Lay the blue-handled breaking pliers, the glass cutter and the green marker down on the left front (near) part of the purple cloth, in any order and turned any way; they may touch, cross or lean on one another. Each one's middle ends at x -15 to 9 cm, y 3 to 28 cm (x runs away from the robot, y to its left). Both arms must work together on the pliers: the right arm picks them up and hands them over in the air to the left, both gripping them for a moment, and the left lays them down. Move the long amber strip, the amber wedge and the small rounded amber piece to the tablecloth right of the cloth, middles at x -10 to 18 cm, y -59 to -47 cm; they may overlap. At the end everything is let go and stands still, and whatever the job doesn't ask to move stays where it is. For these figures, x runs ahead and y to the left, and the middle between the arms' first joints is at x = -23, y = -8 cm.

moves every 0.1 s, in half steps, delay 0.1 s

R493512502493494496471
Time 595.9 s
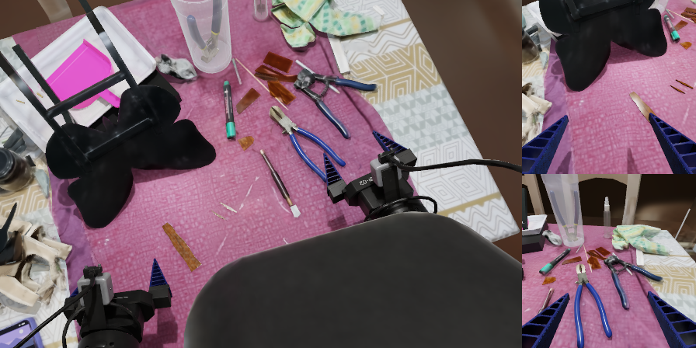C574 R540694322462526589591497540104e590646203 L438696266489559580599502512103e456632149

R486524504487490494472
R473532510482484490483
R467544510475478487500
R462548512471474486500
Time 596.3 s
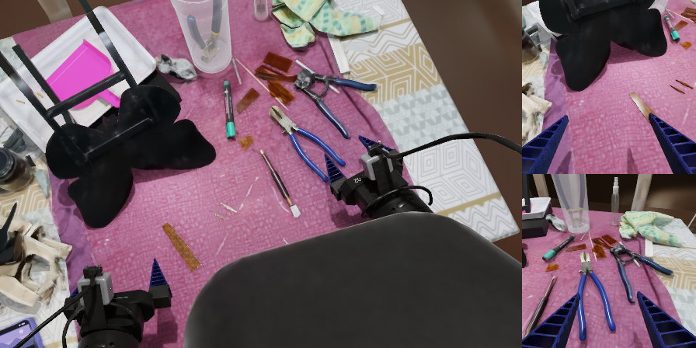C574 R537700322457539581587497548076e596646210 L438696266489559580599502512103e456632149

R461552514472474484500
R466546514475478485500
R473538512479482487500
R481526506486486491500
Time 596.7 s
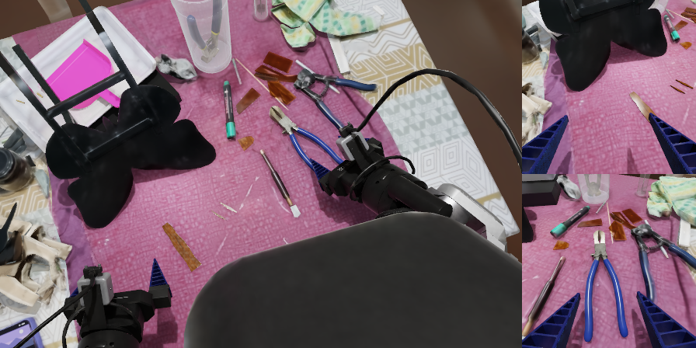C574 R531710324450559564578499562075e605646231 L438696266489559580599502512103e456632149

R485518506491490495500
R495512502495496496500
R499504502
hold
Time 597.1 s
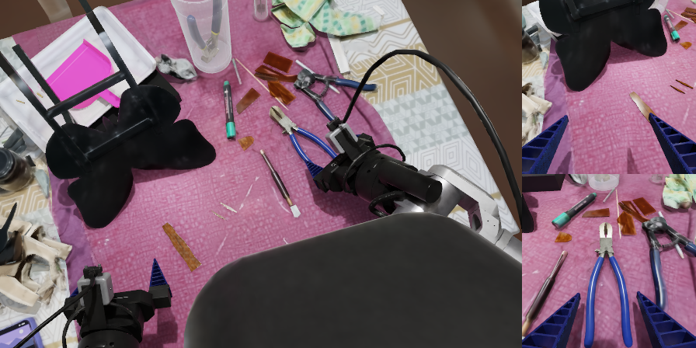C574 R528714325449564557575500567075e606645239 L438696266489559580599502512103e456632149

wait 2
R495504502
R494510504
R494510506
R494508506
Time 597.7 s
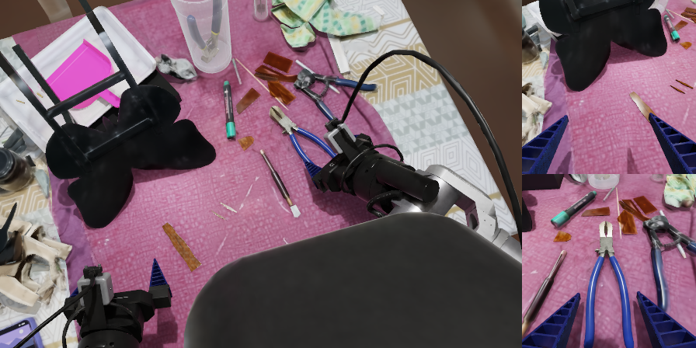C574 R528715325449564557575500567075e605646240 L438696266489559580599502512103e456632149

R494508506
R494508504
R494510506500498500500
R493510508
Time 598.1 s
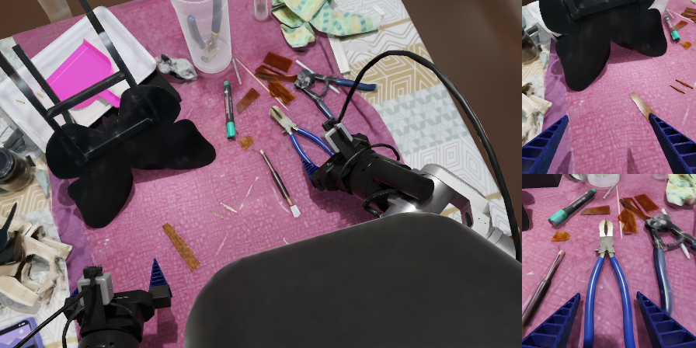C574 R527717326449564557575500567075e603647241 L438696266489559580599502512103e456632149

R496508507
R494508504
R492510506
R492510504
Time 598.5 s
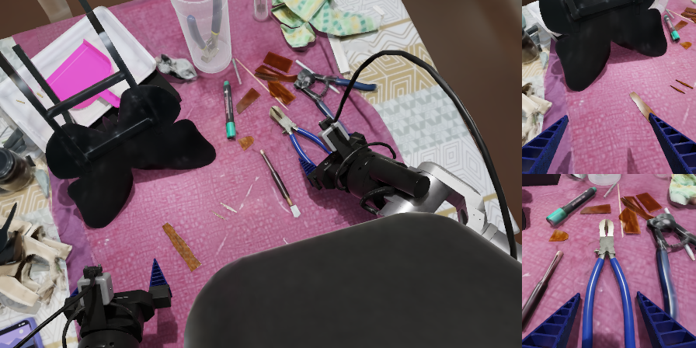C574 R526719328448564557574500567075e602647242 L438696266489559580599502512103e456632149

R494510504
R494510506
R494508506
R495506502
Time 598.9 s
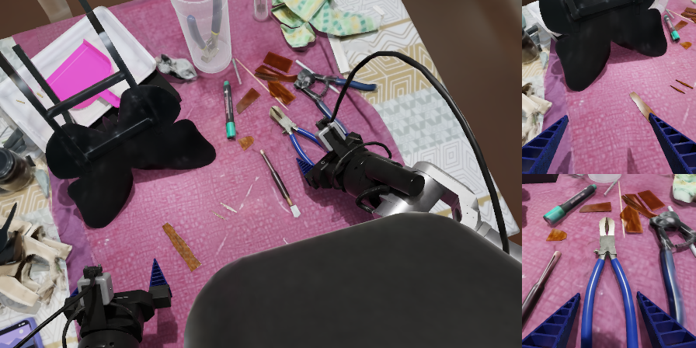C574 R525721328448564557574500567075e601648243 L438696266489559580599502512103e456632149

R497506501
R499506502
R499506502
R499508502
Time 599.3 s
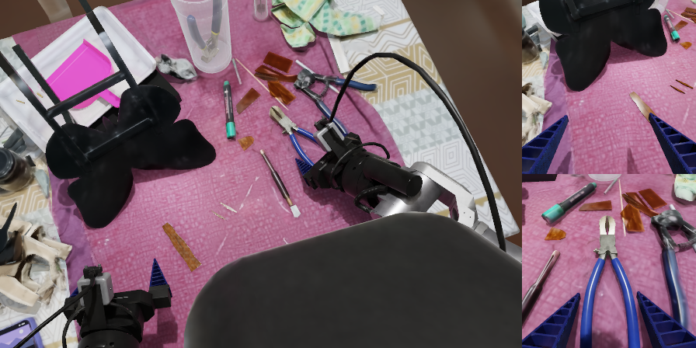C574 R524722329448564557574500567075e600649244 L438696266489559580599502512103e456632149

R500500500
R500500500
hold
hold
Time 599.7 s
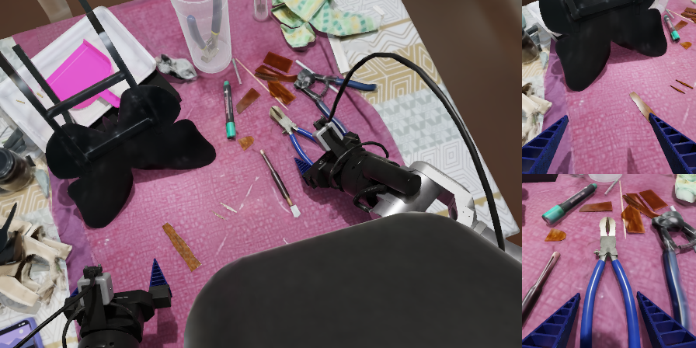C574 R524722329448564557574500567075e600649244 L438696266489559580599502512103e456632149

R502498501
R502496501
R500496500502500501460
R499496502502500501460
R500498500500500500460
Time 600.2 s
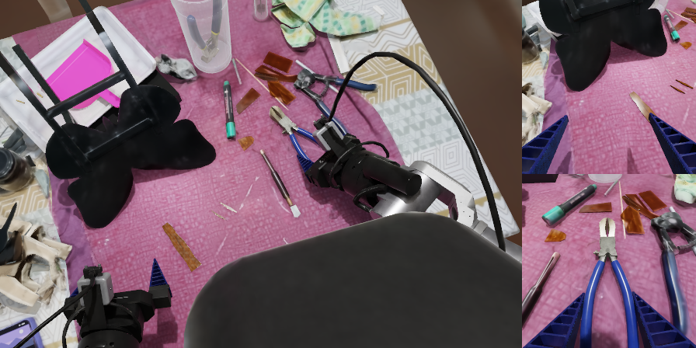C574 R524721329448564557574500567061e600649244 L438696266489559580599502512103e456632149

R500500500500500500460
R500500500500500500460
R500500500500500500460
R500486500
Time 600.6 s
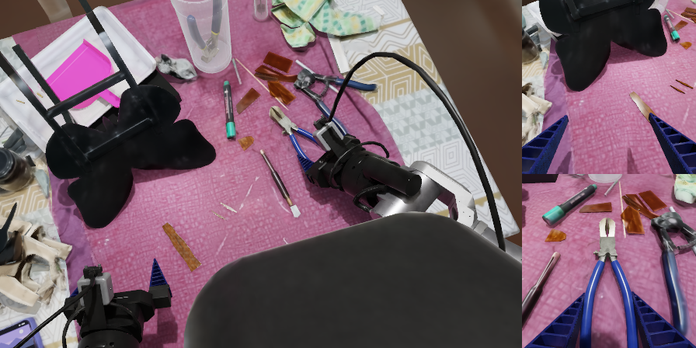C574 R524721329448564557574500567060e600649244 L438696266489559580599502512103e456632149

R500472500
R499454504
R499444504
R497462503
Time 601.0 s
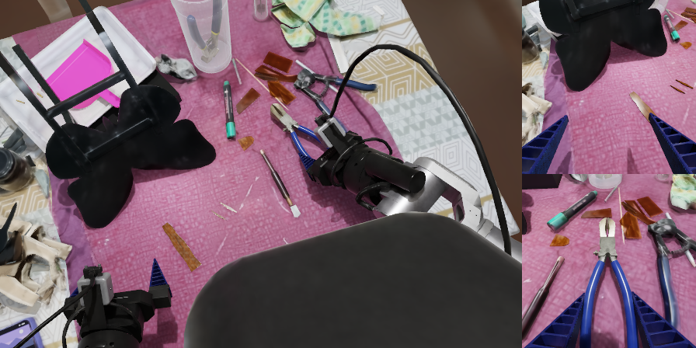C574 R524716329449565557574500567060e601648244 L438696266489559580599502512103e456632149

R497484501
hold
hold
hold
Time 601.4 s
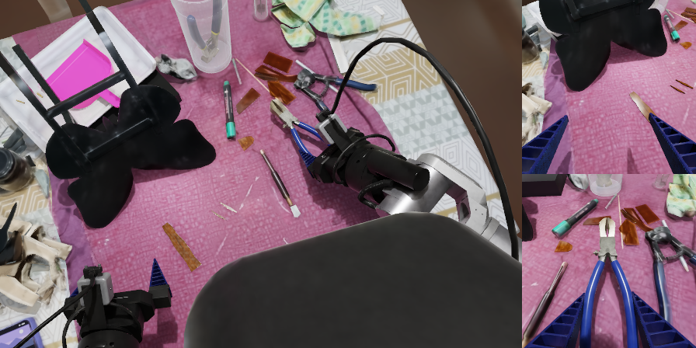C574 R524713329448564557574500567060e603647244 L438696266489559580599502512103e455632149

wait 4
R496490492499492502490 L513498505500512500461
R493482485500486500490 L529498508500522500461
R489474475503476499490 L545496516499536502474
R483470464502470501490 L559496518497546501493
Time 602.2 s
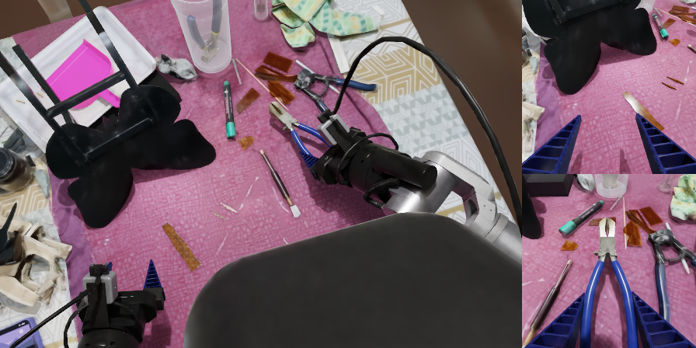C574 R523710327444564553569500572060e606643246 L442696267498559581600502500068e447631150

R481474456502464501490 L567494521497554503500
R475476445500460500490 L571494522497556501500
R477486437501458498490 L572494525497558501500
R474490434502458501490 L571496522497558503500
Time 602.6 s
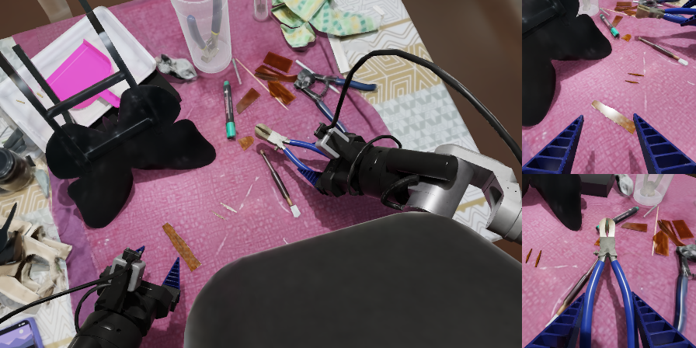C574 R520705317432564537548500588060e615632255 L456695271528561574593502463065e421629160

R475494430500458500490 L571494522499558504500
R475492430501458498490 L569494522499558502500
R477492433501456498490 L568494523499556502500
R477492433500456500490 L566496525499556504500
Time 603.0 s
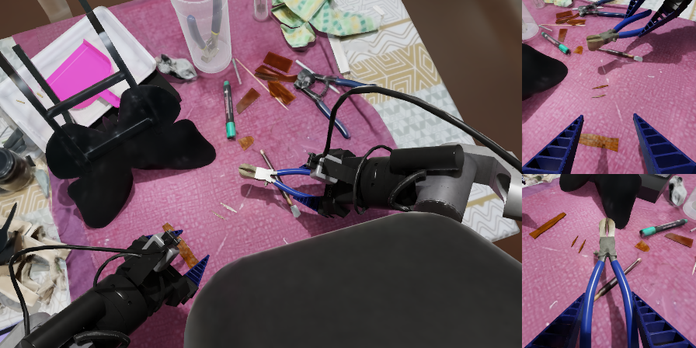C574 R515703302424564515519500598060e617621265 L471694274555562555570501429065e400626184

R480494442500462500490 L566496523499556504500
R483496445500466500490 L564496524499556504500
R486498455500472500490 L556496521497548501500
R487498464501478498490 L546496520499540502500
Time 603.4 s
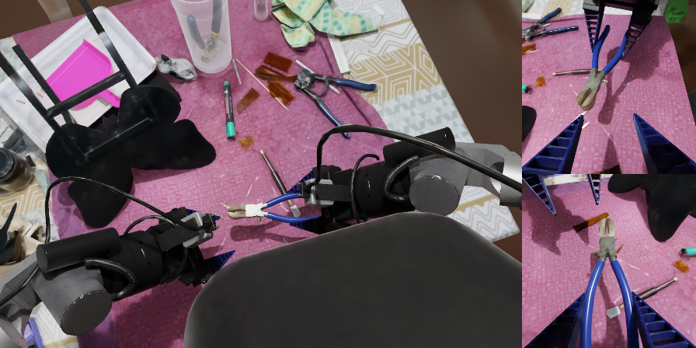C574 R511702289423563494492500600060e615617272 L485693278572564528536501407065e395625210

R489498475501484498490 L529500514499526502500
R490496480500488500490 L522498510499516502500
R495498490499494502490 L509500503499508502500
R497500497 L504500501
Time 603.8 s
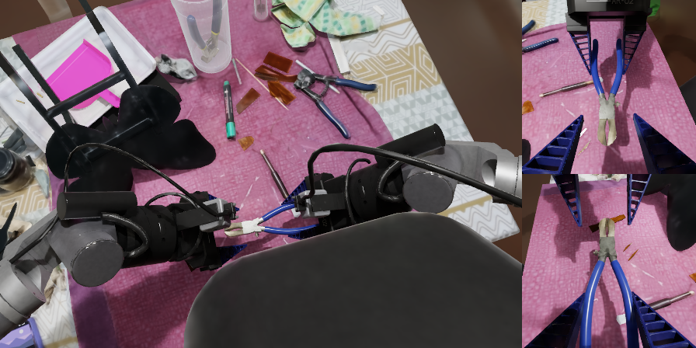C574 R509701285424564486482500598060e614618273 L491692281575565515520500402065e398628222

hold
hold
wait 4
L518514504500500500494
L536528506500500500493
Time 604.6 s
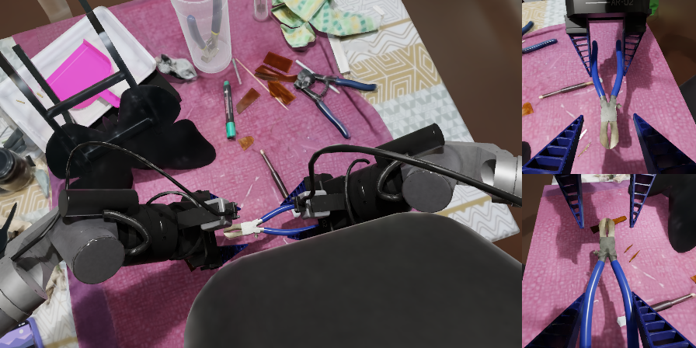C574 R509701284424563486481500598060e614619273 L491693281575565515519501402063e399629223

L548534508
L547536510
L537528509
L525522507499500497500
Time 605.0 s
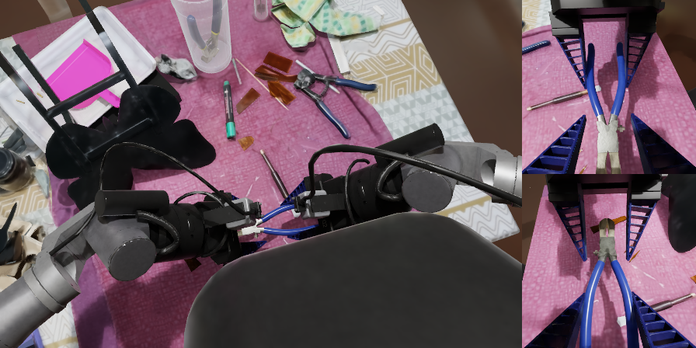C574 R509701284424563486481500598060e614619273 L500699282575565514518500402058e405635226

L513510506499500497460
L503504503500500500460
L499500502502500501460
L500498500500500500460
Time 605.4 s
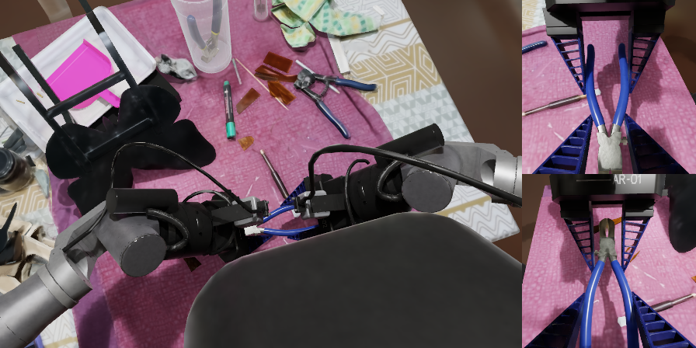C574 R509701284424563485481500598060e614619273 L503702283575564514518500402041e407637227

L500498500500500500460
L500498500500500500460
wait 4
R502500501501500498525
R502500501501500498525
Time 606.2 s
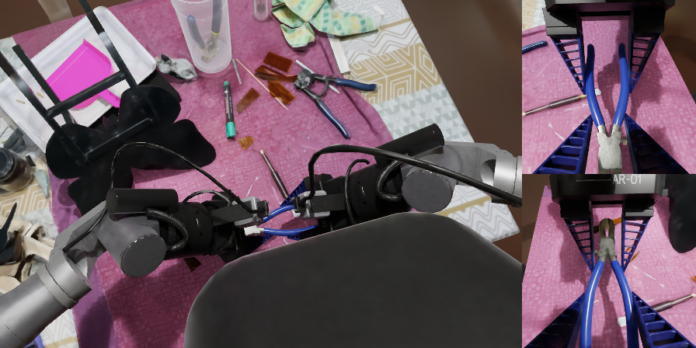C574 R509701284424563486481500598061e613619273 L503702283575564514518500402041e407637227

R500500500500498500522
R499500496
hold
hold
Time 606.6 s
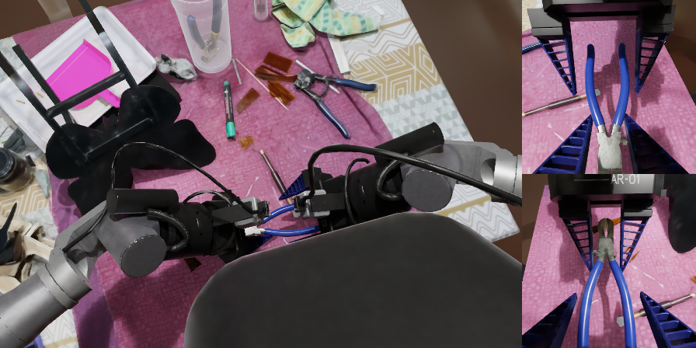C574 R509701285424563485481500598084e614618273 L503701283575564514518500402041e407637227

hold
R516482503501506498500 L474502495500496500490
R532466507500510494500 L448502491500492500490
R528472516497522490500 L421504477499482502490
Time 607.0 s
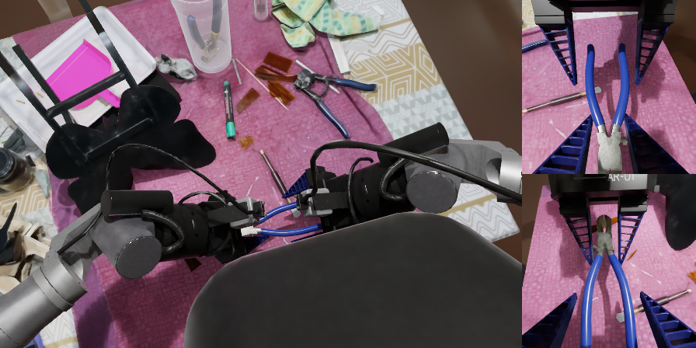C574 R511699285425565488484500599084e615616273 L499701282575564515520500402041e405636224

R515486524496534488500 L412502468502472501490
R502502526496542488500 L406506453500458500490
R495514528494546487500 L406506447498448499490
R489522532492552487460 L409506439498446499490
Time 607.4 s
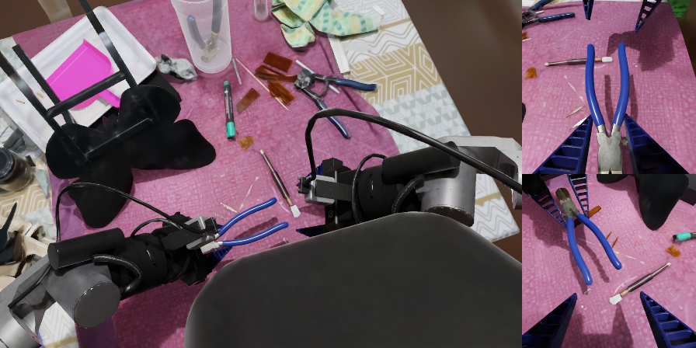C574 R514698291430572504510504599084e617614270 L480703276568565534544501410041e397628205

R488522536494550487460 L411506440501444498490
R489522532492548487464 L411508438501444498490
R489524532492548487483 L408510437498444499490
R490524530492548487494 L406508440498442499490
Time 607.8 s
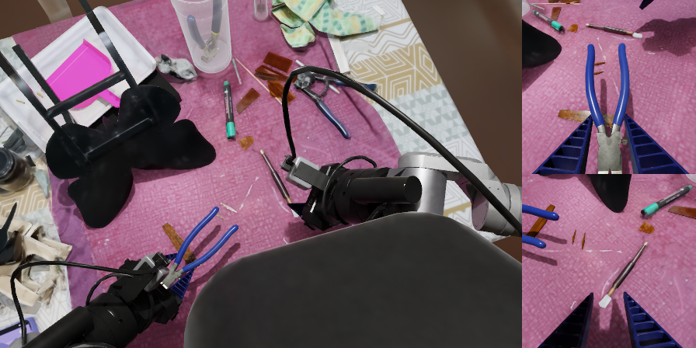C574 R513703299444579524546506589038e611630265 L461704265549564559576501435041e401621177

R492530529493550485500 L404506442498442499490
R491532526493548485500 L402508441498442499490
R488532521492544487500 L401510443500442500490
R493530514493536489500 L413524447499444502490
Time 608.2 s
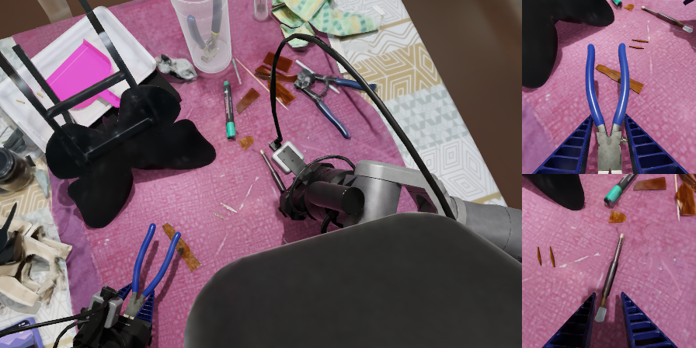C574 R511709305464586536575503566035e597644263 L442705254522564574596500471041e418617154

R495528509495530490500 L425536453499448502490
R496520505496522492500 L452554469500470500490
R495514502498514495500 L471570479498492499490
R499508502499506497500 L490556492
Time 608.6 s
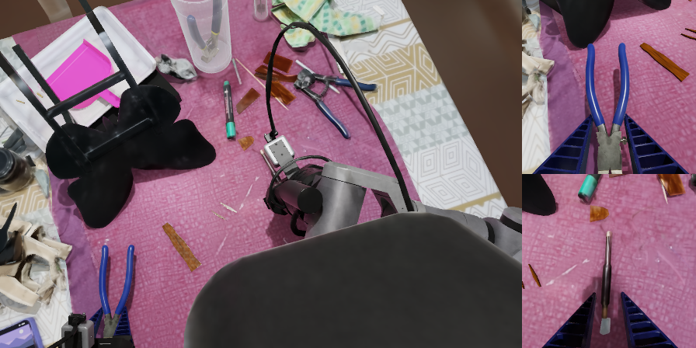C574 R510714307477589540587500550035e586650262 L429714246501564577600500499041e433620146

L499536497
L502516501
L502506501
hold
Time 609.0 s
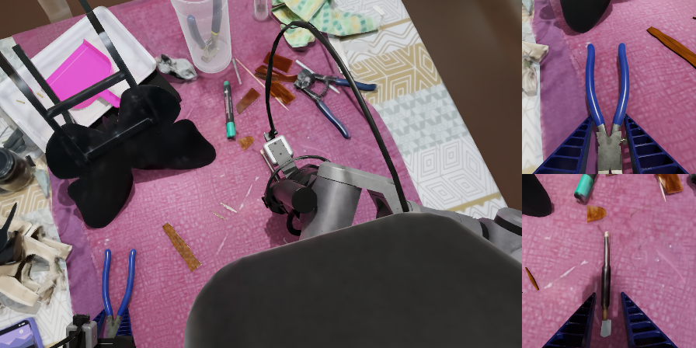C574 R510714307478589540588500548035e584651262 L427720245501565576600500499041e430623149

hold
R494520506500504500500 L502500501502500501524
R488540515500508500500 L502500501502500501524
R487540514500508500500 L503502499500500500521
R492532512500508500500
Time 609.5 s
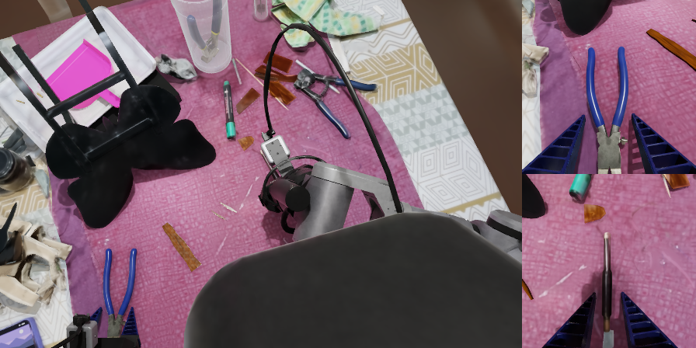C574 R509719309479589541589500546035e582652262 L428720246501564577600500499062e431623149

R496516507500504500466 L501480498
R499504502500500500466 L501456498
R498500499500500500480 L490428492
R498500499500500500489 L480414485
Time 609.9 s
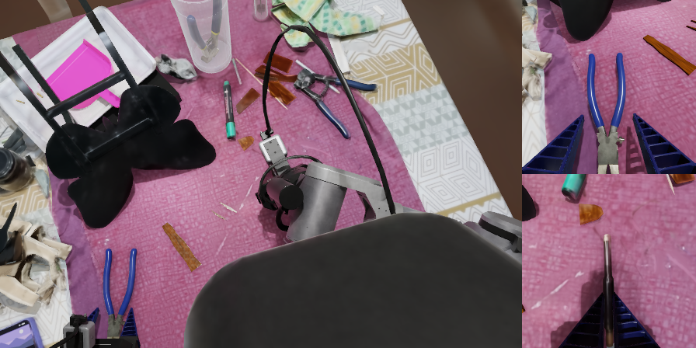C574 R508722310480589541590500543012e580653261 L428714246501564577600500499064e431619147

R498486499500500500489 L470424477
R498472499500500500489 L463438472
R497454503 L467458474
R499446504 L475474481
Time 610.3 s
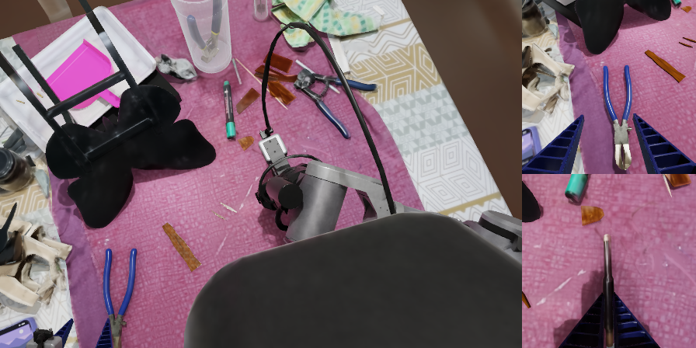C574 R508719310480589541590500543012e580653262 L422700241501564577600500499064e426604145

R497464503 L487488489
R497486503 L495496496
hold
hold
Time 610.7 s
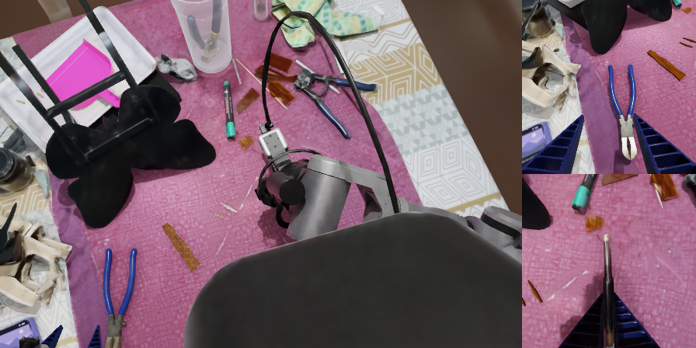C574 R508713310480589541590500543012e580652263 L419698239501564577600500499064e423599145

hold
R487486487500490500490
R475476474500478500490
R456472455500466500490
R446474443500458500490
R430484427499450502490
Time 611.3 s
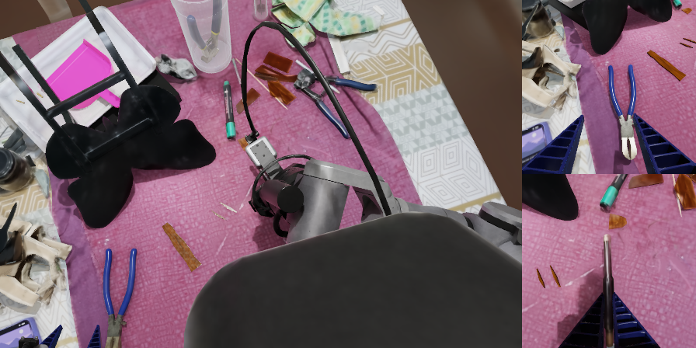C574 R502709304474589537581500559012e579652265 L419698239501564577600500499064e423599145

R422494420499446502490
R419500415499444502490
R421500416500444500490
R425500417500446500490
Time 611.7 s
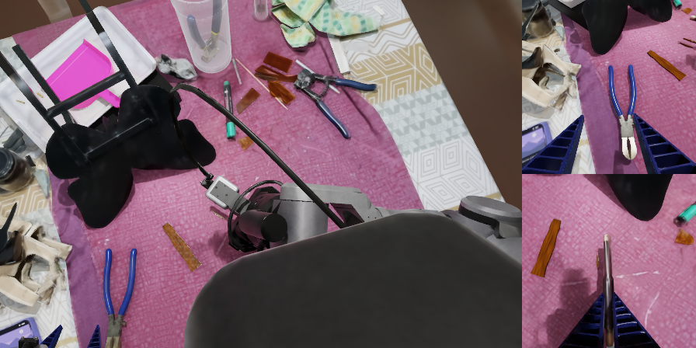C574 R486708287461589523552500586012e574652267 L419698239501564577600500499064e423599145

R422500418500446500490
R424502419500446500490
R424502419500444500490
R436516429500448500490
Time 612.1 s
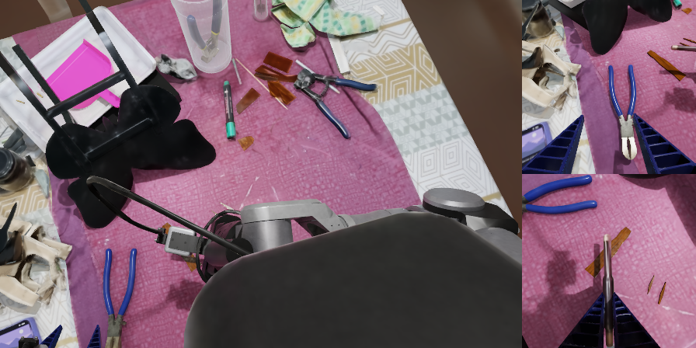C574 R470707270455589506514501599012e563651270 L419698239501564577600500499064e423599145

R446528441500452500490
R468552464501474498490e466490512
R479566480e479498499
R496558492
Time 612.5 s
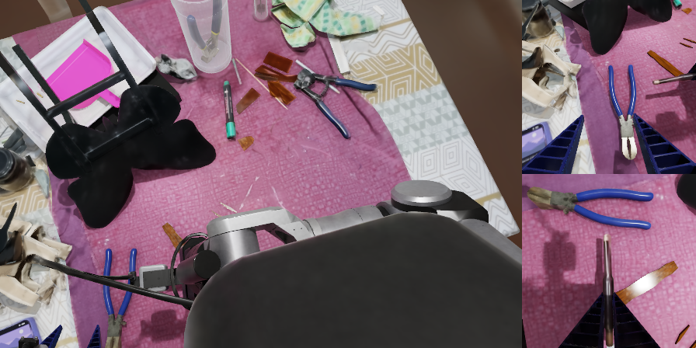C574 R460714260454589494488500599012e554649272 L419698239501564577600500499064e423599145

R499538496
R503518499
R501506496
R501502496
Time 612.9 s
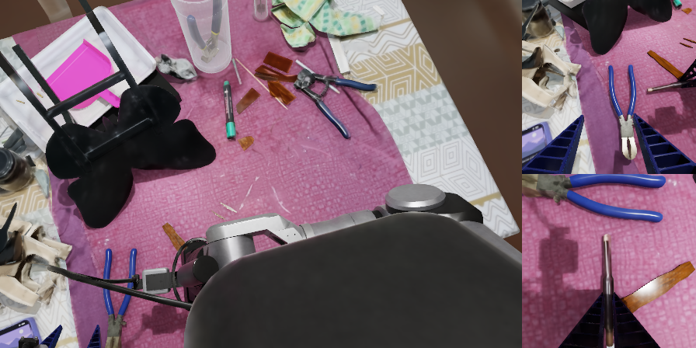C574 R460721259455589494488500599012e553650271 L419698239501564577600500499064e423599145

R501502496
hold
hold
hold
R498500499500500500518
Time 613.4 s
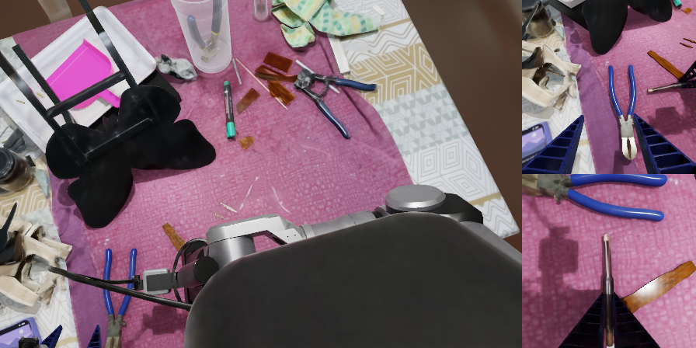C574 R460721259455589494488500599012e553650271 L419698239501564577600500499064e423599145

R498500499500500500518
R500500500500500500515
hold
hold
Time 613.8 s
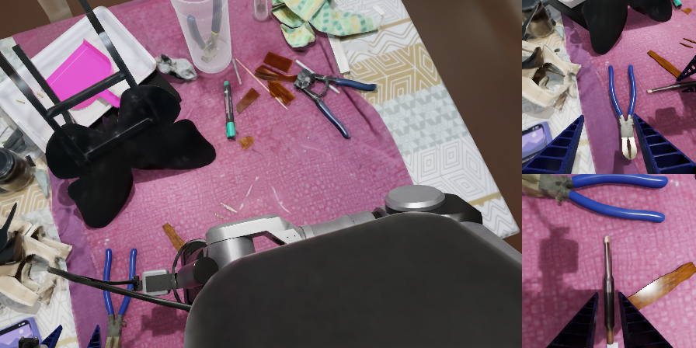C574 R460721259455589494487500599029e553650271 L419698239501564577600500499064e423599145

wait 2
R500478500
R500454500
R500436513501508504511
R505434523502516507511
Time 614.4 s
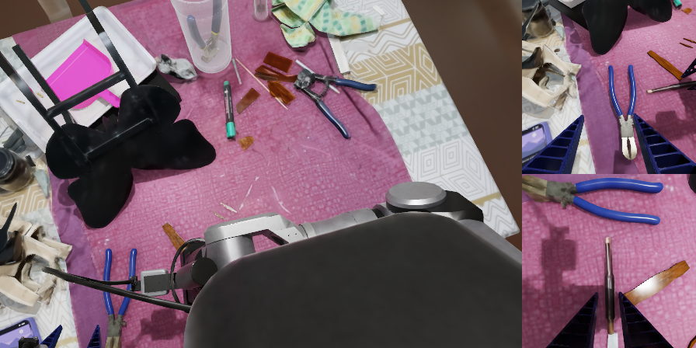C574 R461715259455589495489501599031e554650272 L419698239501564577600500499064e423599145

R512456532504530514506
R515478535504542518500e552514484
R519502532502548518500e550520471
R511508529502546518500
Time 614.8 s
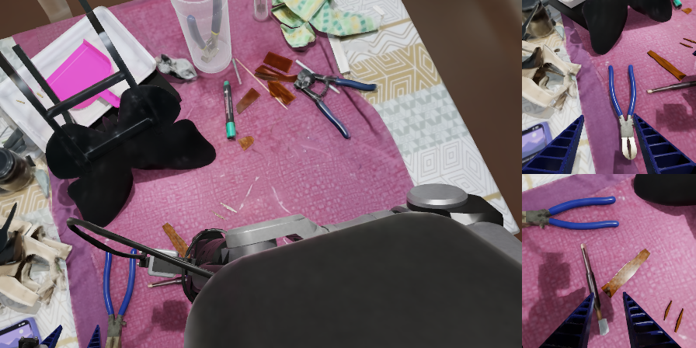C574 R463708267447584510515497599039e560651270 L419698239501564577600500499064e423599145

R505522521502544518500
R498528518502544518500
R493534508500538513500
R490532505501532511500
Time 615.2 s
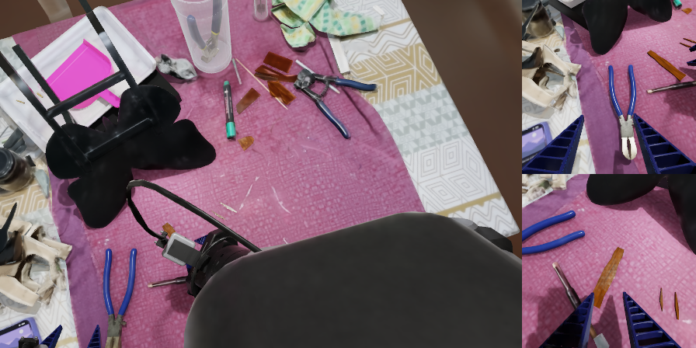C574 R463712273443576531546499589039e565656259 L419698239501564577600500499064e423599145

R491524501502522507500
R496518499499514504500
R498508499499506502500e496500501
Re497498508
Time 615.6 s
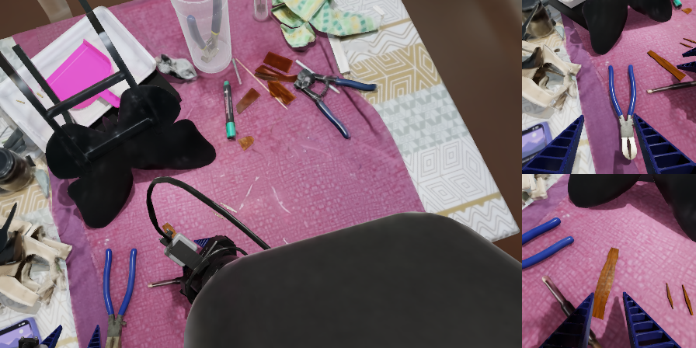C574 R462716273444573539559501581039e563659252 L419698239501564577600500499064e423599145

hold
hold
hold
R496504505
R492506506
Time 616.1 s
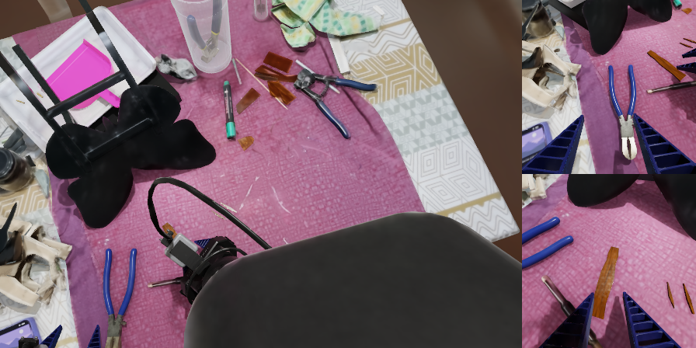C574 R462716274444573540559501581039e563659253 L419698239501564577600500499064e423599145

R490506505
R490506505
R490508505
R490506505e485494518
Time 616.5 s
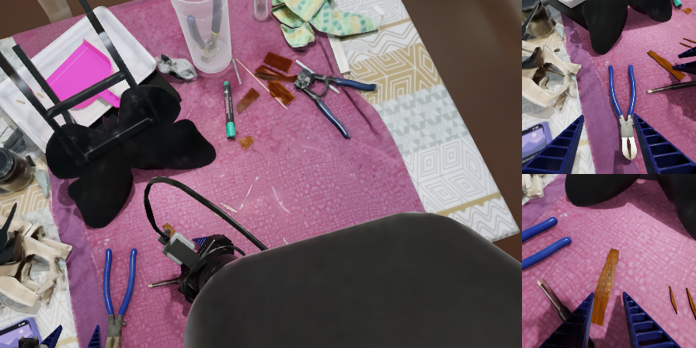C574 R460718275445573540559500581039e561658253 L419698239501564577600500499064e423599145

R490508505500502500500e484494522
R490508505
R490508503
R490506503
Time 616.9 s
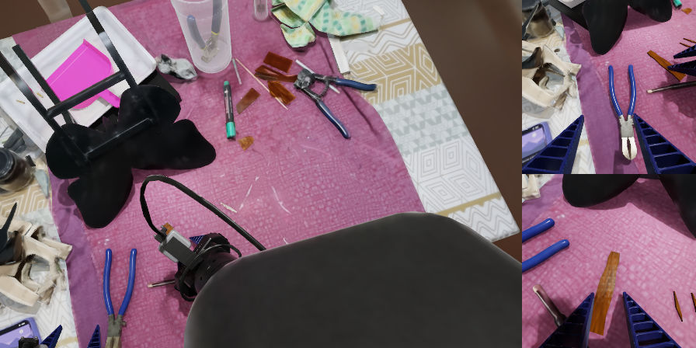C574 R458720276445573540559500580039e559658256 L419698239501564577600500499064e423599145

R490508505
R490506505
R495506502e488494517
R496506501e492494518
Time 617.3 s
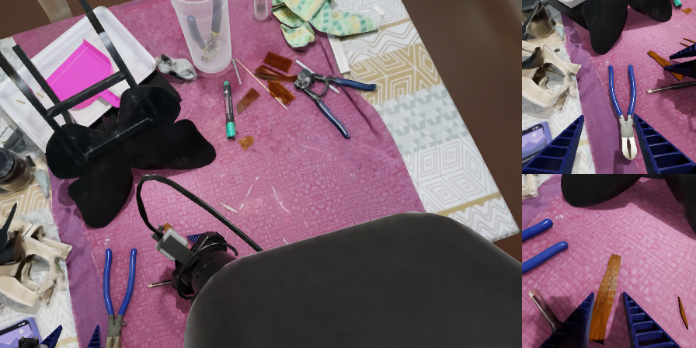C574 R457721277445573540559500580039e558657256 L419698239501564577600500499064e423599145

R500508500
R501508498
R501508498
R500500500
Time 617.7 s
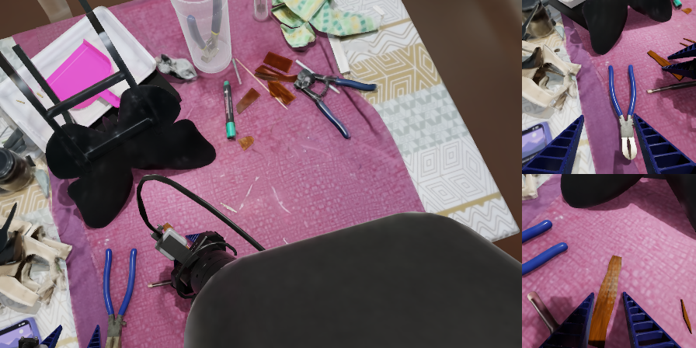C574 R456722277444572541559500581039e557657258 L419698239501564577600500499064e423599145

R500500500
hold
hold
R500502500500500500471
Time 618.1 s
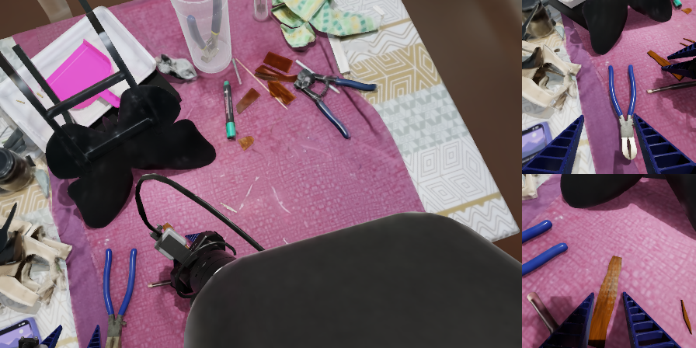C574 R456722277445573540559500581039e557657258 L419698239501564577600500499064e423599145

R500502500500500500471
R501502498500500500482
R501502498500500500490
R501488498500500500490
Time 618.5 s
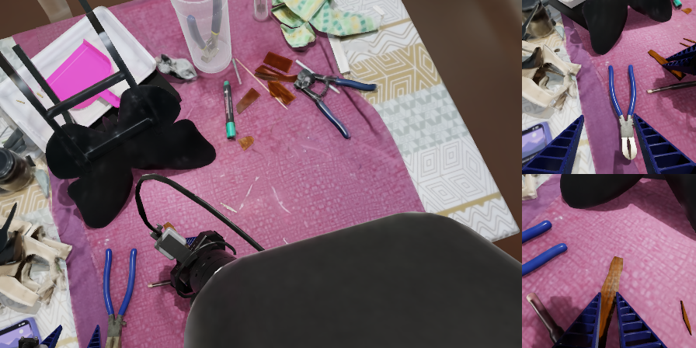C574 R456722277445573541559500581021e557657258 L419698239501564577600500499064e423599145

R501476498500500500490
R496456499
R495442502
R495460502e499492521
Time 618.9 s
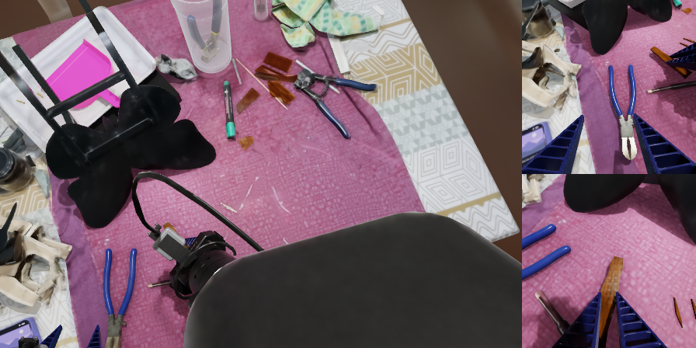C574 R457717276445573540559500580021e557656259 L419698239501564577600500499064e423599145

R497484503e500494517
hold
R498496499
R497496501
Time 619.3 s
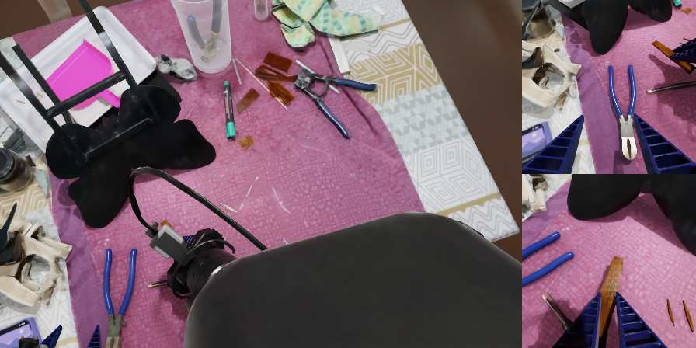C574 R456714277445573541559500580021e557655261 L419698239501564577600500499064e423599145

R497496501
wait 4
R518488508
R537474517
R565470533
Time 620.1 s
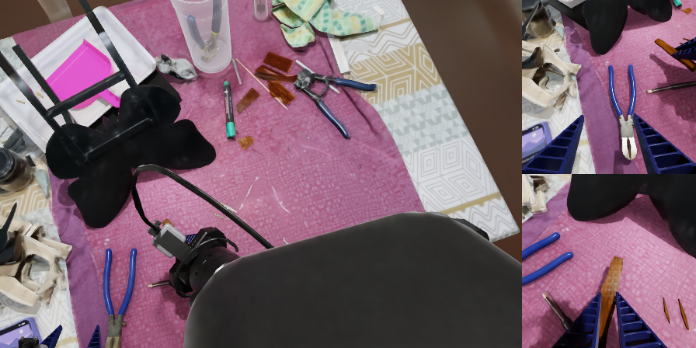C574 R459712278445573540559500581021e560655263 L419698239501564577600500499064e423599145

R581470541
R603482550
R610490550
R617496553
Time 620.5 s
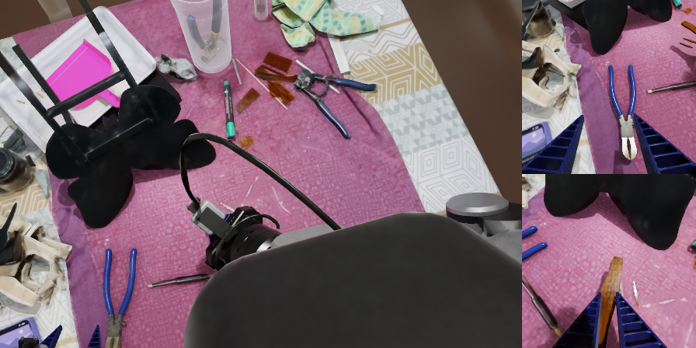C574 R477707287445573541559500581021e578650268 L419698239501564577600500499064e423599145

R616496550e620444495
R620498544e618436482
R625500537
R628500527500512500490
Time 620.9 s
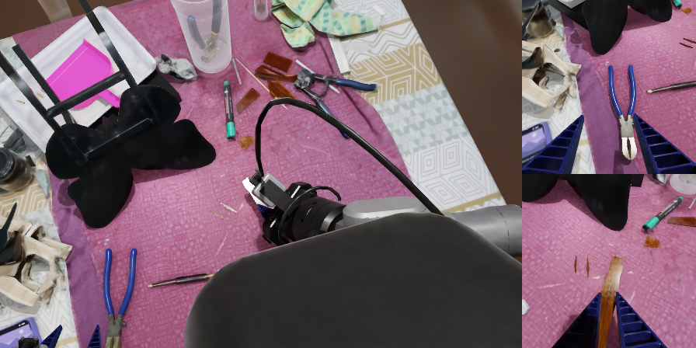C574 R501707297444572541559500581021e601638268 L419698239501564577600500499064e423599145

R631502520498524499490
R632504505497528501490
R632504503500528500490e568440426
R633506495498526499490
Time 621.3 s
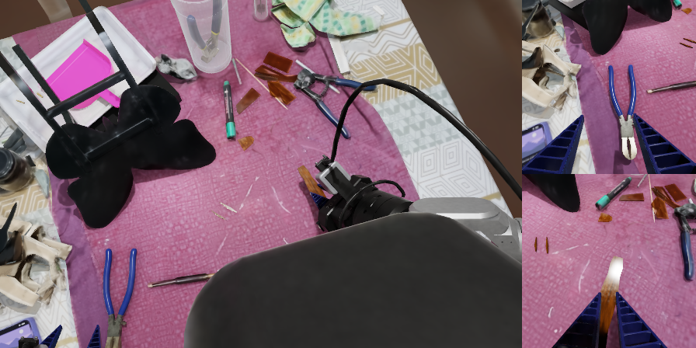C574 R528706301451572549571501570021e618623259 L419698239501564577600500499064e423599145

R633506495498526499490
R635506496499526497490
R637508494499528497490
R637508494499528497490e523444434
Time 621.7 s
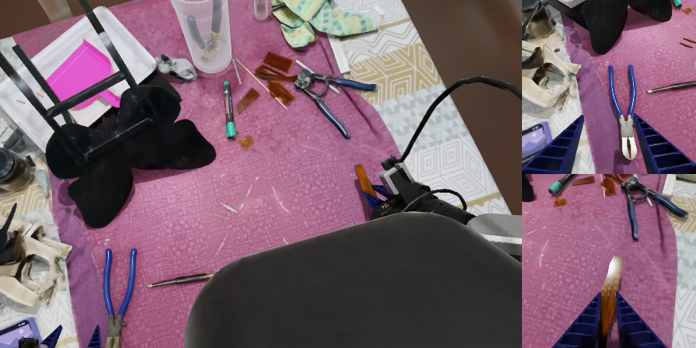C574 R554707301461572557583502555021e628610246 L419698239501564577600500499064e423599145

R640508493499526497490e515452431
R641506496499526496490
R643508496499528496490
R626528497499526497490
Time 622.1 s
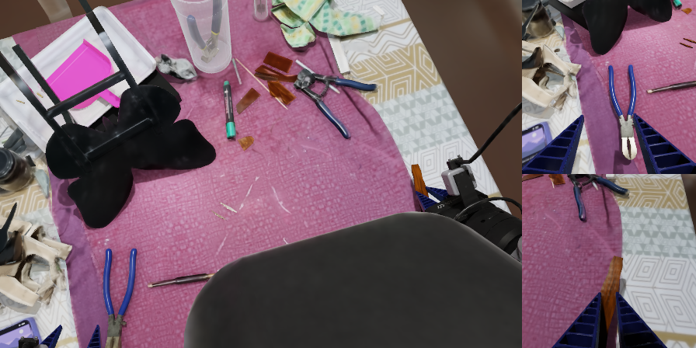C574 R581707301472572563592502538021e630601233 L419698239501564577600500499064e423599145

R611548496499524497490
R569558496499514497490
R535562497
R510546501e485550482
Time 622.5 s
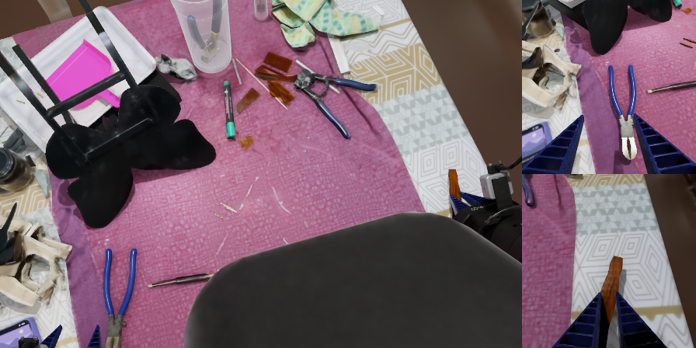C574 R598717300481573566597502526021e629606224 L419698239501564577600500499064e423599145

R506528500e488532485
R504510501
R504504501
hold
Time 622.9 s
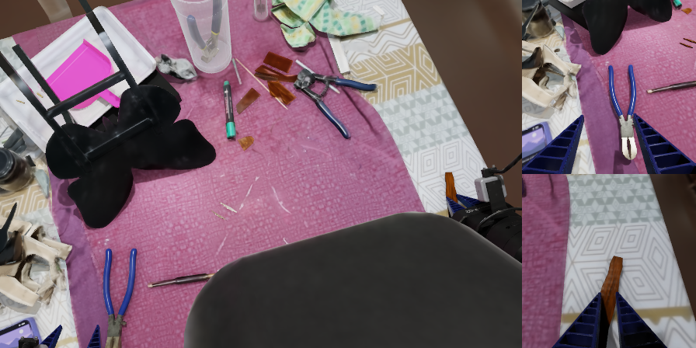C574 R599722300481573566597502526021e627612222 L419698239501564577600500499064e423599145

hold
hold
hold
R500500500500500500518
R500500500500500500518
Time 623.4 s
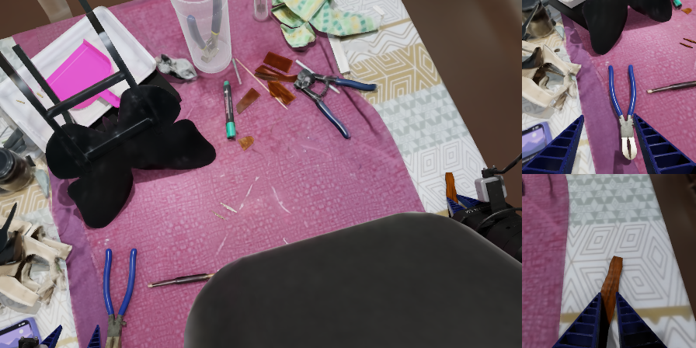C574 R599722300481573566597501526023e627612222 L419698239501564577600500499064e423599145

R500500500500500500513
hold
hold
hold
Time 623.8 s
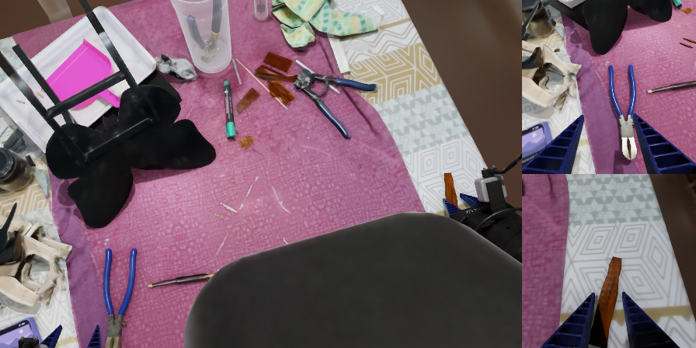C574 R599722300481573566597501526037e627611222 L419698239501564577600500499064e423599145

hold
R499476502
R497450501
R470434509
R440428515500498500500
R400454527
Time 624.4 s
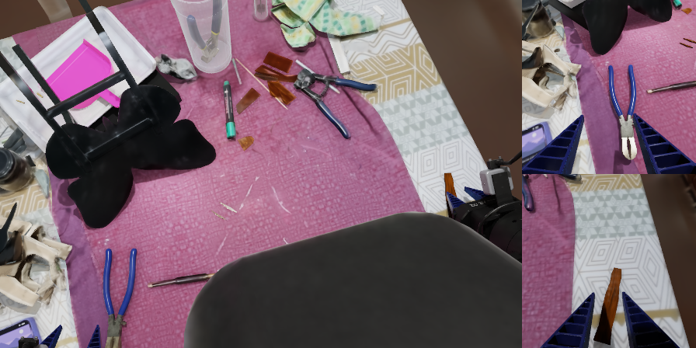C574 R596712303482573566597501526037e629605227 L419698239501564577600500499064e423599145

R379486532497494501500
R365496542497494501500
R366496545500494500500
R364496544499494502500
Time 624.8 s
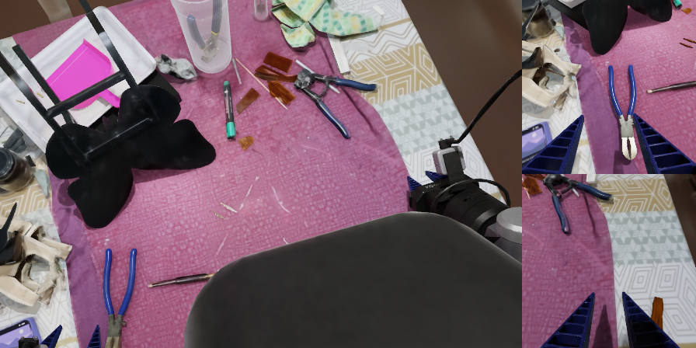C574 R573708310481574565596500528037e628610241 L419698239501564577600500499064e423599145

R366498545
R367496547499496502500e431606548
R371498544e418600548
R374498546500496500500
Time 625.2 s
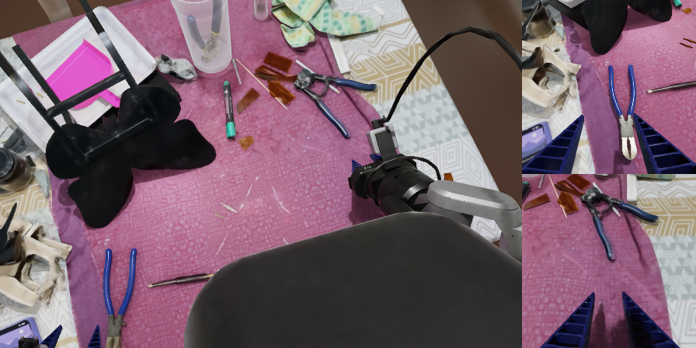C574 R546708319479574564595500531037e616630252 L419698239501564577600500499064e423599145

R374498546
R376500546498496499500
R377500544
R376500546498496499500e380538548
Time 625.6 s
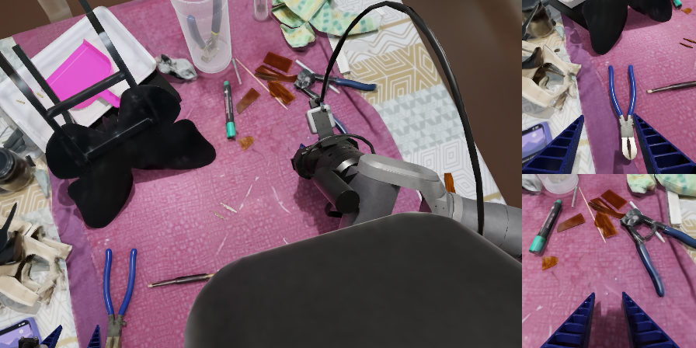C574 R521708328478575562594501533037e595644264 L419698239501564577600500499064e423599145

R377502544e376526542
R383502546499498497500
R385502545
R411514543
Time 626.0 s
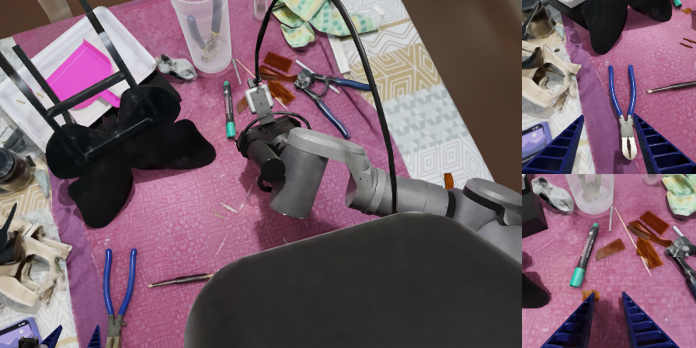C574 R495708338477576561594500535037e572648273 L419698239501564577600500499064e423599145

R438528544498498499500
R471532535
R489524526
R500514513
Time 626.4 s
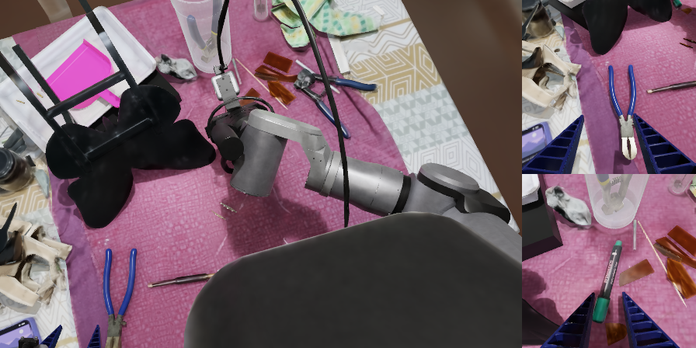C574 R483712345476576560593501537037e557646277 L419698239501564577600500499064e423599145

R501506504
hold
hold
hold
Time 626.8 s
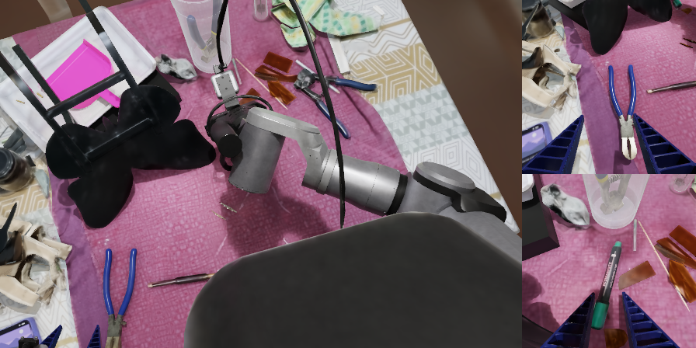C574 R483713346476576560593500536037e556646278 L419698239501564577600500499064e423599145

hold
R497518497
R492536493
R494540500
R497534509
R501516511501502498463e487488513
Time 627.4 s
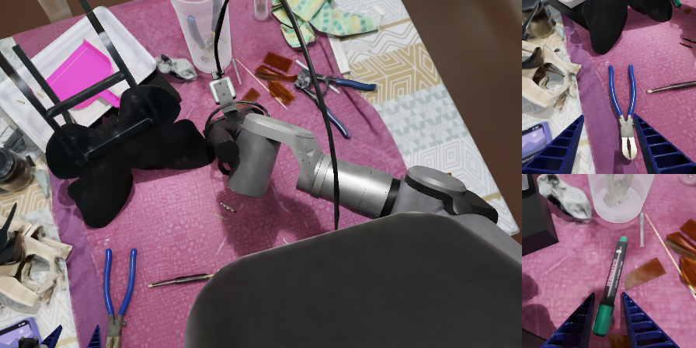C574 R481719346476576560593501537037e553646277 L419698239501564577600500499064e423599145

R501504503501502498463e496490511
R502500501501500498477
R503502499498500499484
R502502501500500500484
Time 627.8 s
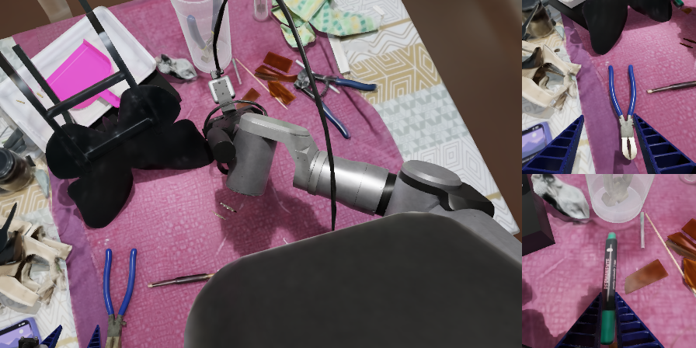C574 R481720347477576560593500536017e552645278 L419698239501564577600500499064e423599145

R504500501500500500484
R503488499
R501474498
R498456499
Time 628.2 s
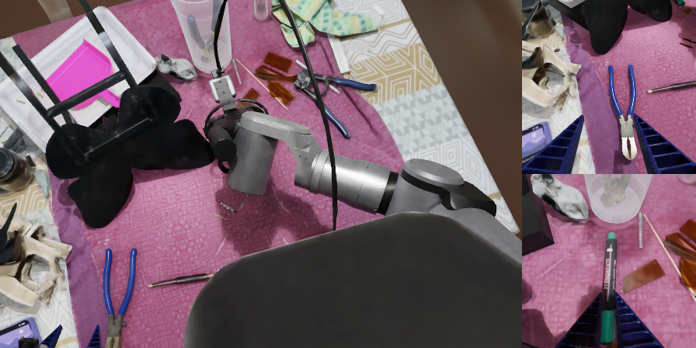C574 R482719347477577560593500536017e553645279 L419698239501564577600500499064e423599145

R497446501
R495464502
R495486502
hold
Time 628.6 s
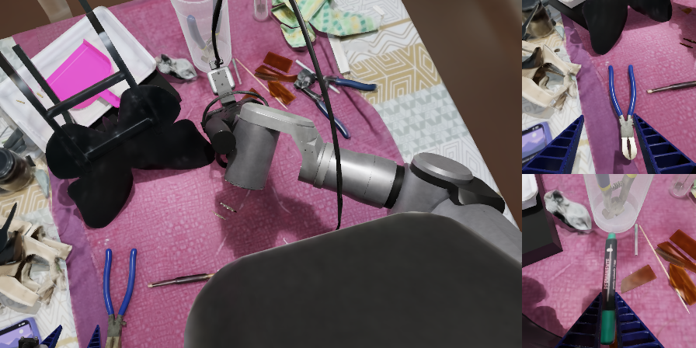C574 R481712347477576560593500536017e555644280 L419698239501564577600500499064e423599145

hold
R507496479500492500490
R515494456500482500490
R527498422500470500490
R531496405500464500490
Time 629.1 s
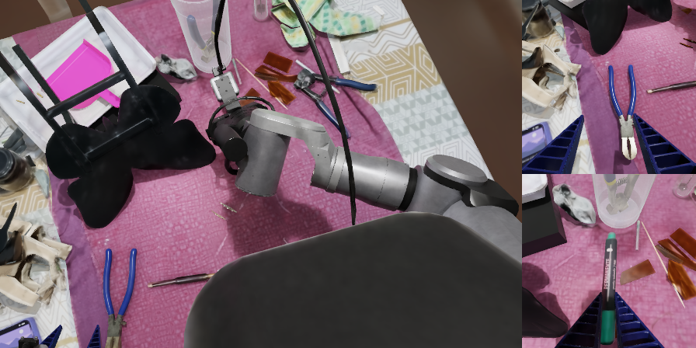C574 R484710342472576558590500544017e562644279 L419698239501564577600500499064e423599145

R537496386498458499490
R538492378497452501490
R532492371497450501490
R523492371497448501490
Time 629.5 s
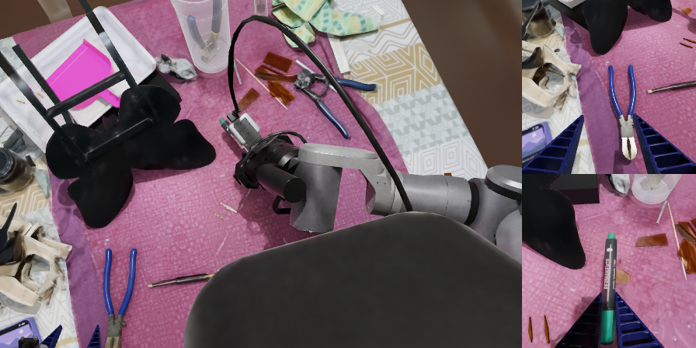C574 R492709320456576547572499569017e583644275 L419698239501564577600500499064e423599145

R497494374497446501490e553484482
R479496383500448500490e526492492
R444496392499448502490
R426498401498448499490
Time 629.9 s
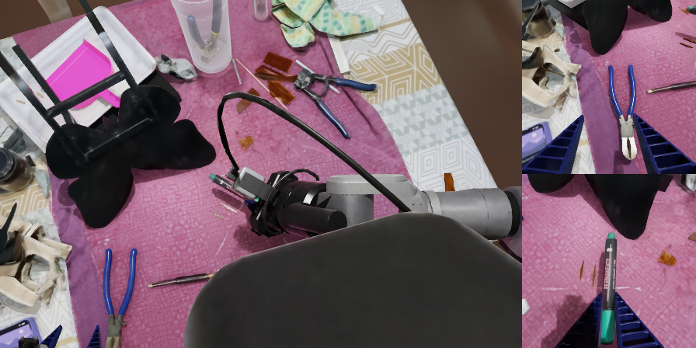C574 R490708295441577526541500591017e592641274 L419698239501564577600500499064e423599145

R407494415499450502490
R400498423500452500490
R408514437500454500490
R420530445500458500490e418504518
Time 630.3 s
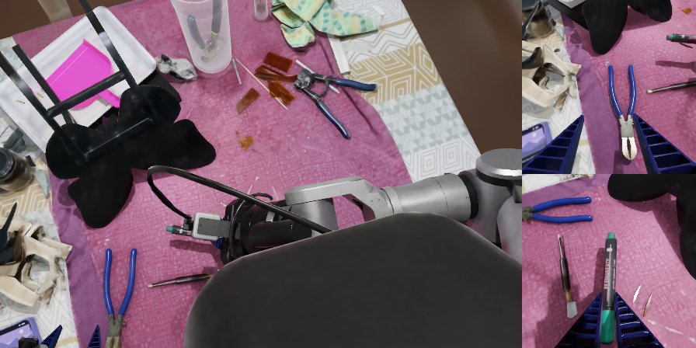C574 R471708277436576503505501600017e579641280 L419698239501564577600500499064e423599145

R455552470501478498490e447518494
R475560485
R498552495
R501534496
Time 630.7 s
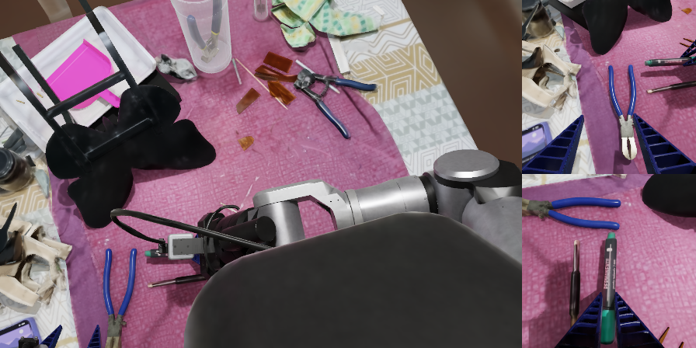C574 R462717272436577494491500600017e568643281 L419698239501564577600500499064e423599145

R500516500
R501506496
R499502496
R499502496
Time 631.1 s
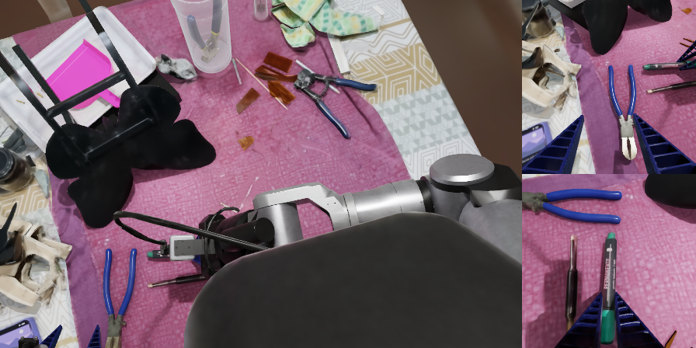C574 R462720272436577494491500600017e567644280 L419698239501564577600500499064e423599145

hold
hold
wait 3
R500500500500500500518
R500500500500500500518
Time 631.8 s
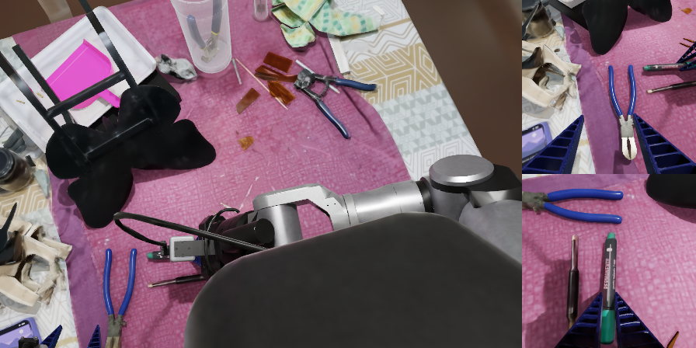C574 R462720271436577494491501600018e567644280 L419698239501564577600500499064e423599145

R500500500500500500515
hold
hold
hold
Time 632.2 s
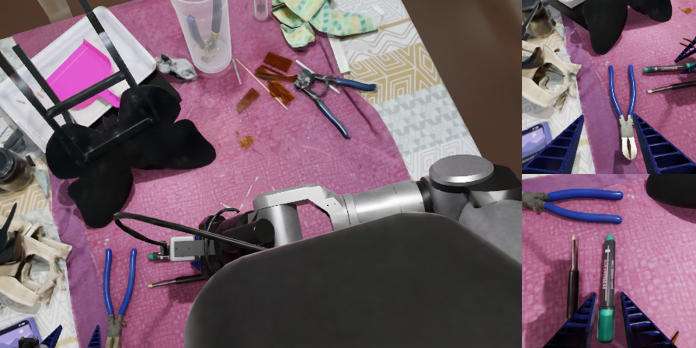C574 R462720271436577494491501600034e568644280 L419698239501564577600500499064e423599145

hold
R501474503
R502448505
R514434532501514503515
R529438552501526503515
R551466579500542500509
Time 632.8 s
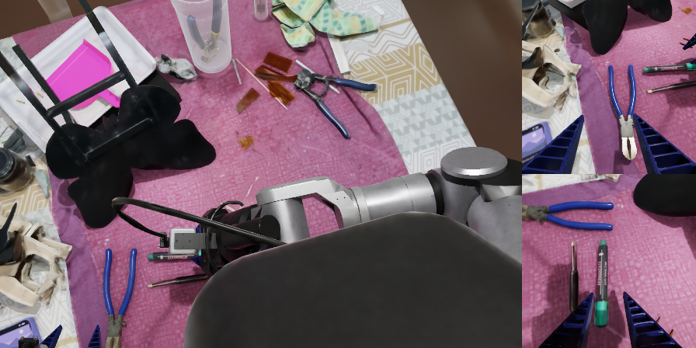C574 R465711275436577498498500600044e571642281 L419698239501564577600500499064e423599145

R562484597500552500500
R571498607498556499500
R569496606500556500500
R570498609500556500500e531514466
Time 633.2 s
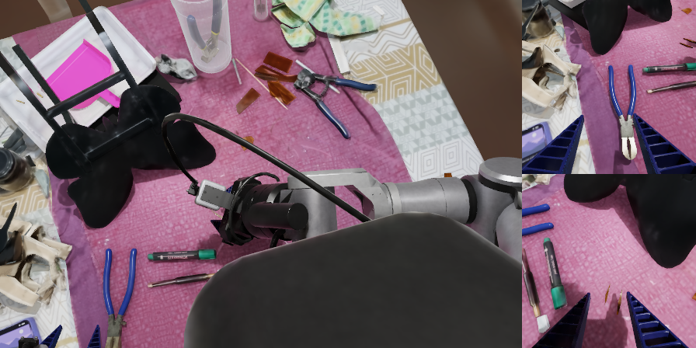C574 R477708295440577522534500594049e581643277 L419698239501564577600500499064e423599145

R571498607500556500500
R569504606498556499500
R562506602498556499500
R537524583500548500500
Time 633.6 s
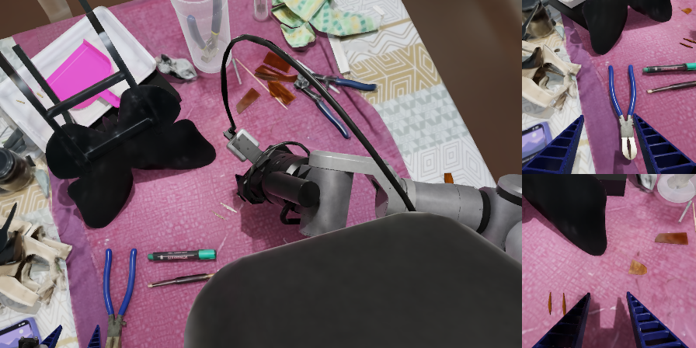C574 R491708317454577543569501573049e584646272 L419698239501564577600500499064e423599145

R513538560500540500500
R502540532498528499500
R499532521498518499500
R498516512500508500500
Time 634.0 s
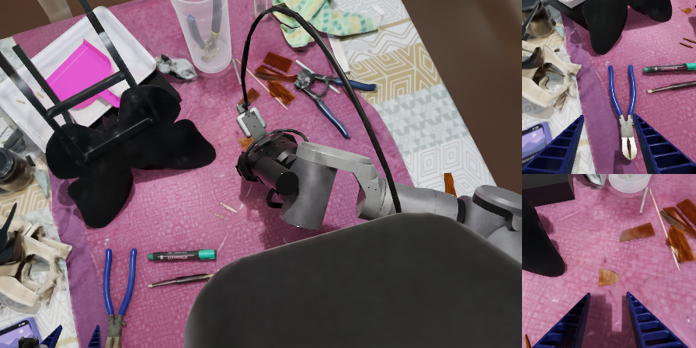C574 R494715328466578553585501553049e577649270 L419698239501564577600500499064e423599145

R500502506
R499496504
R499498504
R499498504
R499496502
R499496502
hold
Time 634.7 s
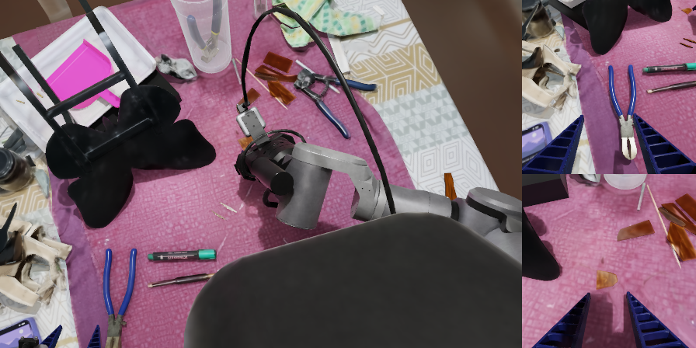C574 R494717328467578554586501552049e576650270 L419698239501564577600500499064e423599145

hold
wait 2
R498504506
R496508507500502500500
R496508505
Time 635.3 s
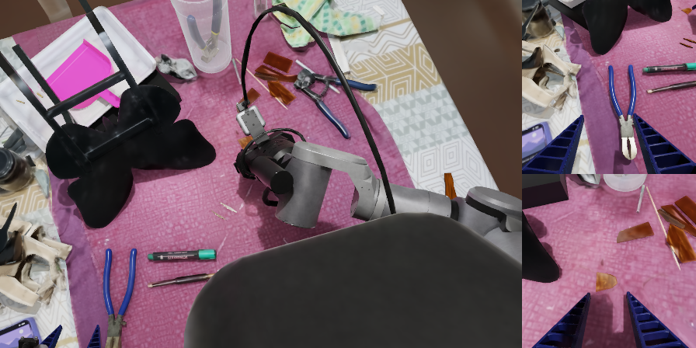C574 R494717329467577554586501551049e575650270 L419698239501564577600500499064e423599145

R494508504500502500500
R493510508
R494510506500502500500
R496510505
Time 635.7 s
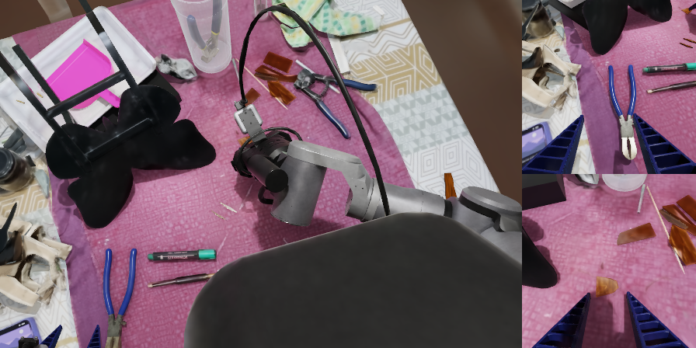C574 R493718331468577555587501550049e573650270 L419698239501564577600500499064e423599145

R494510506498502499500
R496508505
R494508504500502500500
R494512506501504498500
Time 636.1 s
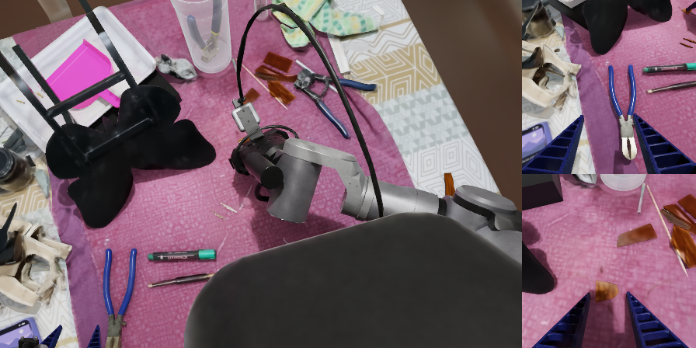C574 R492720332469577555587501549049e571650270 L419698239501564577600500499064e423599145

R494510504
R497508501
R501510498
R499510497
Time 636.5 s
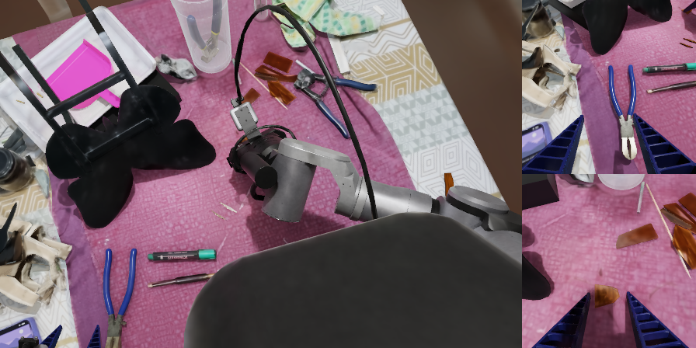C574 R491721333470577556588500547049e569651270 L419698239501564577600500499064e423599145

R499510496
R499510496
R499512496
R500500500
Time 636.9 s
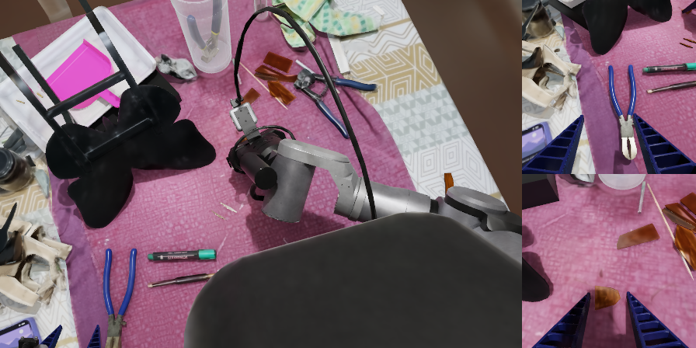C574 R491722334470577556588500547049e569651270 L419698239501564577600500499064e423599145

R500500500500500500500
hold
hold
R501506496498500499470
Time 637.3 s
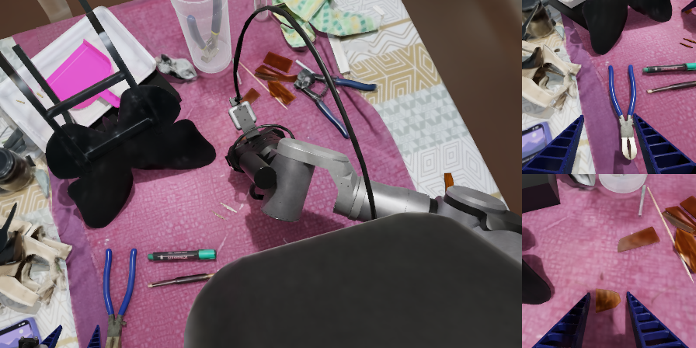C574 R490721334469577557588500548049e568651270 L419698239501564577600500499064e423599145

R501506496498500499470
R501504496500500500482
R501502498500500500490
R499490497500500500490
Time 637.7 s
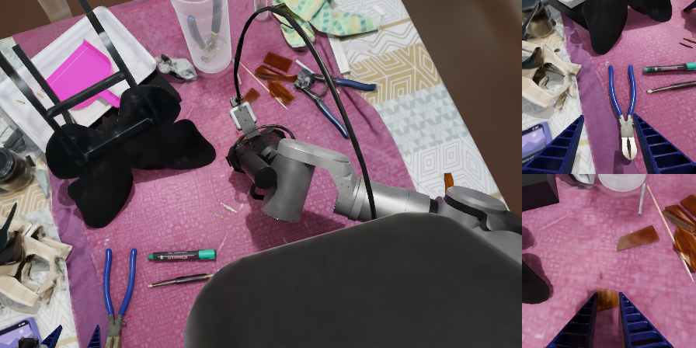C574 R491722334470577557588500547030e569651270 L419698239501564577600500499064e423599145

R499476497500500500490
R499456502
R499442504
R496460505
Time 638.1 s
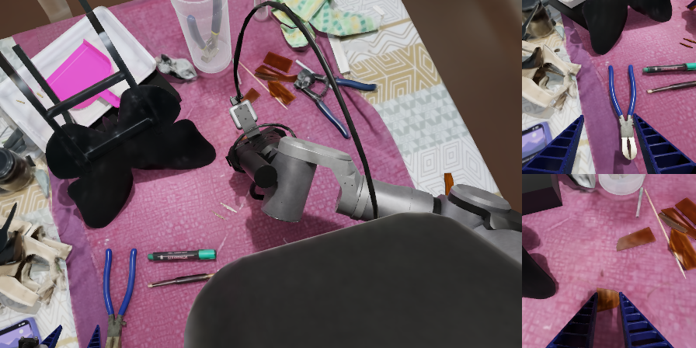C574 R491717333470577556588500547030e570650271 L419698239501564577600500499064e423599145

R496482505
R501496504
R499496504
R499496504
R499496504
R499496504
hold
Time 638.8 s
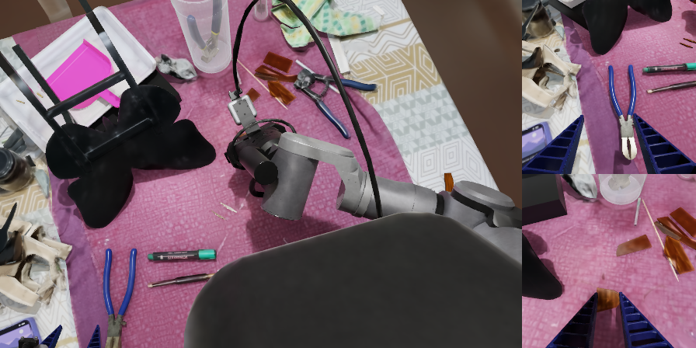C574 R491713333470577556588500547030e570650272 L419698239501564577600500499064e423599145

hold
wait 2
R522486499
R544472496
R582474490
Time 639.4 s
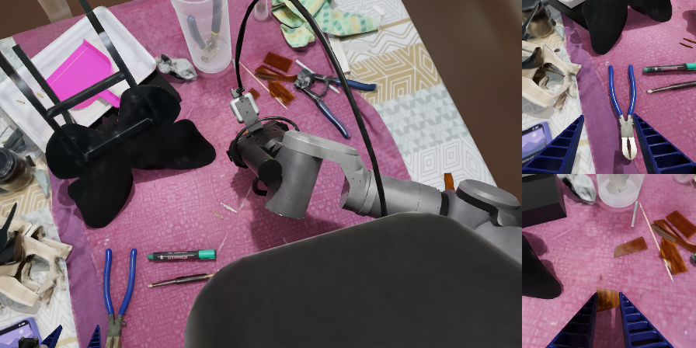C574 R493711334470577557588500548030e574649272 L419698239501564577600500499064e423599145

R603478485497502501490
R624492483
R629498483500502500490
R638504480e609460442
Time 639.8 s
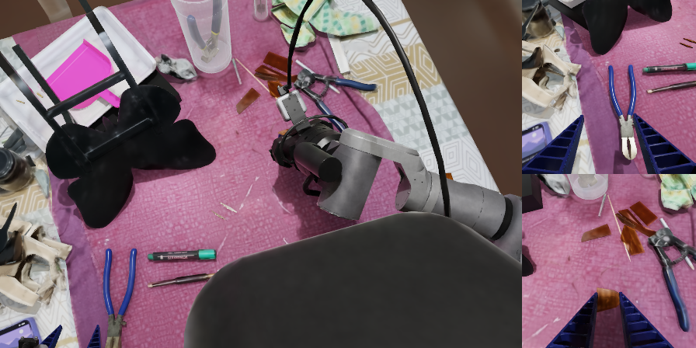C574 R515707332470577557588500547030e593644267 L419698239501564577600500499064e423599145

R636502479498504499490e602448438
R638502480
R637502482
R640504480498502499490
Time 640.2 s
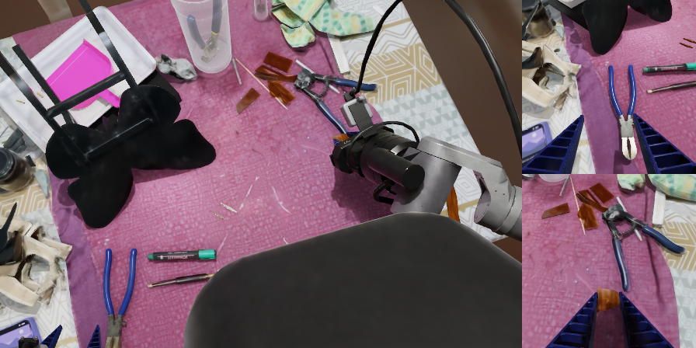C574 R543707329471577557589500545030e614631256 L419698239501564577600500499064e423599145

R640504480498504499490
R642506481
R644506482496504499490
R637520482497504497490
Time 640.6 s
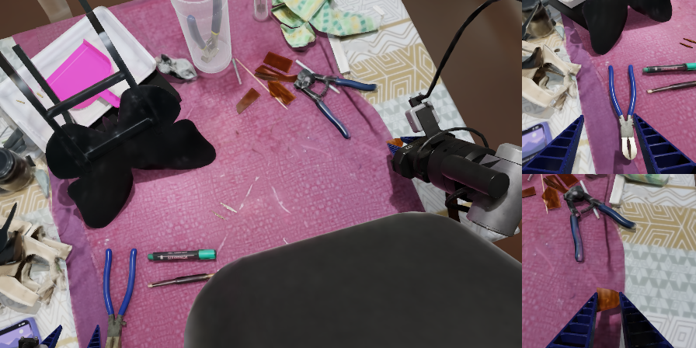C574 R570707326471577557590501545030e626613249 L419698239501564577600500499064e423599145

R630534484e513460481
R589556486
R553570493
R515558494
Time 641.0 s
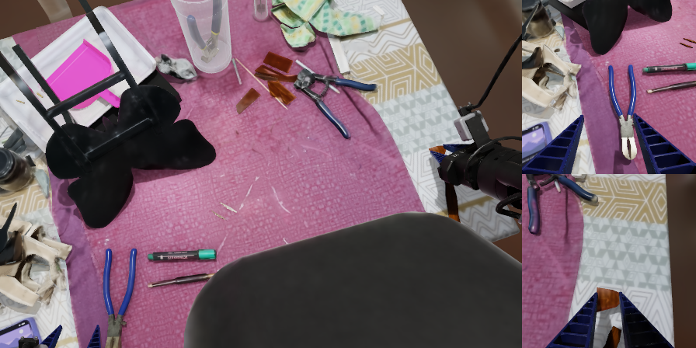C574 R591714324472577557590500544030e629606246 L419698239501564577600500499064e423599145

R508538496
R503516499
R503506499
R501502498
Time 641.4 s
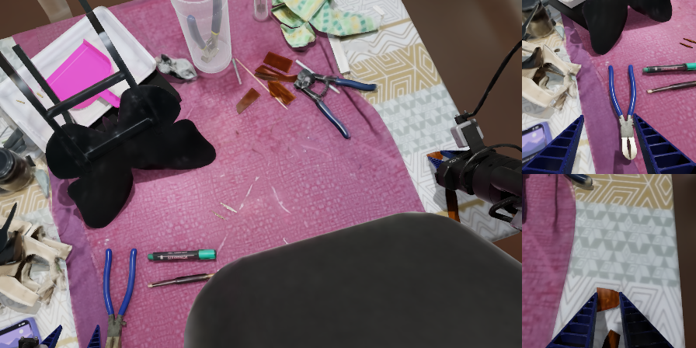C574 R592721323473578557590500543030e627611247 L419698239501564577600500499064e423599145

hold
R501502496
R501502496
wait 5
R500500500500502500518
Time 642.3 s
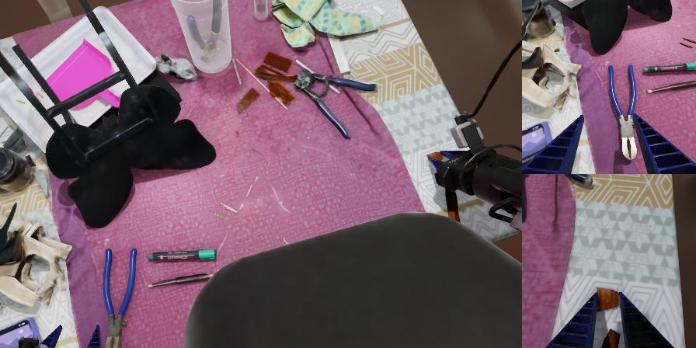C574 R592721323473578557590500543030e627611247 L419698239501564577600500499064e423599145

R500500500500502500518
R500500500499500502513
hold
hold
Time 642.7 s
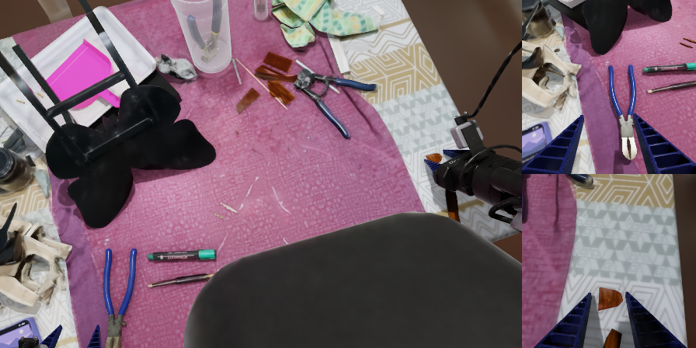C574 R592721323472578557590501543046e627611246 L419698239501564577600500499064e423599145

hold
hold
R497474503
R495448502
R463436510500496500531
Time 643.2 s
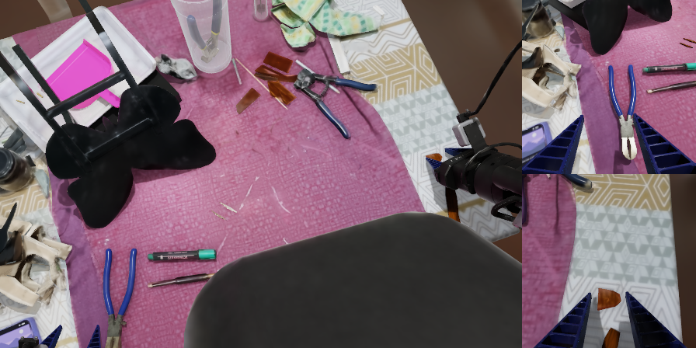C574 R592717323473578557591501542046e628609247 L419698239501564577600500499064e423599145

R429438516498492499531
R390458530498488499518
R371482538500486500500
R359496536499486502500
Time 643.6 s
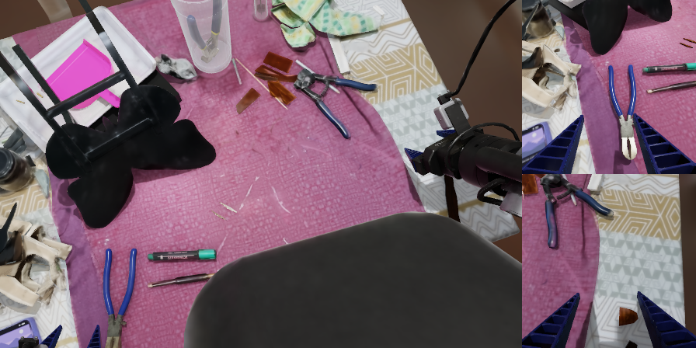C574 R577708328471579554588500547077e627607253 L419698239501564577600500499064e423599145

R362498537497486501500
R362496539498486499500
R366496540498486499500
R366496539498486499500
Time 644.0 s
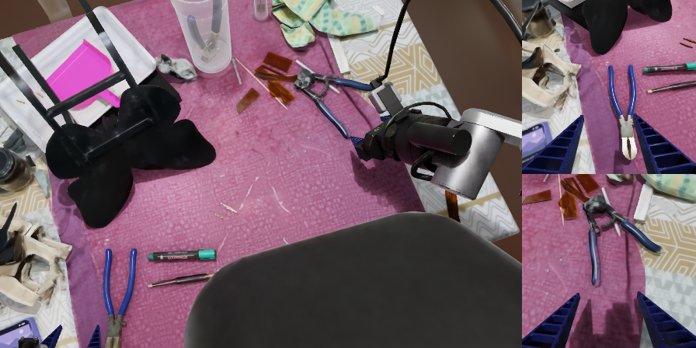C574 R549708335467580550583500555077e617621264 L419698239501564577600500499064e423599145

R369498542500486500500
R368498539498486499500e404552558
R371500538499488497500e396542557
R370500540498488499500
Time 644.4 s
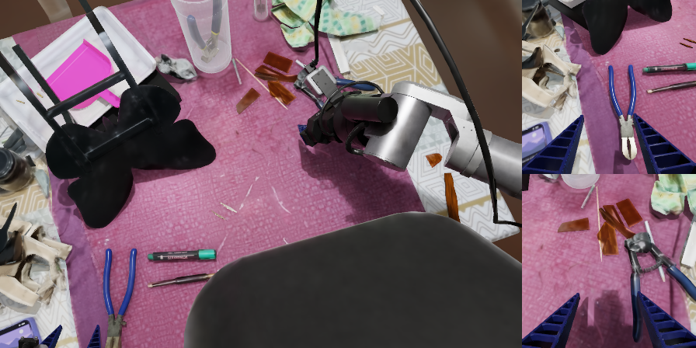C574 R522708343462581545578501563077e599632277 L419698239501564577600500499064e423599145

R376504540499486497500
R407522538499490497500
R431540535499492497500
R466544524499494497500
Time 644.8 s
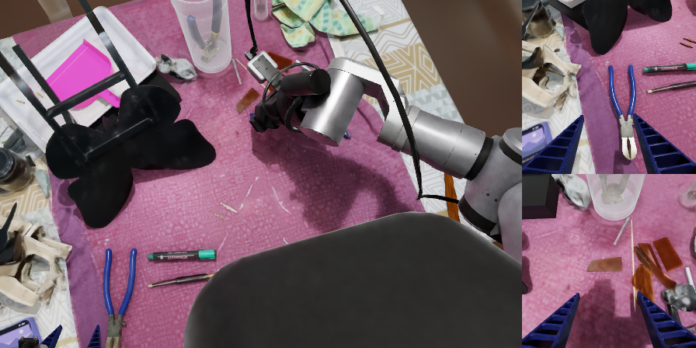C574 R499710350459581541572501569077e579635286 L419698239501564577600500499064e423599145

R483534518
R499520510
R499506502
hold
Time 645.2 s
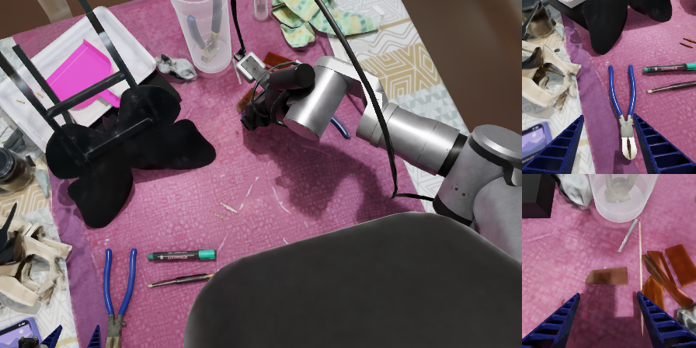C574 R495716353459582540571501571077e571636287 L419698239501564577600500499064e423599145

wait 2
R497506503
R494510504
R495508502500498500500
R495508502
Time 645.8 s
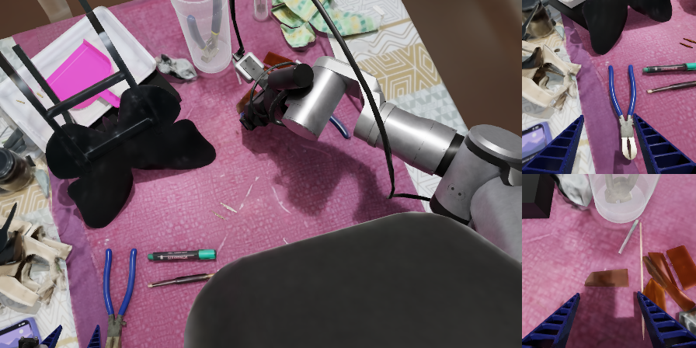C574 R495717354459582540570501571077e570636287 L419698239501564577600500499064e423599145

R494510504
R494508504
R494508504
R492510504500498500500
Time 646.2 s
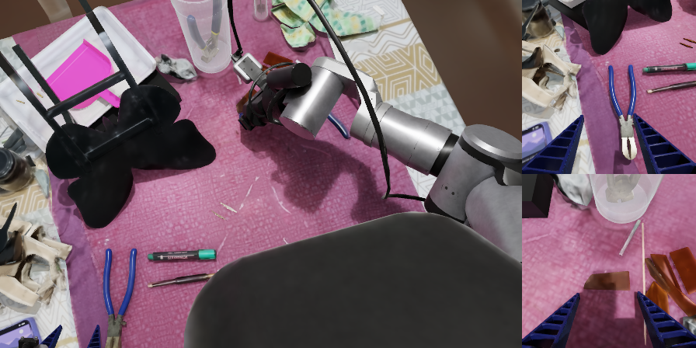C574 R494719354458582540570501571077e568637287 L419698239501564577600500499064e423599145

R495508502
R496508505
R492510506
R495508502
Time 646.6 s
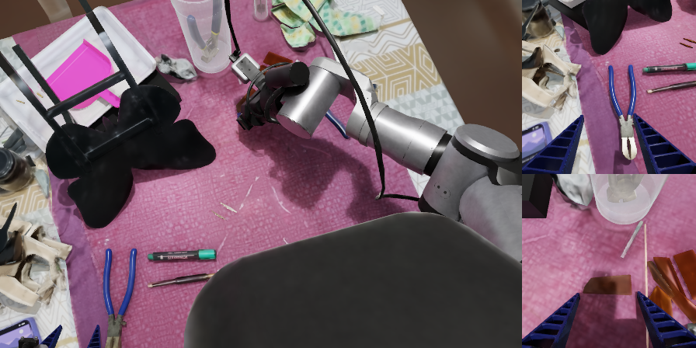C574 R492720355458582540569501572077e566637288 L419698239501564577600500499064e423599145

R499506502
R500506500
R498508499
R500508500
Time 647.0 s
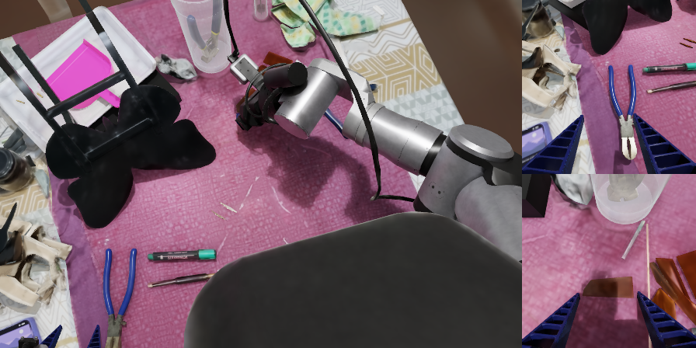C574 R492722355458582540570501572077e564637288 L419698239501564577600500499064e423599145

R500500500
R500500500
hold
hold
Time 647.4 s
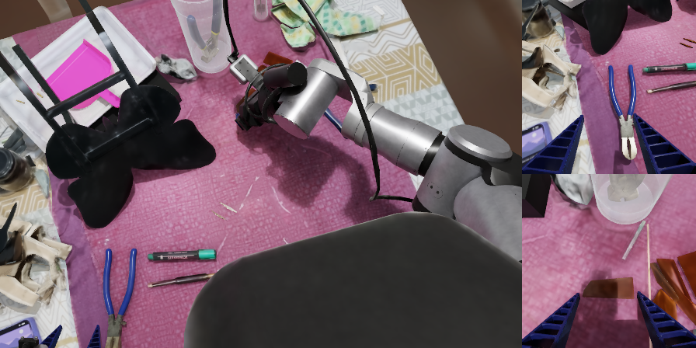C574 R492722356458582540570501572077e564637288 L419698239501564577600500499064e423599145

R500502500500500500476
R500502500500500500476
R500502500500500500486
R501502498500500500487
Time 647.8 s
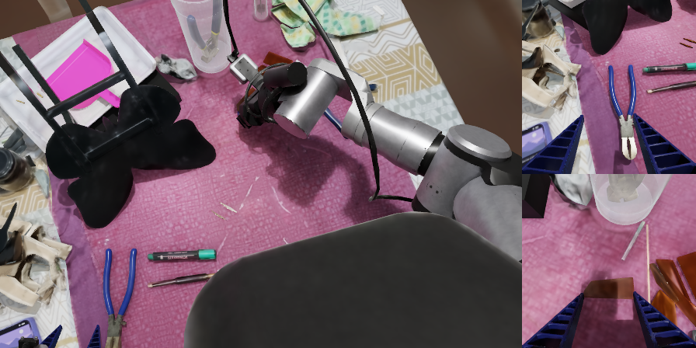C574 R492722356458582540570501572066e564637288 L419698239501564577600500499064e423599145

R501490498500500500487
R501476498500500500487
R501458503
R499444504
R496460505
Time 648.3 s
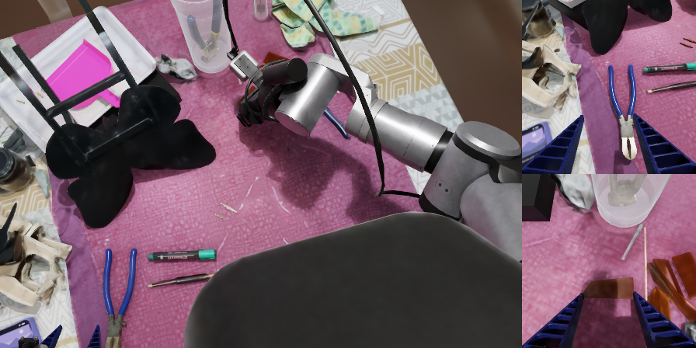C574 R492717355459582539570501572066e566636288 L419698239501564577600500499064e423599145

R496482505
R501498503
R501498503
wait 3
R522486499500504500490
R542472493500508500490
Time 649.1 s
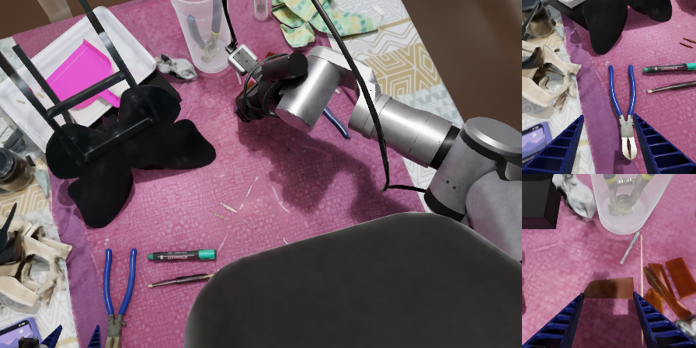C574 R492713355458582540570501572066e570634289 L419698239501564577600500499064e423599145

R574470487500512500490
R592476479500514500490
R617490475500518500490
R622496470500518500490
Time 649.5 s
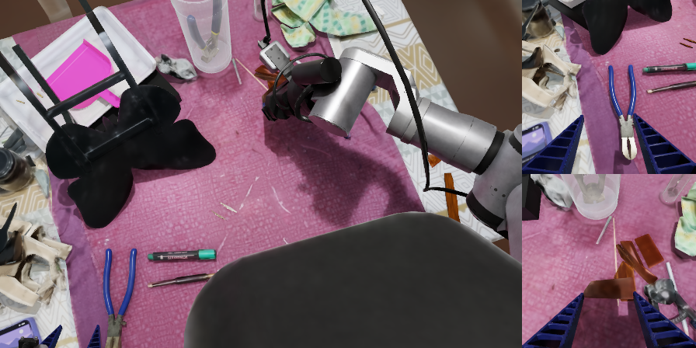C574 R509708353463582544577501564066e584633285 L419698239501564577600500499064e423599145

R629502470500518500490
R628500472500520500490
R631502471500520500490e583480436
R628500472500518500490e576474433
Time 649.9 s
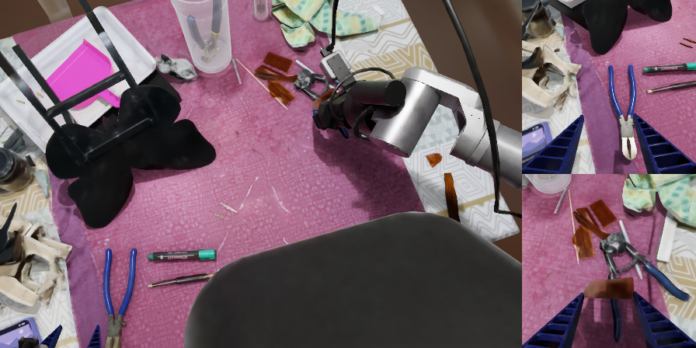C574 R536707348470582549585500552066e604629275 L419698239501564577600500499064e423599145

R631502471500520500490
R630500473500520500490
R631502471498520499490
R630502473498520499490
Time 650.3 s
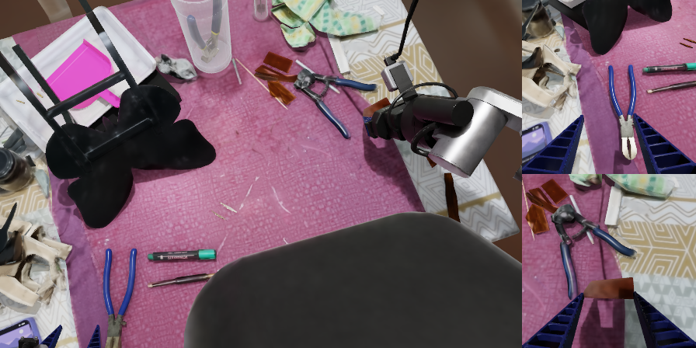C574 R563707342477581553592500540066e618622263 L419698239501564577600500499064e423599145

R624518473500520500490
R617532475500520500490
R578554482498514499490
R541566493
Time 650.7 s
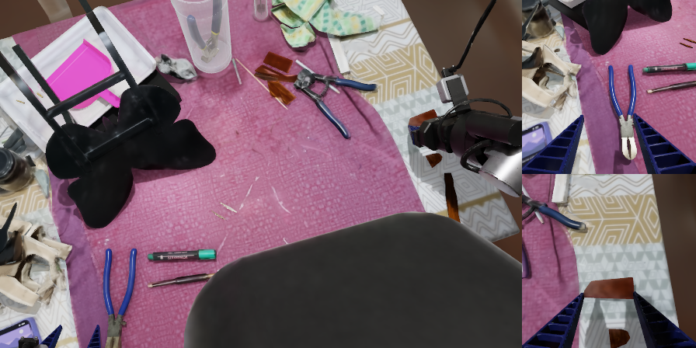C574 R586712338484581556596501527066e624615254 L419698239501564577600500499064e423599145

R510554495
R506534500
R499514504
R500506500
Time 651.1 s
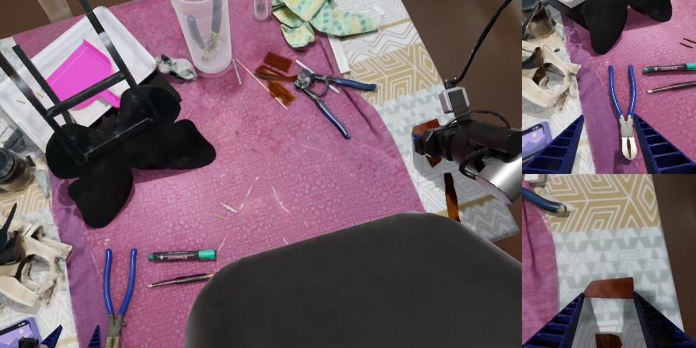C574 R589721337485582556597501526066e623620253 L419698239501564577600500499064e423599145

hold
hold
R499500502500498500518
R499500502500498500518
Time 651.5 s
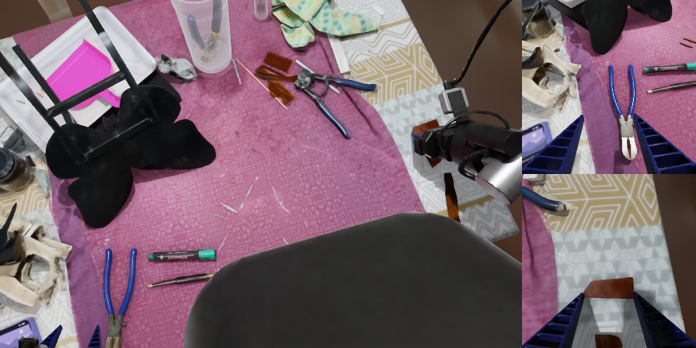C574 R589721337484582555597501526068e622620253 L419698239501564577600500499064e423599145

R502500501500500500513
hold
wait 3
R500480500
R500458500
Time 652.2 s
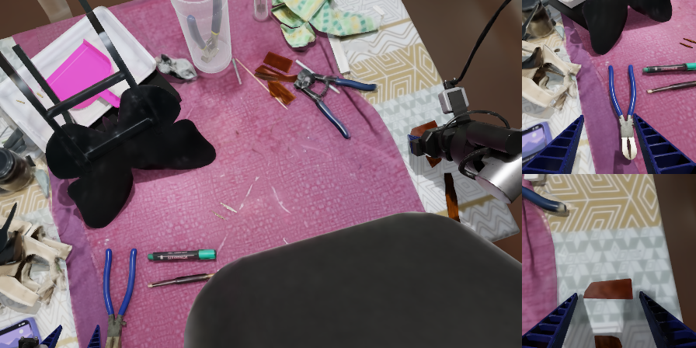C574 R589721337484582555597501526082e623619253 L419698239501564577600500499064e423599145

R499432496
R500420487
R501426479
R501436473
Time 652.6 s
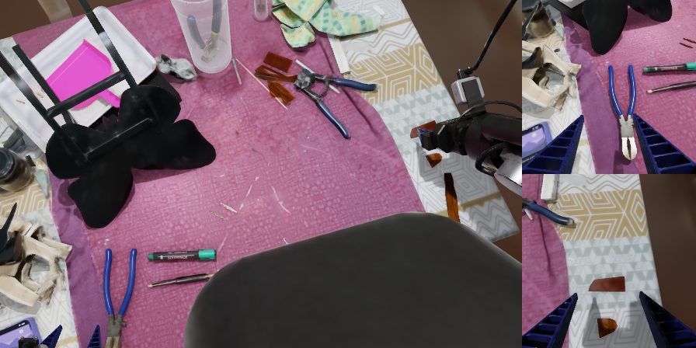C574 R590707336485582556597501526082e627608253 L419698239501564577600500499064e423599145

R503456473
R500468481
R499486489
R499494497
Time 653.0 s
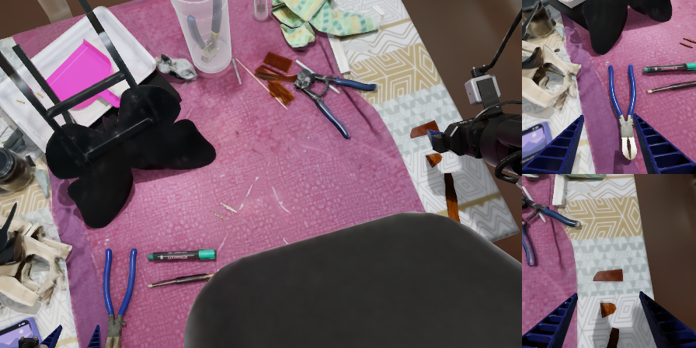C574 R591699331484582555597501526082e629598251 L419698239501564577600500499064e423599145

hold
hold
hold
hold
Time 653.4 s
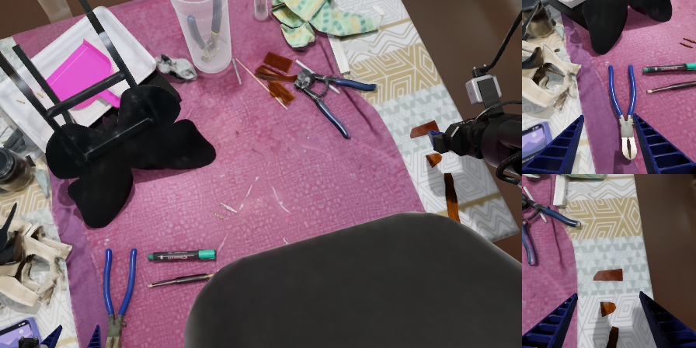C574 R591699331484582555597501526082e629598251 L419698239501564577600500499064e423599145

hold
hold
hold
hold
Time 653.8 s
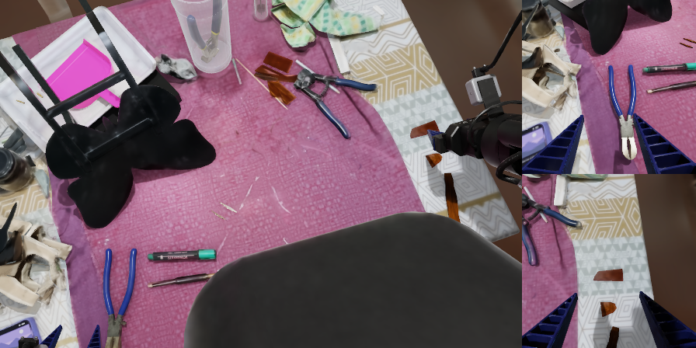C574 R591699331484582555597501526082e629597251 L419698239501564577600500499064e423599145

hold
hold
hold
hold
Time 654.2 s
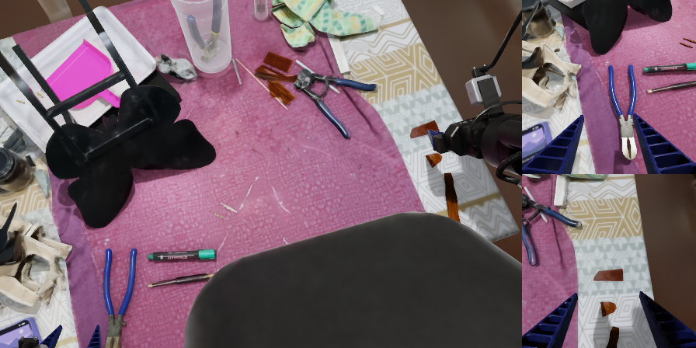C574 R591699331484582555597501526082e629597251 L419698239501564577600500499064e423599145

hold
hold
hold
hold
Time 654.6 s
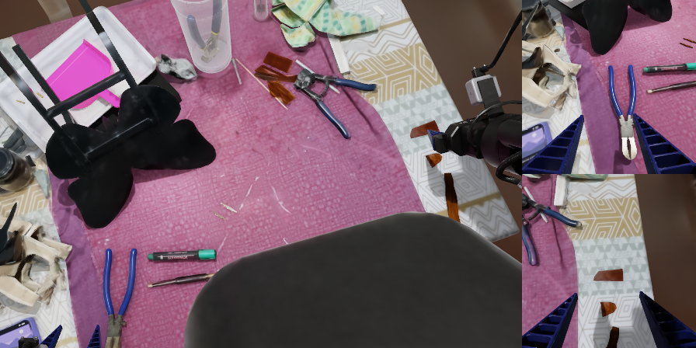C574 R591699331484582555597501526082e629597251 L419698239501564577600500499064e423599145

done
